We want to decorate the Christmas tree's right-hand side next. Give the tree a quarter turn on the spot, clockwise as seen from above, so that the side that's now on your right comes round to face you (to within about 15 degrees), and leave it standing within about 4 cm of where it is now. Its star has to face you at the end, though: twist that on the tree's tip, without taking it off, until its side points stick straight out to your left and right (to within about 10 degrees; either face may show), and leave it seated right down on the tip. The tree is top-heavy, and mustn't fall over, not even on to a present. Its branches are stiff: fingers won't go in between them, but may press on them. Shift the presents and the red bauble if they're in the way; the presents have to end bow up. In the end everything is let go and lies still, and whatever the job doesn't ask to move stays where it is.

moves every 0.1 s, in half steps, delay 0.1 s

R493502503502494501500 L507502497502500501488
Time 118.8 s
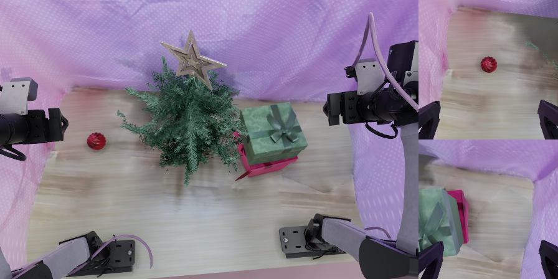C566 R581642330497588548599498511090 L406640318497587550600499507090

R485504505502490504500 L514506497504500500488
R467510512505476508500 L530512490509500501481
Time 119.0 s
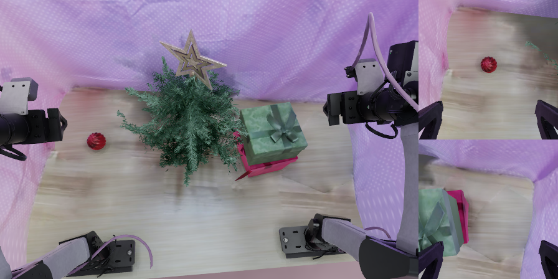C566 R581642330496588548599498511090 L406640318497587550600499507082

R452516517507464511500 L543512487515498502487
R437518522509454515500 L554510484521498501481
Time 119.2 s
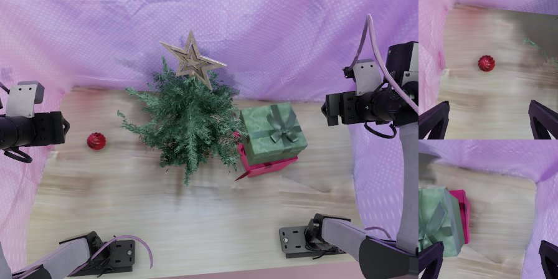C566 R580643331494588548599499514090 L409643317498587550600499505069

R426516525513446517500 L554508488523494500487
R421514526515442518500 L553510495525492501481
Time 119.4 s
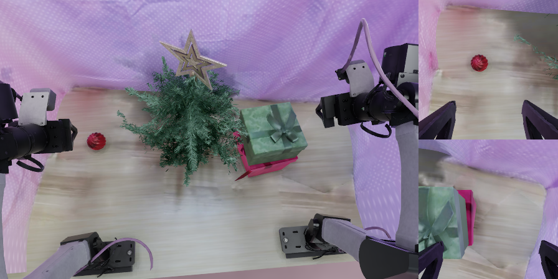C566 R576646332486587547597502524090 L414645315499585553600499503057

R418514527516440519500 L549512500525490501487
R416516526515440521500 L548512501525490501481
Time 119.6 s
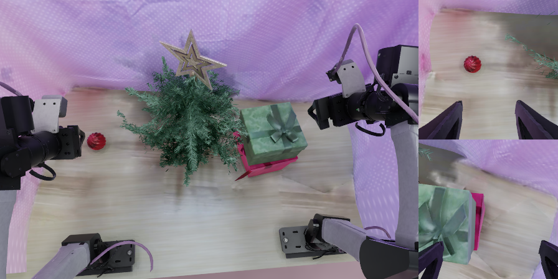C566 R571647334477585548593505536090 L420647313500582557600499501045

R415516523515440521500 L545510504526488500487
R416516522515440521500 L544508508528486501481
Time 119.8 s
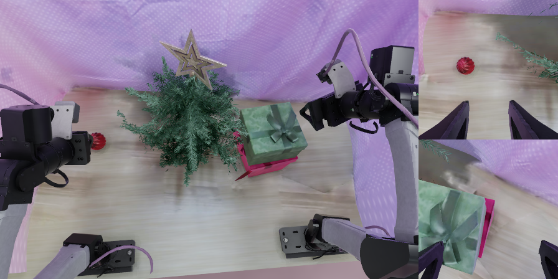C566 R566649335467583546587508548090 L425650312500580560600500500032

R416514519515438521500 L544508508529484499487
R416514514515438521500 L542506512529484499485
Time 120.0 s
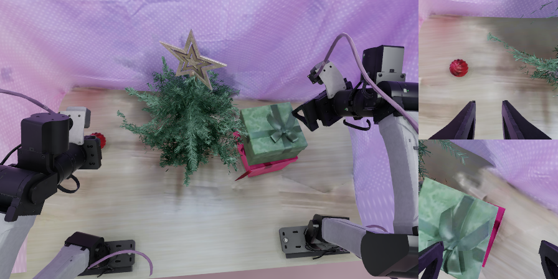C566 R561651337458580543580510559090 L431652312500577564600500499020

R416514512515440521500 L541506513529484499492
R414516506514440523500 L540504515530482497489
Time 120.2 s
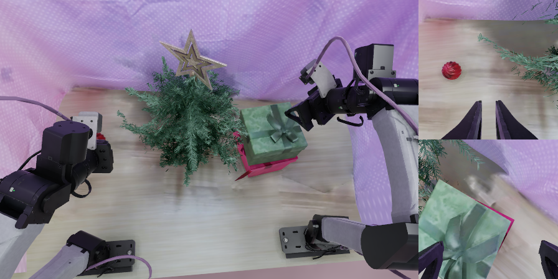C566 R556652339450577539571511570090 L436655312500574567600501499010

R416514503514440523500 L542504516530484497493
R417516501513440524500 L541504518530484497500
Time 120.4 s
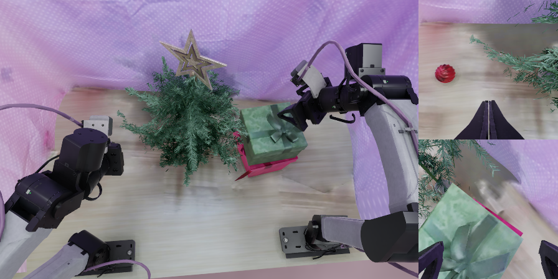C566 R550654340442574534560512579090 L441657312500571571600501499000

R418516499511440523500 L540502520530484497500
R419514495513440524500 L540504522530484497500
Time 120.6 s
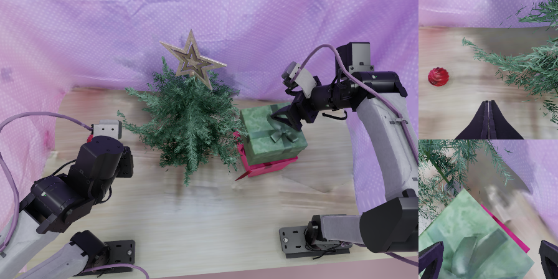C566 R545656340435571527549512587090 L445659312500567574600502499000

R419508495513440524500 L542506523530484497500
R420500493517440527500 L539504524531486495500
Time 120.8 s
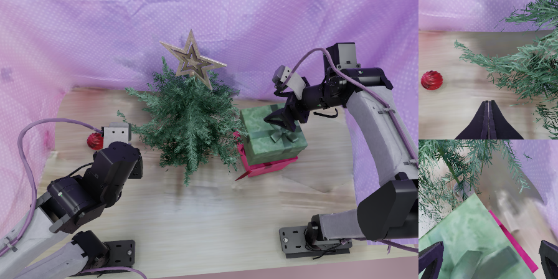C566 R540660340429568518536513592090 L450661313499563577600502499000

R422494494517442527500 L539502524529486494500
R426496487514444527500 L527496521525488494500
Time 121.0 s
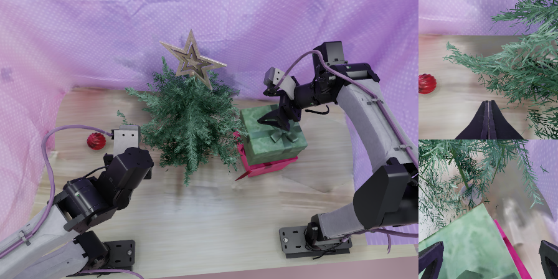C566 R534661341424565510522511597090 L454664314498560580600503500000

R432496484510448525500 L517490518522488495500
R445494483508458521500 L506486513518490494500
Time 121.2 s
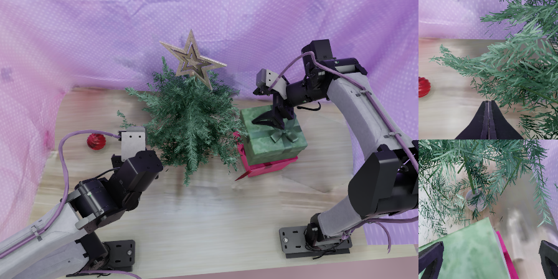C566 R529662342421561502509507599090 L457665315498556583600502501000

R453492481505464519500 L501486510514492497500
R459490479501470517500 L496488507508492498500
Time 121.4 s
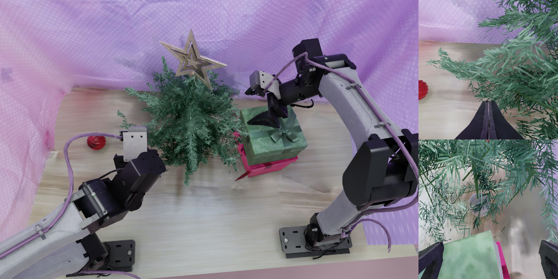C566 R525663341419559496498504600090 L458664316497553585600501502000

R465490481500472516500 L495492504505494499500
R468492480498476515500 L495494501504494500500
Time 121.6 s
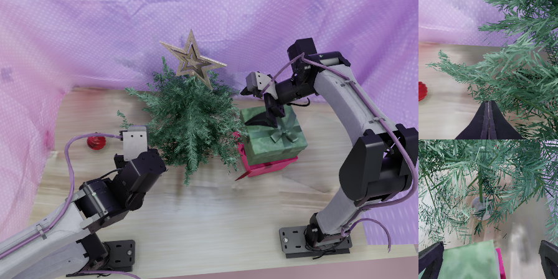C566 R523663341418557492491502600090 L458664316497552585600500503000

R472494481496478514500 L495494501504494500500
R472492481494480513500 L496494500
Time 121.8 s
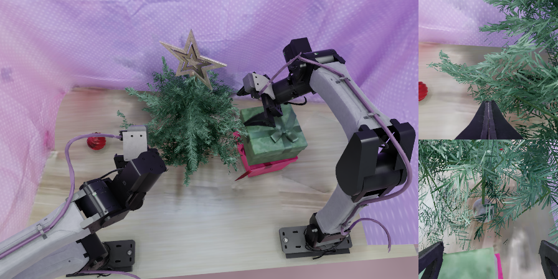C566 R521664341418556488486500599090 L458664316496552585600500504000

R471492482494480513500 L497496501
R473492483493484512500
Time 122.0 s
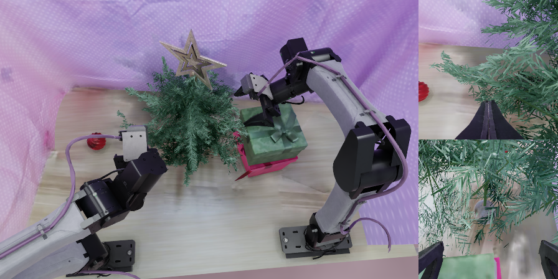C566 R520664341418555485482499598090 L457663316495551586600500505000

R480492483493488512500
R486490484492492509500
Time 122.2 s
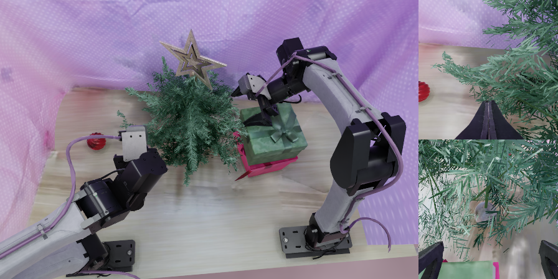C566 R519665341418555483478498598090 L457663316495551586600500506000

R489488487490496508500
R489488487490496508500
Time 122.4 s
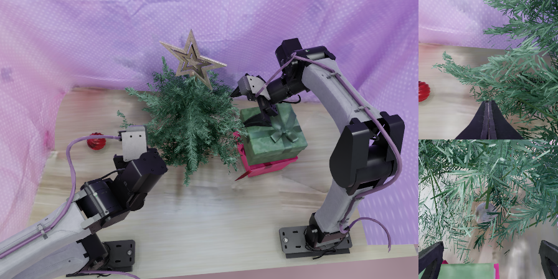C566 R518665340418554482477497597090 L457663316495550586600500506000

R489488487490496508500
R489488487490498508500
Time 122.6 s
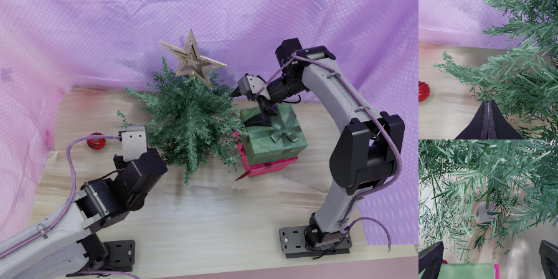C566 R518665340418554482477497597090 L457663316495550586600500506000

R490490489491498506500
R494494491492498505500
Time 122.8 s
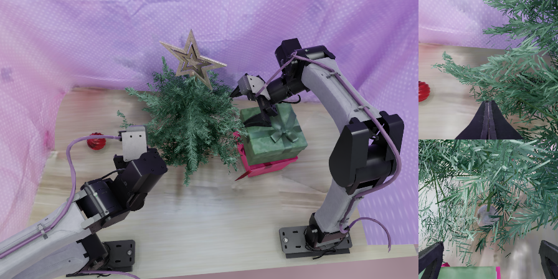C566 R518664339417552481476499597090 L457663316495550586600500506000

R496496495
hold
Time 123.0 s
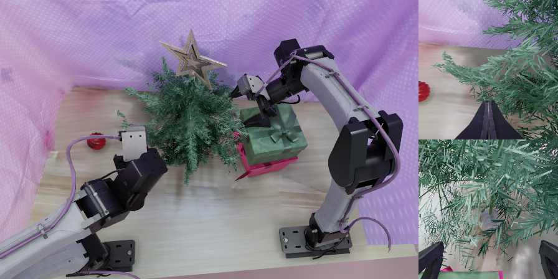C566 R517663339416551479476500597090 L457663316495550586600500506000

hold
hold
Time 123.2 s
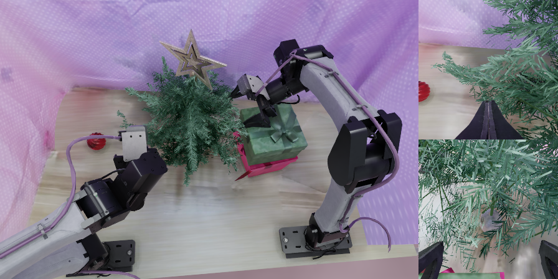C566 R517663339416550478476501597090 L457663316495550586600500506000

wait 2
R494502499 L507498504
R487502499 L513500506
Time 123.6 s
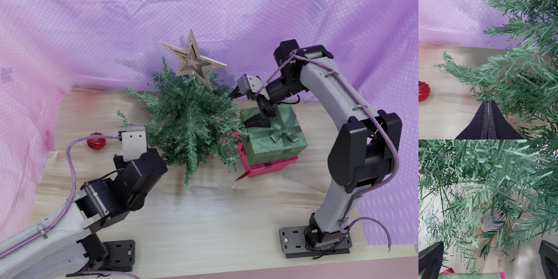C566 R517663338416550478476501597090 L457663316494551586600500506000

R471502494 L528500512
R458502493 L541498518
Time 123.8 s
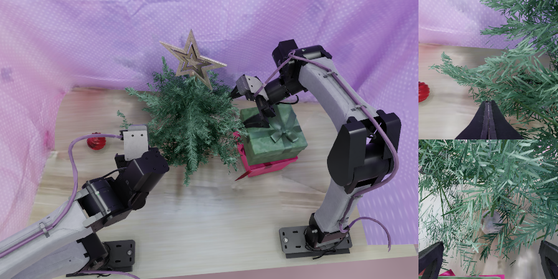C566 R516663338416550478475501597090 L458663317494551586600501506000

R456502492 L551496524502500497500
R461500490 L553494528
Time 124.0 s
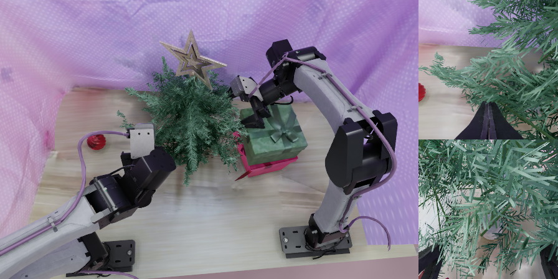C566 R512664338417550477474501596090 L462664318495552585600503505000

R473496490501506498500 L552492527505498496500
R479494492501506498500 L551490529506498494500
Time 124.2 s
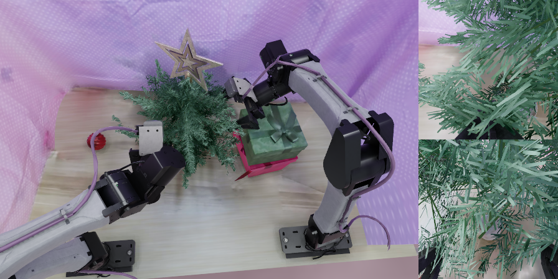C566 R509664338416550477474501597090 L465664320494552585600504505000

R482492484503506499500 L551492524504506490500
R482490475503508499500 L550492521502512485500
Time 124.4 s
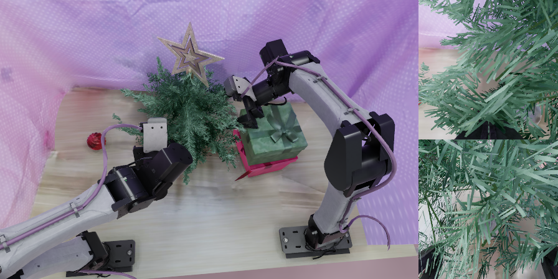C566 R509665339416551480478501597090 L466664322489551585599508508000

R484486462502516501500 L546498521502528482500
R485482456502526501500 L543498526500540481500
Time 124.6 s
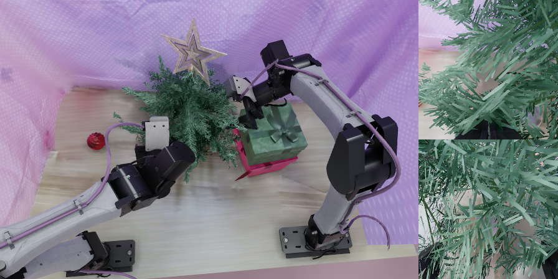C566 R509665339416552484481501598090 L467663323488550586599509508000

R483480452501534503500 L541500530500554481500
R477478453500540504500 L545502530500566481500
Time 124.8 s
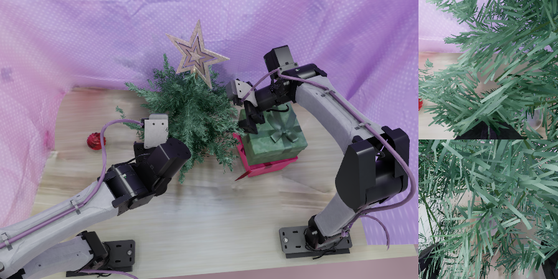C566 R510665336415553491489501599090 L466664325492551586600509504000

R475480461501546505500 L552500530500572481500
R477484472501550505500 L562496526500580484500
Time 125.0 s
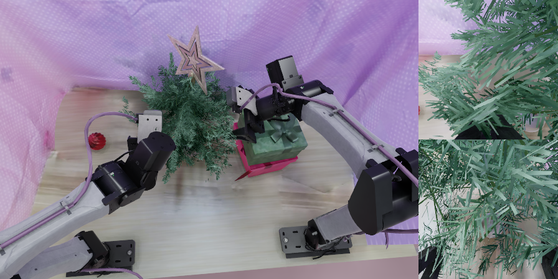C566 R510664331415553499499502600090 L463664328500552585600507496000

R476484478503552507500 L566496522502582485500
R476484485505554508500 L571498515501586487500
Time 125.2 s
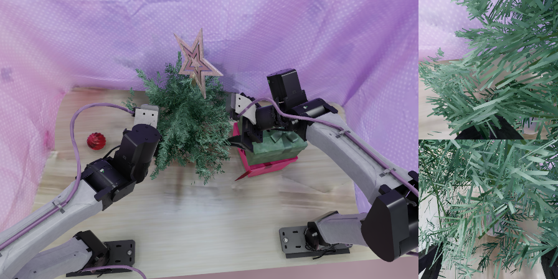C566 R509664327416554508511503599090 L462664331509553584599506486000

R477484488506556509500 L575498508501588487500
R477484491507558507500 L577498505501590487500
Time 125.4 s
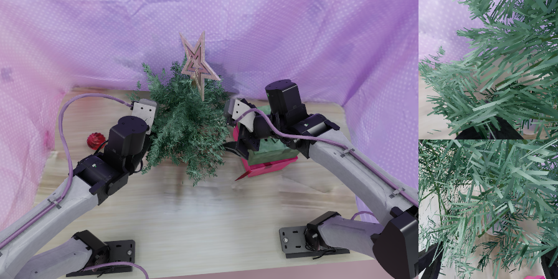C566 R508664324418555518523502597090 L462664334519554582596505474000

R478484494506560509500 L580498504501592487500
R480484497508562510500 L582496501499592486500
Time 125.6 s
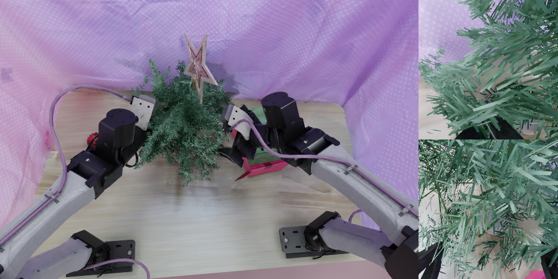C566 R506664321422556527534502594090 L462664337530553579592505462000

R481484500508564510500 L584498493498594487500
R484482504510566511500 L584498486498594487500
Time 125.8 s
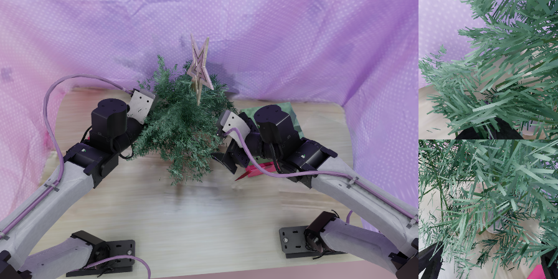C566 R504664318426556537545500589090 L463664341540554574587505450000

R481482507510566511500 L582498477497594486500
R483482508511568513500 L581498472495592485500
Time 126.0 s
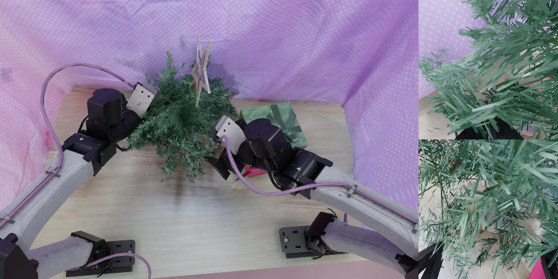C566 R502665315432557546556499583090 L465664344550554568579505438000

R484482511511568513500 L579498466495592485500
R483480516509570515500 L575500462493590484500
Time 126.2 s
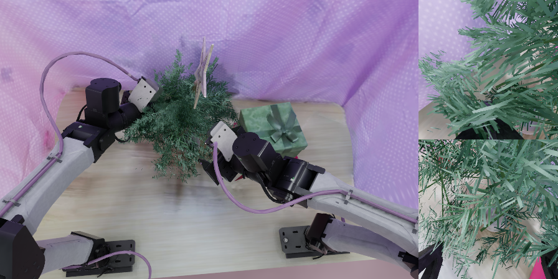C566 R500665313439557555565497576090 L467664347559554560569505428000

R481476519509570515500 L571500457492588486500
R482476517509572515500 L569500453491588485500
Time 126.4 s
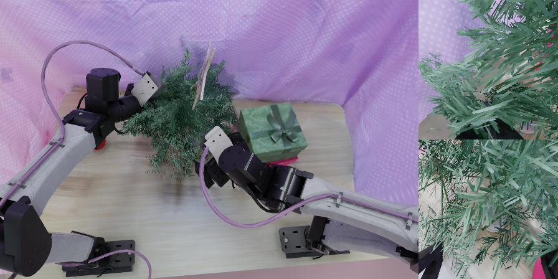C566 R498665312447557563575495566090 L469664350567554551558506419000

R482476517509572515500 L567500447489588484500
R485476517510572518500 L563502443484586483500
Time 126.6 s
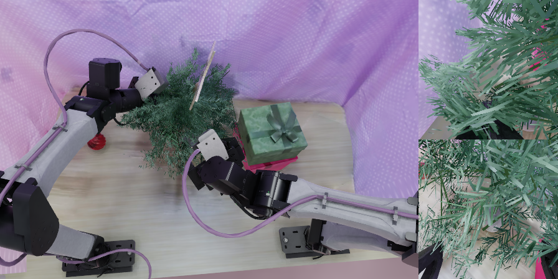C566 R495665311457557570583494556090 L472664352573555541545507411000

R489474519512566519500 L558502437483578482500
R493476519512560519500 L551502433481570481500
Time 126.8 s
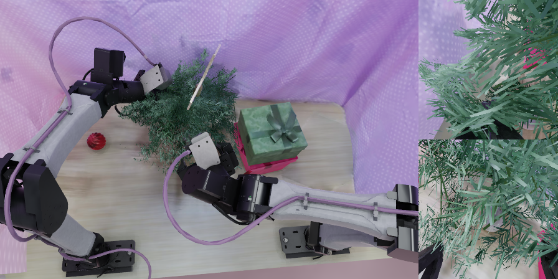C566 R493665310467557575589493544090 L475664354578556530530508405000

R501476522512548519500 L535502435481554481500
R507474523513536517500 L525504440478542482500
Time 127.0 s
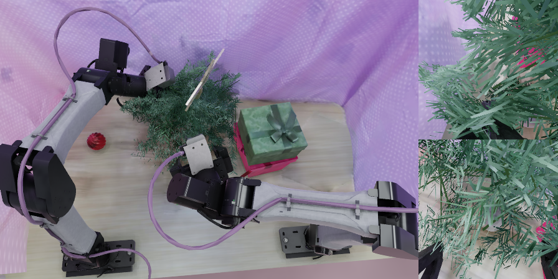C566 R491666309475557578593493535090 L477664355581556520518510402000

R512474522513526517500 L513506456475530483500
R510474522514522516500 L505508473474522484500
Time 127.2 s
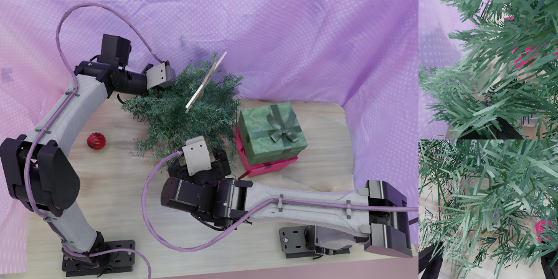C566 R491666309478557579595494530090 L478663354582555514510510401000

R507472519515518514500 L497508486474516484500
R505472515514516511500 L488508500478512486500
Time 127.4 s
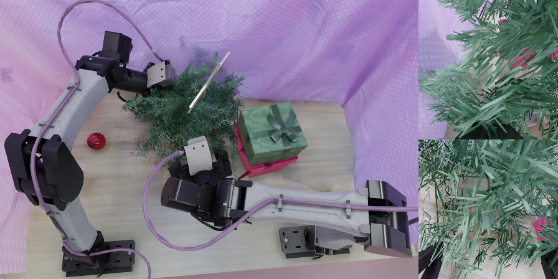C566 R491666309480557580596495528090 L479663355583554509506508400000

R506472509514514511500 L487508506481510489500
R508472502514514511500 L484506511486506489500
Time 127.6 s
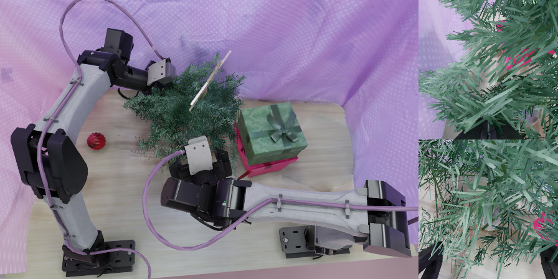C566 R492666309481557580596496526090 L479664356584554506504504400000

R508472502514512511500 L487502506488506488500
R511470502515512509500 L489498503490504489500
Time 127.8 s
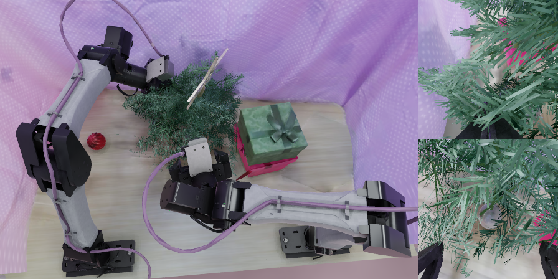C566 R492666308481557580596496526090 L477665358584554504504502400000

R512468500517512510500 L493496500493504489500
R513468498517512510500 L492498502493504489500
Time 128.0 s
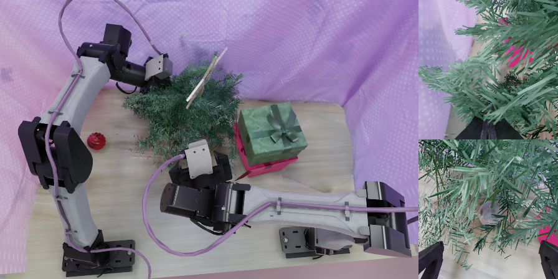C566 R492666306481557580596496527090 L477665359584554504503502400000

R513468498516514512500 L491500504493504489500
R513468506516514512500 L493500503493504489500
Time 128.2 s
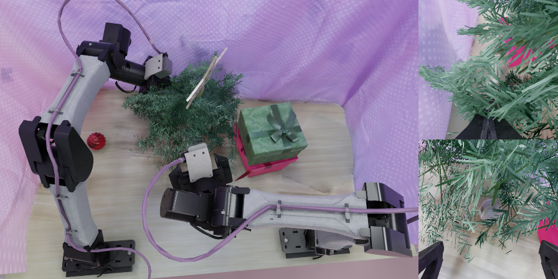C566 R492667305480557580596495527090 L476664360584554504503502400000

R512466507516514512500 L494502499491504488500
R510464506516512512500 L495500497491502488500
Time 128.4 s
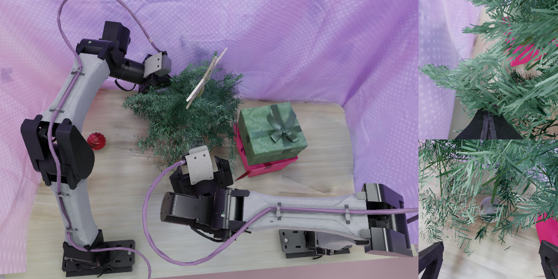C566 R492667304481557580596495526090 L476665361584554504503502400000

R510464506516512512500 L497498498491502488500
R508462510516512512500 L497498498493502489500
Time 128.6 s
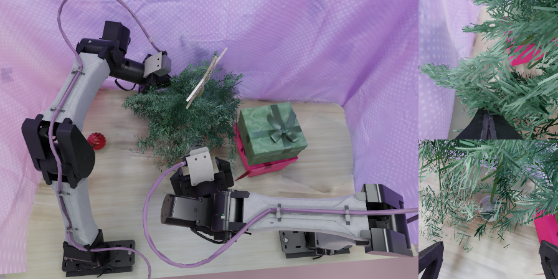C566 R493667303481558580596495526090 L476665361584554503503502400000

R507462516516512512500 L498498496493502489500
R506462518518512513500 L497500493493502489500
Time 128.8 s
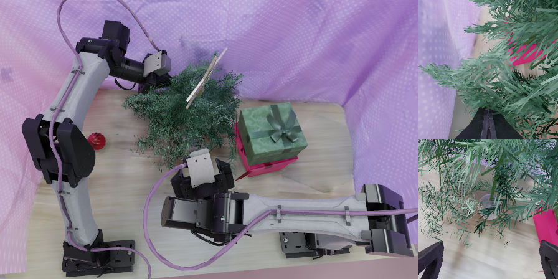C566 R493667302482558580596495526090 L476664362584554503503502400000

R505462519518510513500 L497502493493502489500
R505464519518510513500 L497500493493502489500
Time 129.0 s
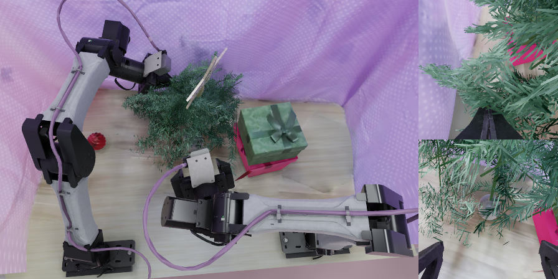C566 R493667302482557580597495525090 L476664362584554503503502400000

R504466516516510512500 L497502493492502490500
R503470514513508510500 L499504495493502493500
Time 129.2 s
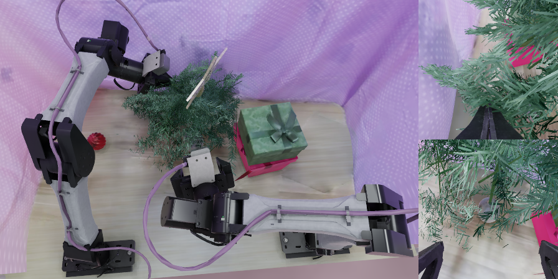C566 R493666303482555581597496524090 L475664361585552503503501400000

R504478509509506508500 L500504496496502495500
R503486507504502505500
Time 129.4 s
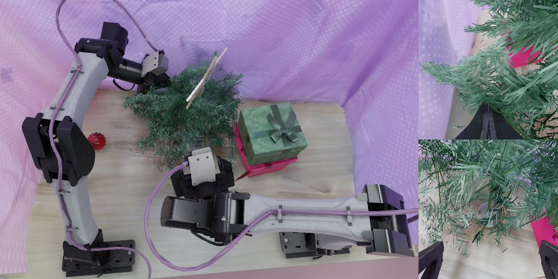C566 R493664304483552583598497522090 L475665361586551501502499400000

R501494503 L501496498
hold
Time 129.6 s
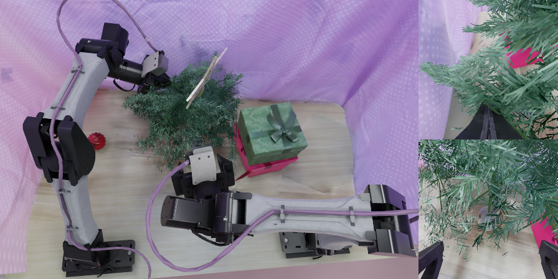C566 R494662304482550585598499521090 L475665361587550501502498400000

R502506501
R502506501
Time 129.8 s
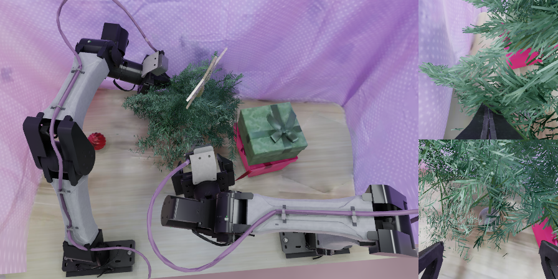C566 R493662304482550585598500521090 L475665361587550500502498400000

R503506499
R501506498
R501506498
R501506498
R501506498
R501506498
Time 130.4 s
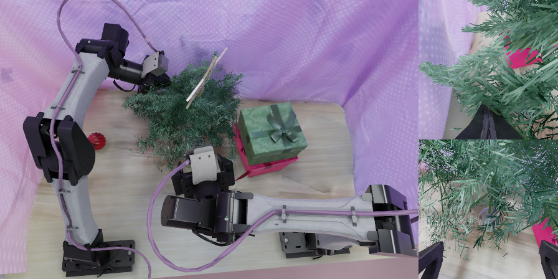C566 R493662304482550585598500521090 L475665361587550500502498400000

R501506498 L499496502
R501506498 L499496502
R501506498 L499496502
R501506498 L499496502
R501504498 L499496502
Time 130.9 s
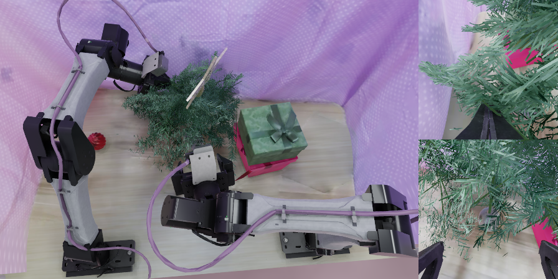C566 R493662304482550584598500521090 L475665361587550500502498400000

R501504498
R511500493 L491490499502496501514
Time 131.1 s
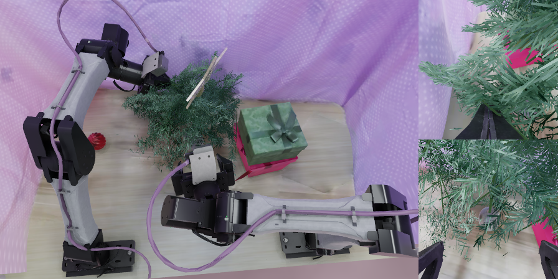C566 R493662304482551584598500521090 L475665361587550500502498400000

R519496488499496497500 L482482496504494500508
R541486478498492499500 L457468486505486499511
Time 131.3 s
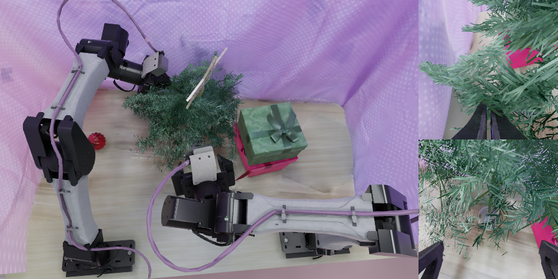C566 R494662304482551584598498522090 L475665361587550501502498400007

R558474467497486501500 L441450478508478498500
R546474472497488501500 L451452484508480498500
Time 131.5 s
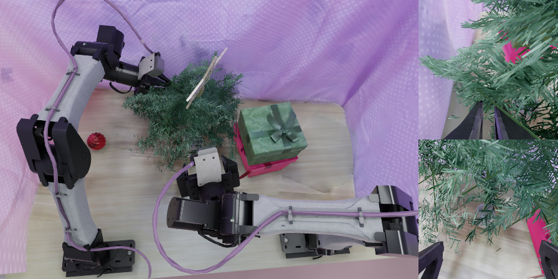C566 R498662303481552584597498523090 L471664359587550503505498400012

R551472477496486500500 L455448482511480497507
R557478483496484495500 L459454475510478499507
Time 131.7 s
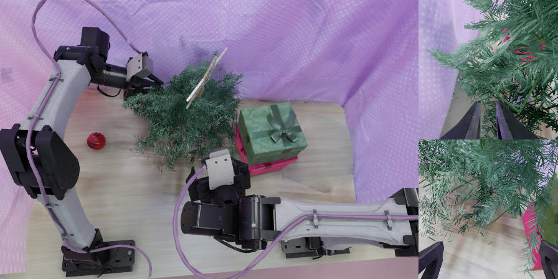C566 R502659300477552583596500526090 L466659357587549510511501401015

R570482482494482494500 L454460465505476499500
R575472492496480495500 L452450459508472498506
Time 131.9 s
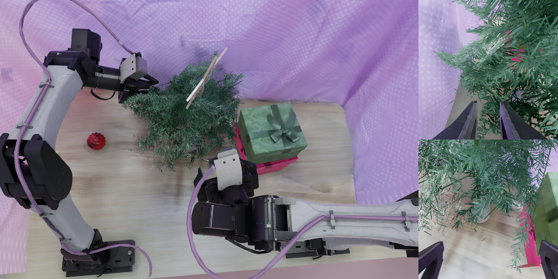C566 R507657299475553581595500530090 L463656353586548515516502401020

R574472501494478494500 L456444457511472497506
R572478509494478491500 L464450452508472498500
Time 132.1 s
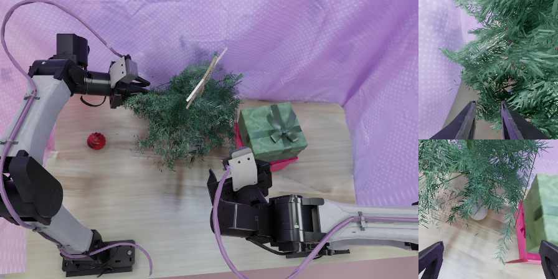C566 R513654298470553579594502535090 L459652349585547522522505403024

R563482515495480490500 L475450449508472498507
R550488514495478490500 L481454446507472497507
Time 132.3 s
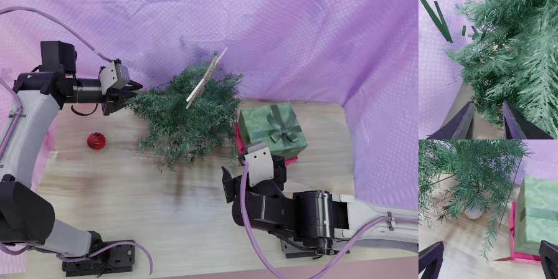C566 R520651300467554577593502538090 L456647343584546529528507404027

R541492513495478490500 L485456444507470497500
R527496510496480491500 L494454445507470497507
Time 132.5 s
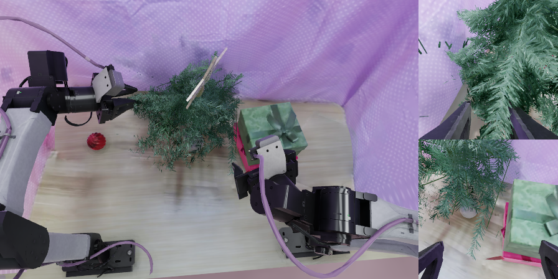C566 R526650302466556576592501540090 L455643337583544535534509406032

R514496504497480493500 L502454447507468497507
R505498503497482493500 L509456451505468496500
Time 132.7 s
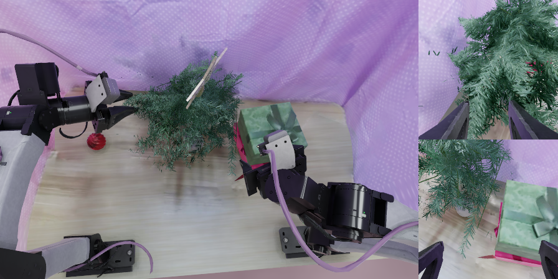C566 R529648303464556574590501543090 L455639331580543541541512409037

R499500502498486496500 L519456453505468496506
R494500499498490499500 L529456457503468495506
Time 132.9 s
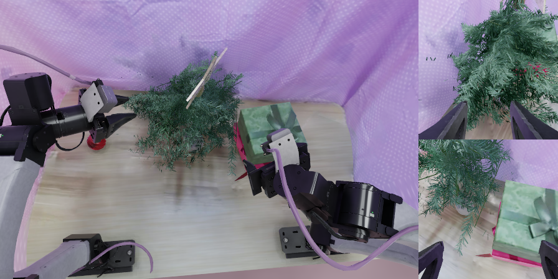C566 R531648304463557573589500545090 L456635325578541548546514413040

R489498495499492502500 L530458462503466495500
R489496498 L534458471503464495506
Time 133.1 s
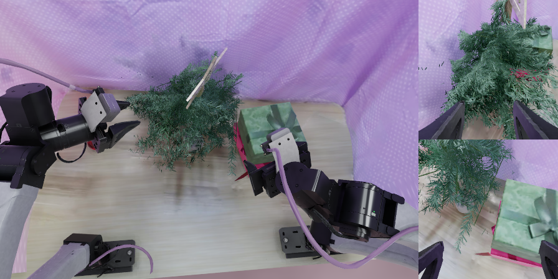C566 R531648303462558572588499547090 L459631319576539552550516415044

R491496499 L535458477503460495506
R493496500 L533462488503460495500
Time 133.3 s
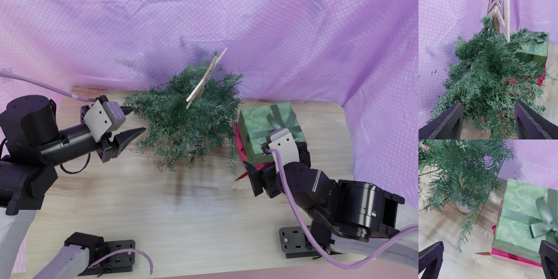C566 R531649303461558571588499548090 L464628314574538556554517418048

R493496500 L534458498506456494506
R495496501 L536452506507452493506
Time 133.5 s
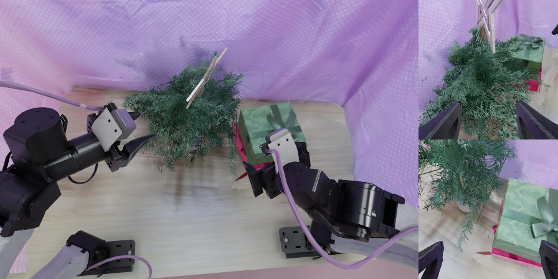C566 R530649303461559571587499549090 L468626309571538559557517420051

R496494502 L529446513510454492500
R496496502 L527432521513452489505
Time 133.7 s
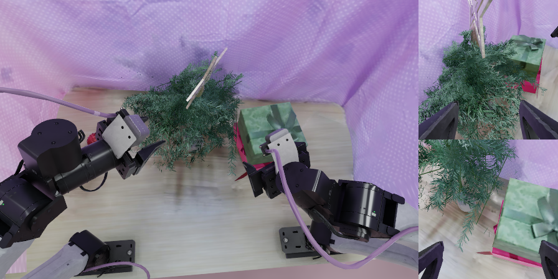C566 R530649303461559571587499549090 L474625306568539562560517422055

R496496502 L524428529515452488505
R498496503 L527430528515454488500
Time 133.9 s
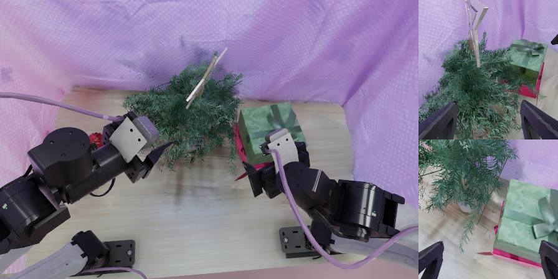C566 R530648303460558571587500549090 L477622305564538567565519427058

L517442527512462488500
L509450527512464488500
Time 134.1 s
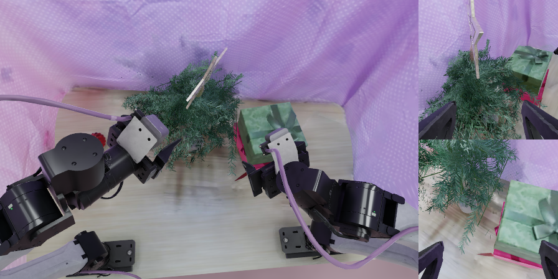C566 R530648303460558571587500549090 L481619305560536571570520431060

L507452523510470487500
L513446517511474486500
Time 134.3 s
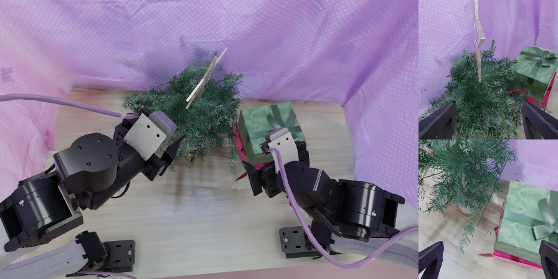C566 R530648303460558571587500549090 L482618307555536575574522436060

L516450517510478487500
L514458516510480487500
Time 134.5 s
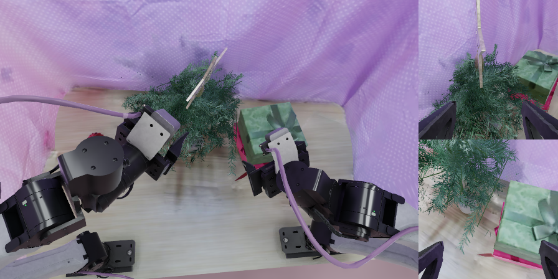C566 R530648303460558571587500549090 L484616307553535578576522439060

L509462515509482489500
L509460512507484488500
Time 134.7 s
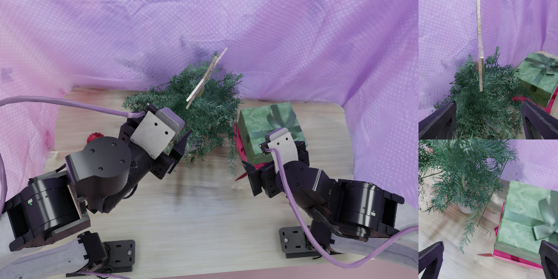C566 R530648303460558571587500549090 L485615307550534579577523441060

L512458512508484486500
L515460509508486486500
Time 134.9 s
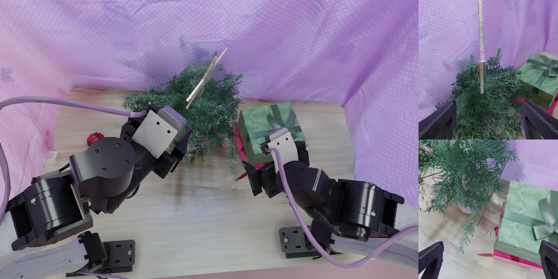C566 R530648303460558571587500549090 L485614308549533581579523443060

L511468509507488488500
L507468511506490490500
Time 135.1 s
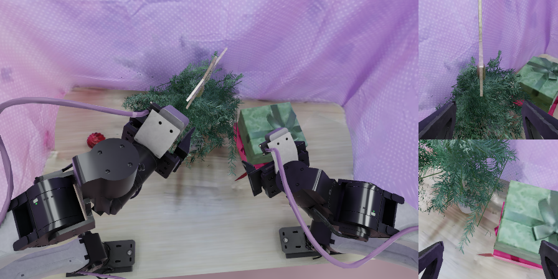C566 R530648303460558571587500549090 L486613307548533581580523444060

L505468510506490487500
L504468509506492487500
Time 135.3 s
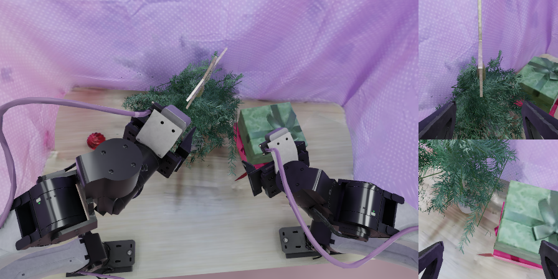C566 R530648303460558571587500549090 L487613308547532582580523445060

L505472508505492489500
L505474508505492489500
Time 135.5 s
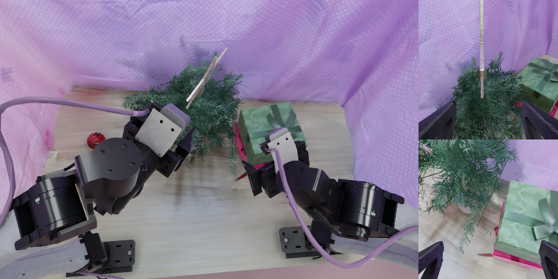C566 R530648303460558571587500549090 L486613308547532582581523445060

L506476506504494490500
L502484504504496493500
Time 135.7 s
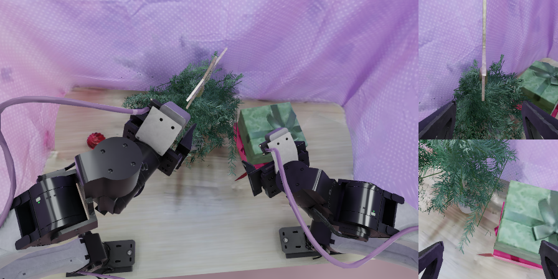C566 R530648303460558571587500549090 L487611308546530583582522447060

L501490503
hold
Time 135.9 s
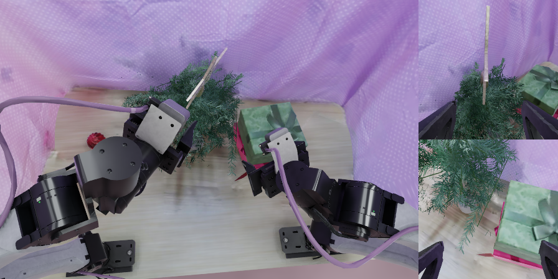C566 R530648303460558571587500549090 L487610309546528584583521448060

hold
hold
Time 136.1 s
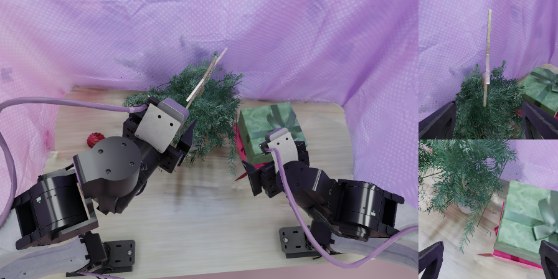C566 R530648303460558571587500549090 L487609309545528585583520449060

L501504498
L501504498
L501504498
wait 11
L505508510501500503487
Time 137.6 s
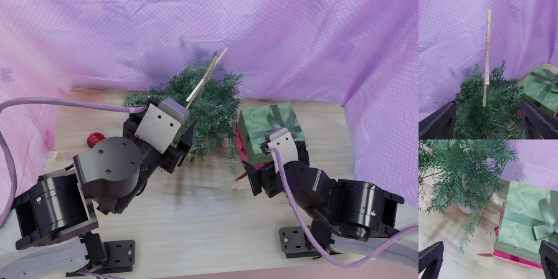C566 R530648303460558571587500549090 L487609309546527585583520448060

L510512522501500505487
L519518545504500509479
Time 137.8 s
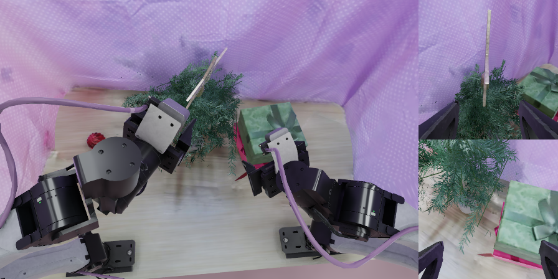C566 R530648303460558571587500549090 L487609309546528585583521448051

L527522559504502512485
L526520561505502510492
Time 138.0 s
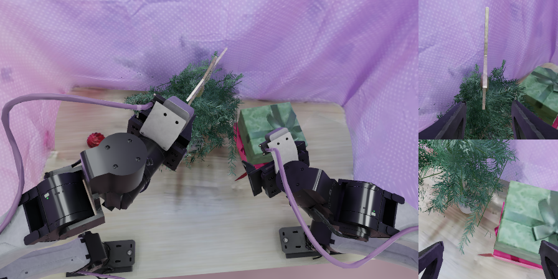C566 R530648303460558571587500549090 L489611312545528585583523449037

L525514551506504506493
L524504541505504503494
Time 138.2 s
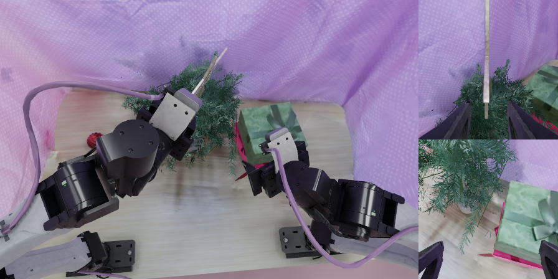C566 R530648303460558571587500549090 L491614317543530585582526449031

L520500536
L518500532
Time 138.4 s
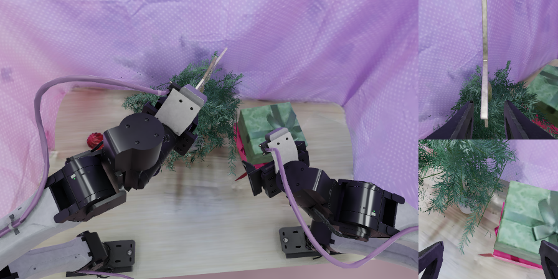C566 R530648303460558571587500549090 L492615319543530585581527449027

L514494527
L510488522
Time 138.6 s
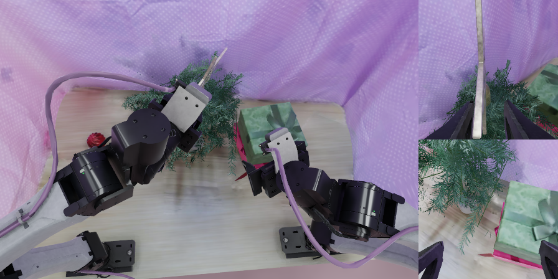C566 R530648303460558571587500549090 L493616321543531585581528448027

L510488522
L509488524
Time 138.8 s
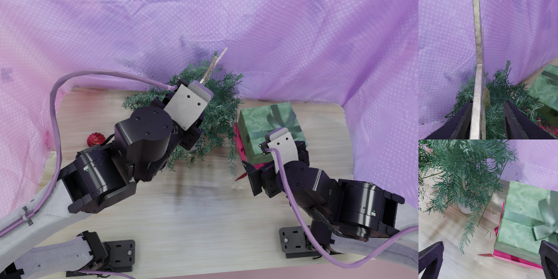C566 R530648303460558571587500549090 L494617322544531585581528448027

L509488527
L508486521
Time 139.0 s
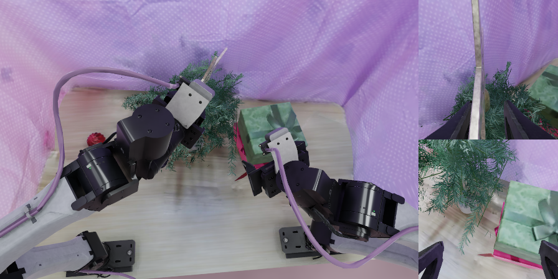C566 R530648303460558571587500549090 L495618324544531584581528448027

L504482516
L503478511505502496500
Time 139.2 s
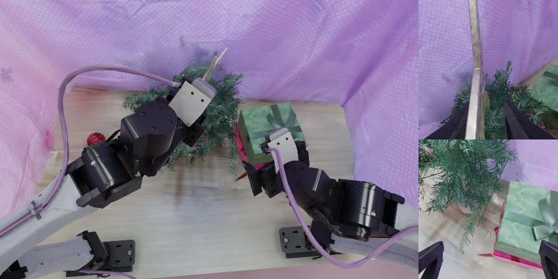C566 R530648303460558571587500549090 L495618325544531584580528448027

L501476510505500496500
L501478510505500496500
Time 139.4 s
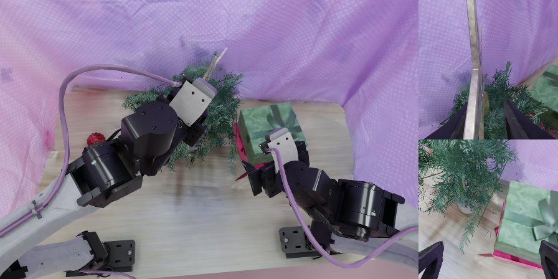C566 R530648303460558571587500549090 L496618325544531584580528448027

L501478510505500496500
L499480509505500496500
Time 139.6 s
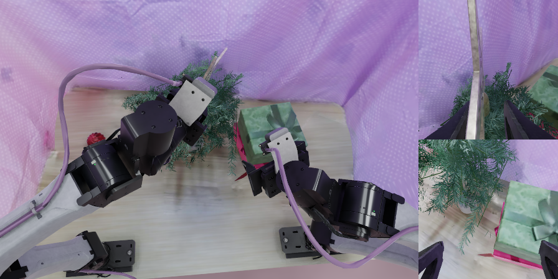C566 R530648303460558571587500549090 L496618325544530584580528448027

L501488505
L501494503
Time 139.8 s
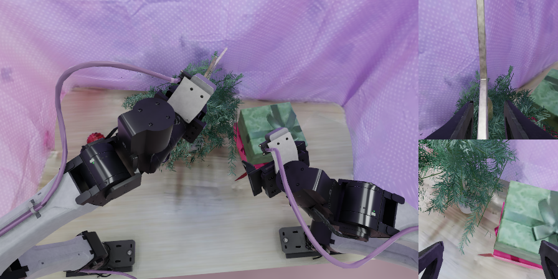C566 R530648303460558571587500549090 L495616326544529585581528448027

hold
hold
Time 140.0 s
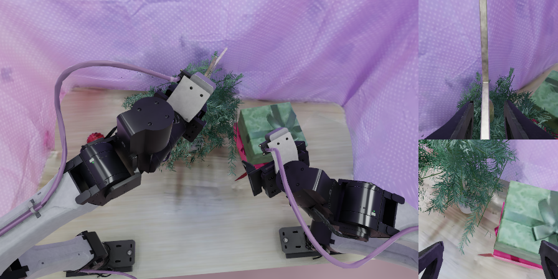C566 R530648303460558571587500549090 L495615326544528585581528449027

hold
L500502500498500499473
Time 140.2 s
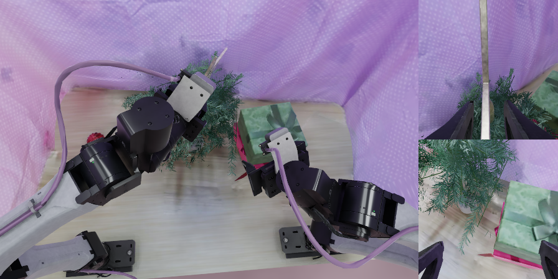C566 R530648303460558571587500549090 L495615326544528585581528449027

L500502500498500499473
L500502500498500499491
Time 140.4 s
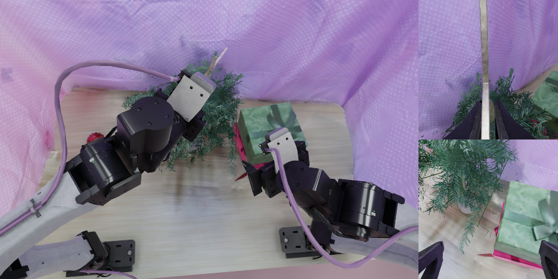C566 R530648303460558571587500549090 L496615326544528585581528448007

hold
hold
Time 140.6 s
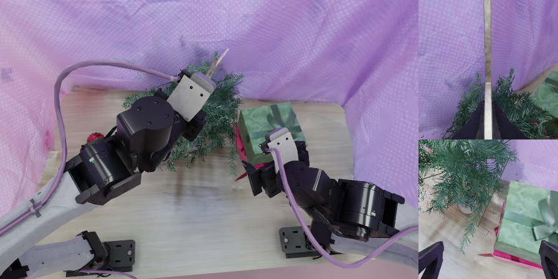C566 R530648303460558571587500549090 L496615326545528585581528448004

hold
L498502499498502499498
L498502499497506501498
L499502497494516499498
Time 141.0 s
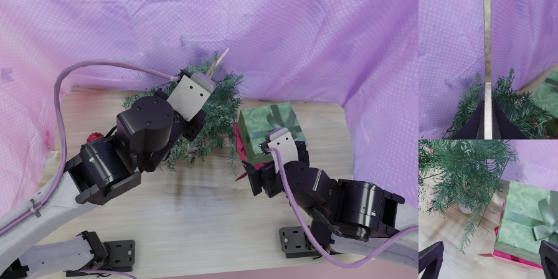C566 R530648303460558571587500549090 L496615326545528585581528448004

L500500496492526498498
L500500493490536496498
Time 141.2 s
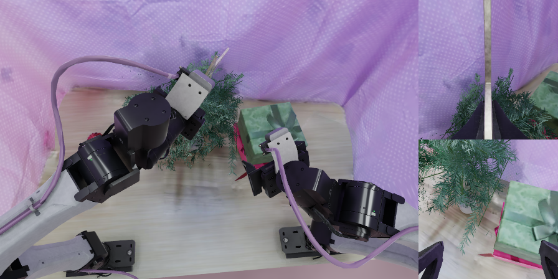C566 R530648303460558571587500549090 L495615327548529583580526445004

L499500486489542498498
L498500480488548497498
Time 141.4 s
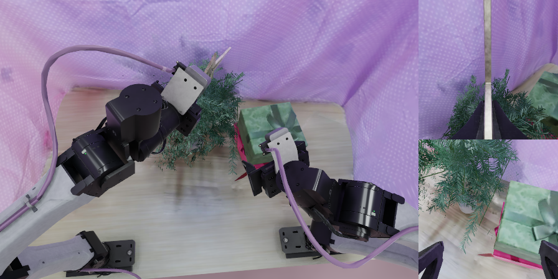C566 R530648303460558571587500549090 L495615328554530579576523439004

L499502478487550499498
L496502479488552497498
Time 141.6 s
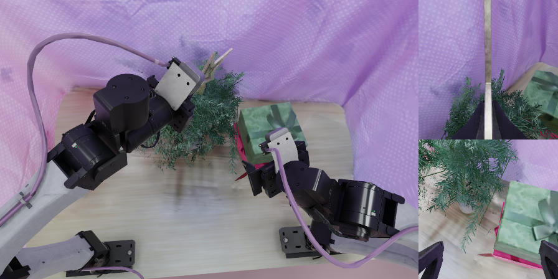C566 R530648303460558571587500549090 L494615329562531572570520432004

L497502477488554497498
L501504479489554495498
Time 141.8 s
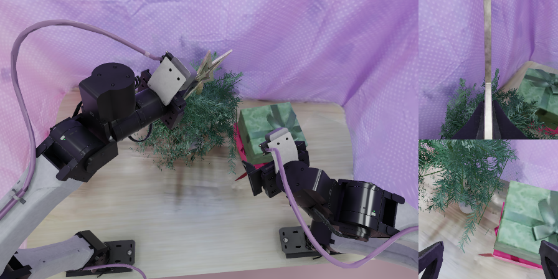C566 R530648303460558571587500549090 L492615329569532565563516424004

L504506482489556495497
L506506483489556495498
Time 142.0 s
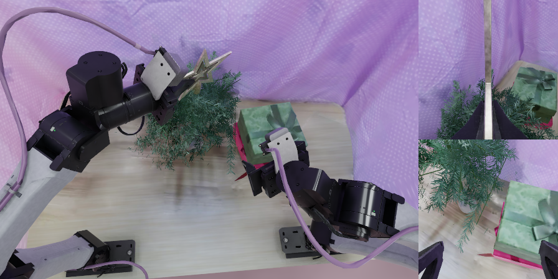C566 R530648303460558571587500549090 L491614330576533556555513418004

L504506482490556494498
L503506483491556492498
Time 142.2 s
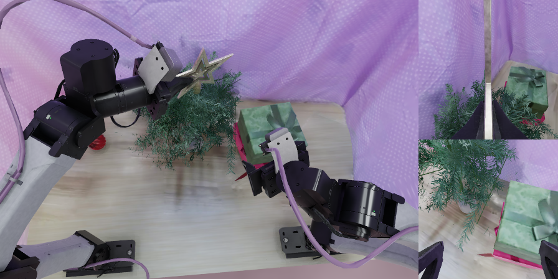C566 R530648303460558571587500549090 L490614331582533546546509412004

L502506482491556492498
L500506484491550492498
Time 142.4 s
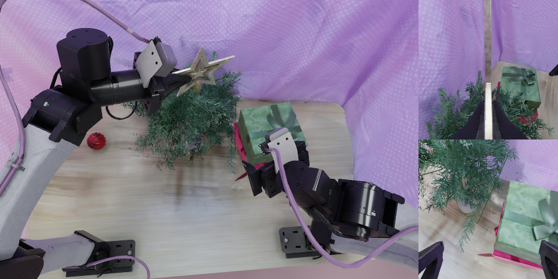C566 R530648303460558571587500549090 L490614332588532536536506407004

L499508486493544493498
L499508486493538493498
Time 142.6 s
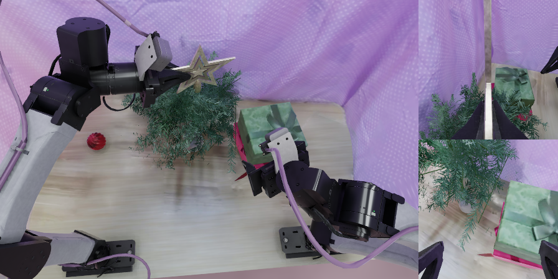C566 R530648303460558571587500549090 L490614333592530526526504403004

L500508484494530494498
L499508486494526494498
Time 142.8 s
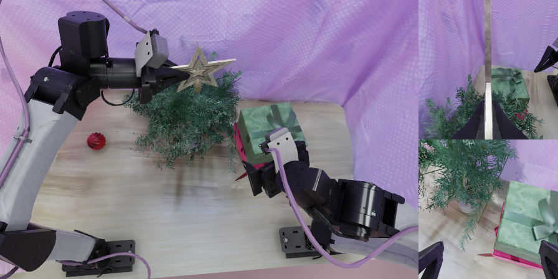C566 R530648303460558571587500549090 L489614334594529518518503402004

L498508487495522497498
L497508489495516497498
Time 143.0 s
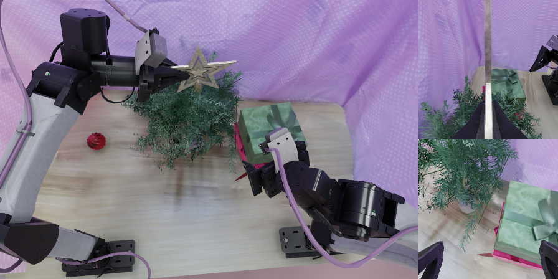C566 R530648303460558571587500549090 L489615333595528513513502401004

L498508487497512498498
L499508486496508500498
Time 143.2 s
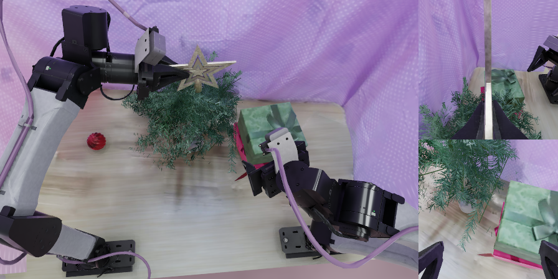C566 R530648303460558571587500549090 L489614334596527510510502401004

L500508488496506500498
L499508490496506500498
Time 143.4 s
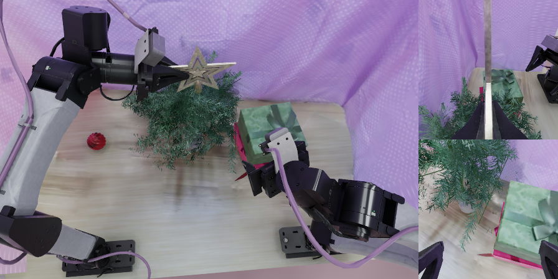C566 R530648303460558571587500549090 L489615333596527509509502400004

L500506493
L500506496
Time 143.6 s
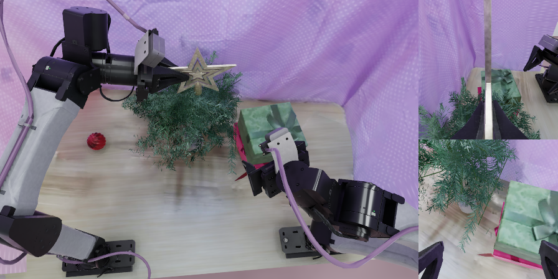C566 R530648303460558571587500549090 L489615332596527508508501400004

L501504498
L500504500
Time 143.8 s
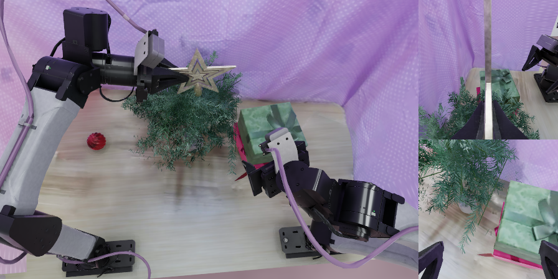C566 R530648303460558571587500549090 L489615332596526507507501400004

hold
hold
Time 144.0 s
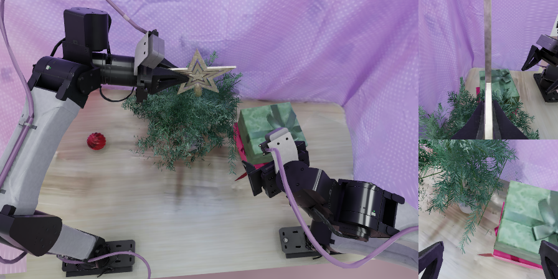C566 R530648303460558571587500549090 L489615332596526507507501400004

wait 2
L500502500499498502540
L500502500499498502540
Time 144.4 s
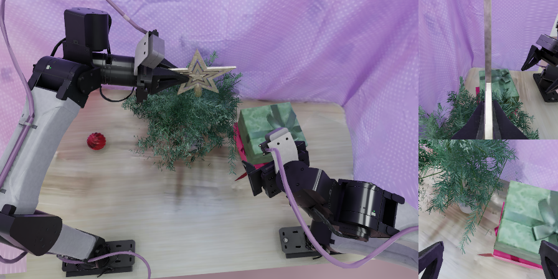C566 R530648303460558571587500549090 L489615332596527506507500400010

L500500500500498500530
L501498503502498501505
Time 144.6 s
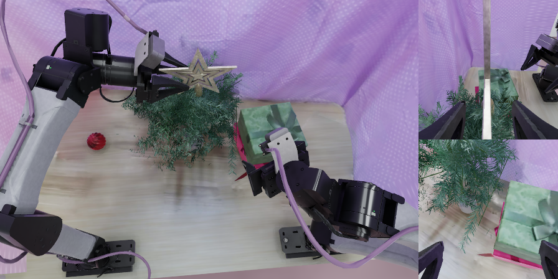C566 R530648303460558571587500549090 L489616332596527506507499400043

hold
hold
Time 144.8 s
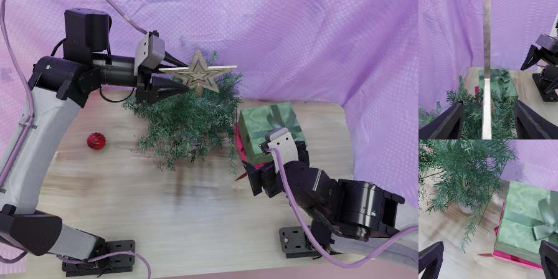C566 R530648303460558571587500549090 L489616332596527506507499400046

hold
hold
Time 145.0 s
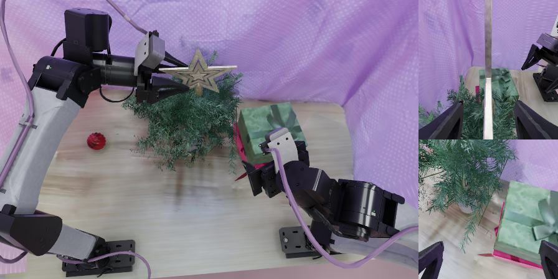C566 R530648303460558571587500549090 L489616332596527507507499400046

L498496499501500498506
L497496498501500498506
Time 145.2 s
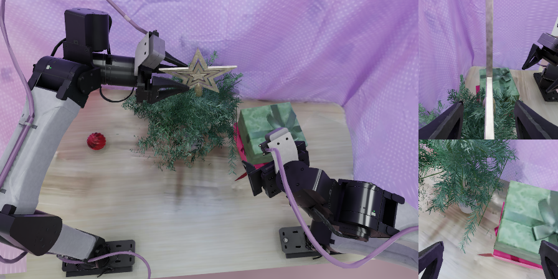C566 R530648303460558571587500549090 L489616332596527507507499400047

L480492497501500498508
L463486496501498498506
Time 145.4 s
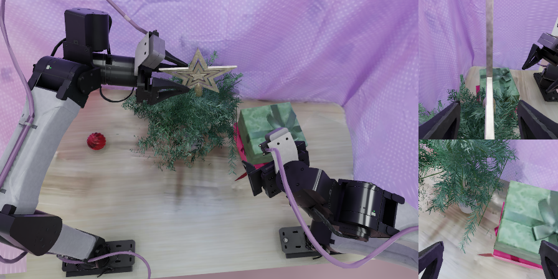C566 R530648303460558571587500549090 L489616332596528507508500400053

L437478492501496498511
L422470482501496498508
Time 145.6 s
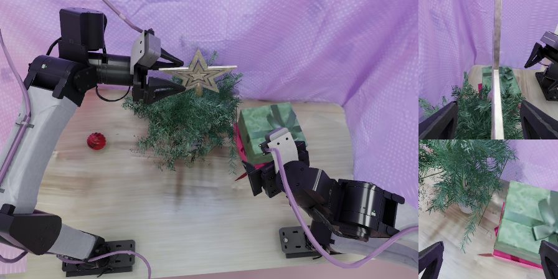C566 R530648303460558571587500549090 L485616334595528510510499401059

L440474475
L444478461500496496512
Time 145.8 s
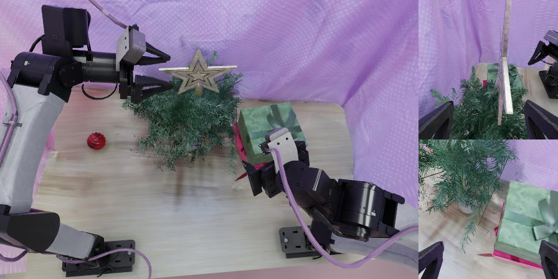C566 R530648303460558571587500549090 L479614335595528514514500401064

L451484454499494497512
L452482452500492496506
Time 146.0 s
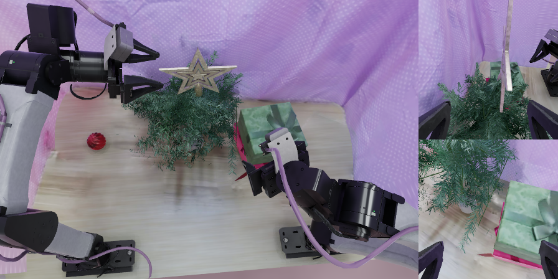C566 R530648303460558571587500549090 L474613334594529516517500401073

L455480454500488496505
L464490459499488495505
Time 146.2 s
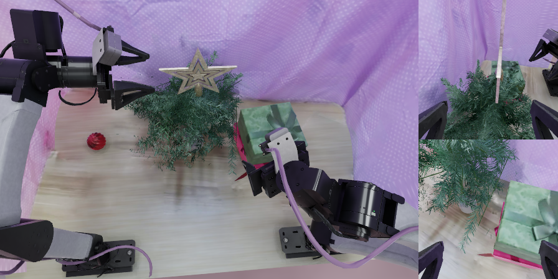C566 R530648303460558571587500549090 L470612332594528521521501402077

L473498464498490496500
L478496475499490497500
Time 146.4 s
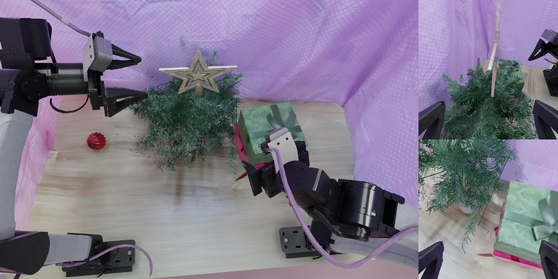C566 R530648303460558571587500549090 L467611329593528524524501403080

L481496481499490497500
L486500484499492497500
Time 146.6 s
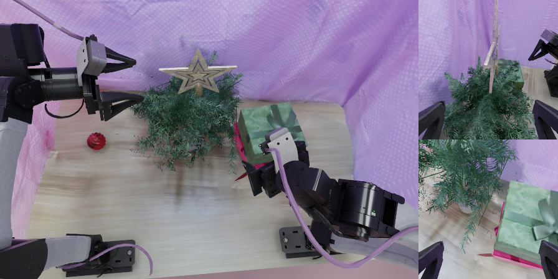C566 R530648303460558571587500549090 L465611327592528526527501404080

L485500486499490497500
L485498486498490499500
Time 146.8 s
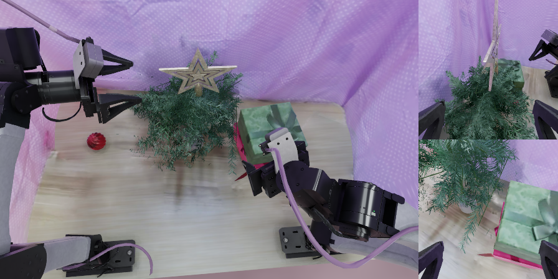C566 R530648303460558571587500549090 L464611326592527528529501404080

L482498487498490499500
L486498489500492500500
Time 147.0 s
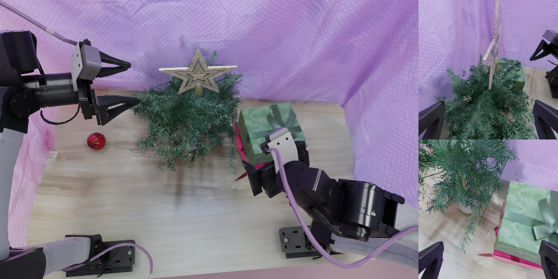C566 R530648303460558571587500549090 L463611326591527530531501405080

L490502489
L495502492
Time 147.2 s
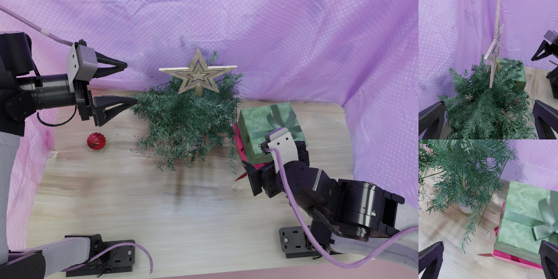C566 R530648303460558571587500549090 L462610325591527532533501406080

L497504493
L497502493
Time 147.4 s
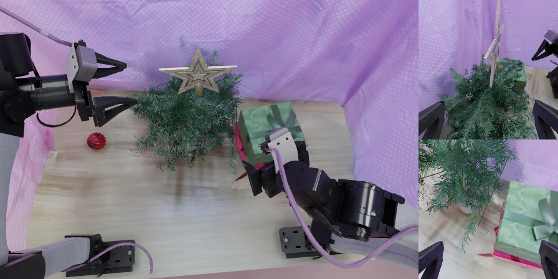C566 R530648303460558571587500549090 L462610325591527532533501406080

L497502493
L499500495
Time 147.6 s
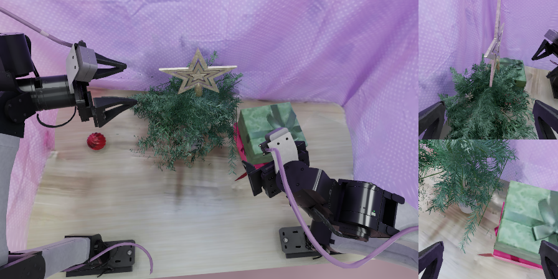C566 R530648303460558571587500549090 L462611325590528532534501406080

L499500495
hold
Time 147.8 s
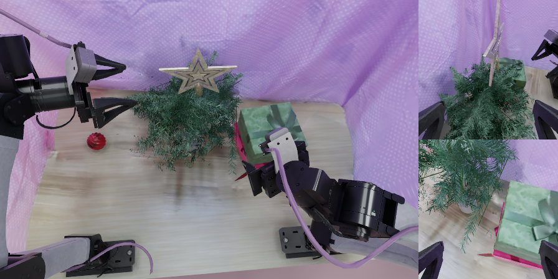C566 R530648303460558571587500549090 L462611324590527533534501406080

hold
hold
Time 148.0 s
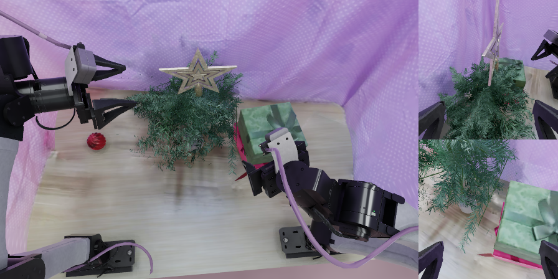C566 R530648303460558571587500549090 L462611324590527533534501406080

hold
hold
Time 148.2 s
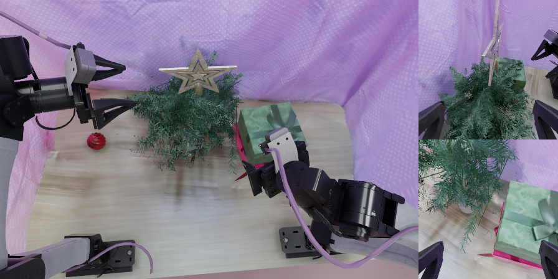C566 R530648303460558571587500549090 L462611324590527533534501406080

hold
hold
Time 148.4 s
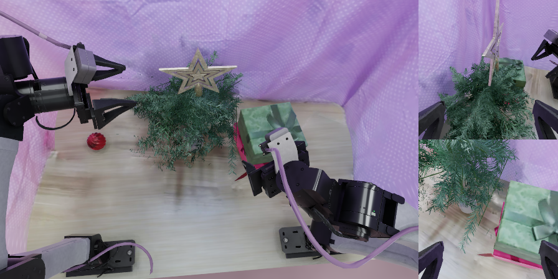C566 R530648303460558571587500549090 L462611324590527533534501406080

hold
hold
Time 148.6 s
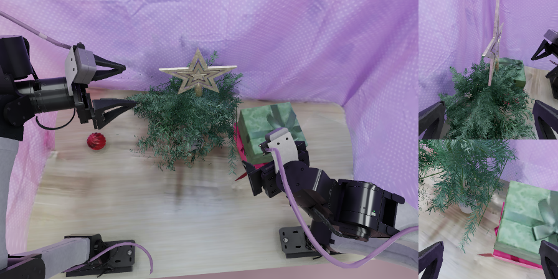C566 R530648303460558571587500549090 L462611324590527533534501406080

hold
hold
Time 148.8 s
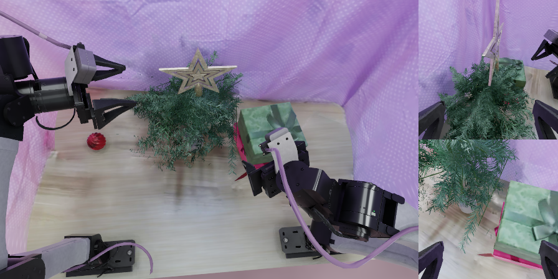C566 R530648303460558571587500549090 L462611324590527533534501406080

hold
hold
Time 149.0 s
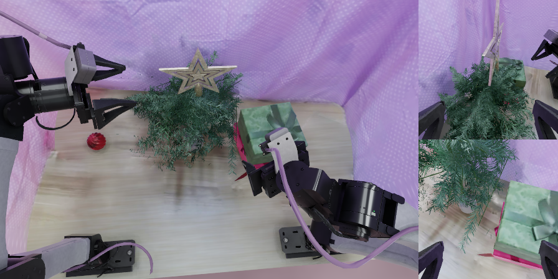C566 R530648303460558571587500549090 L462611324590527533534501406080

hold
hold
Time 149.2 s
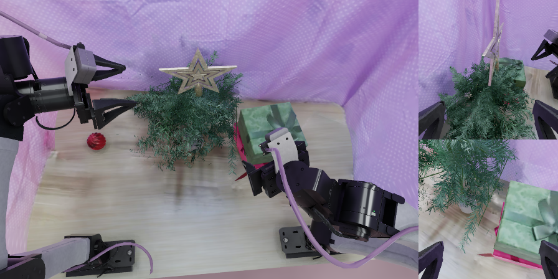C566 R530648303460558571587500549090 L462611324590527533534501406080

done
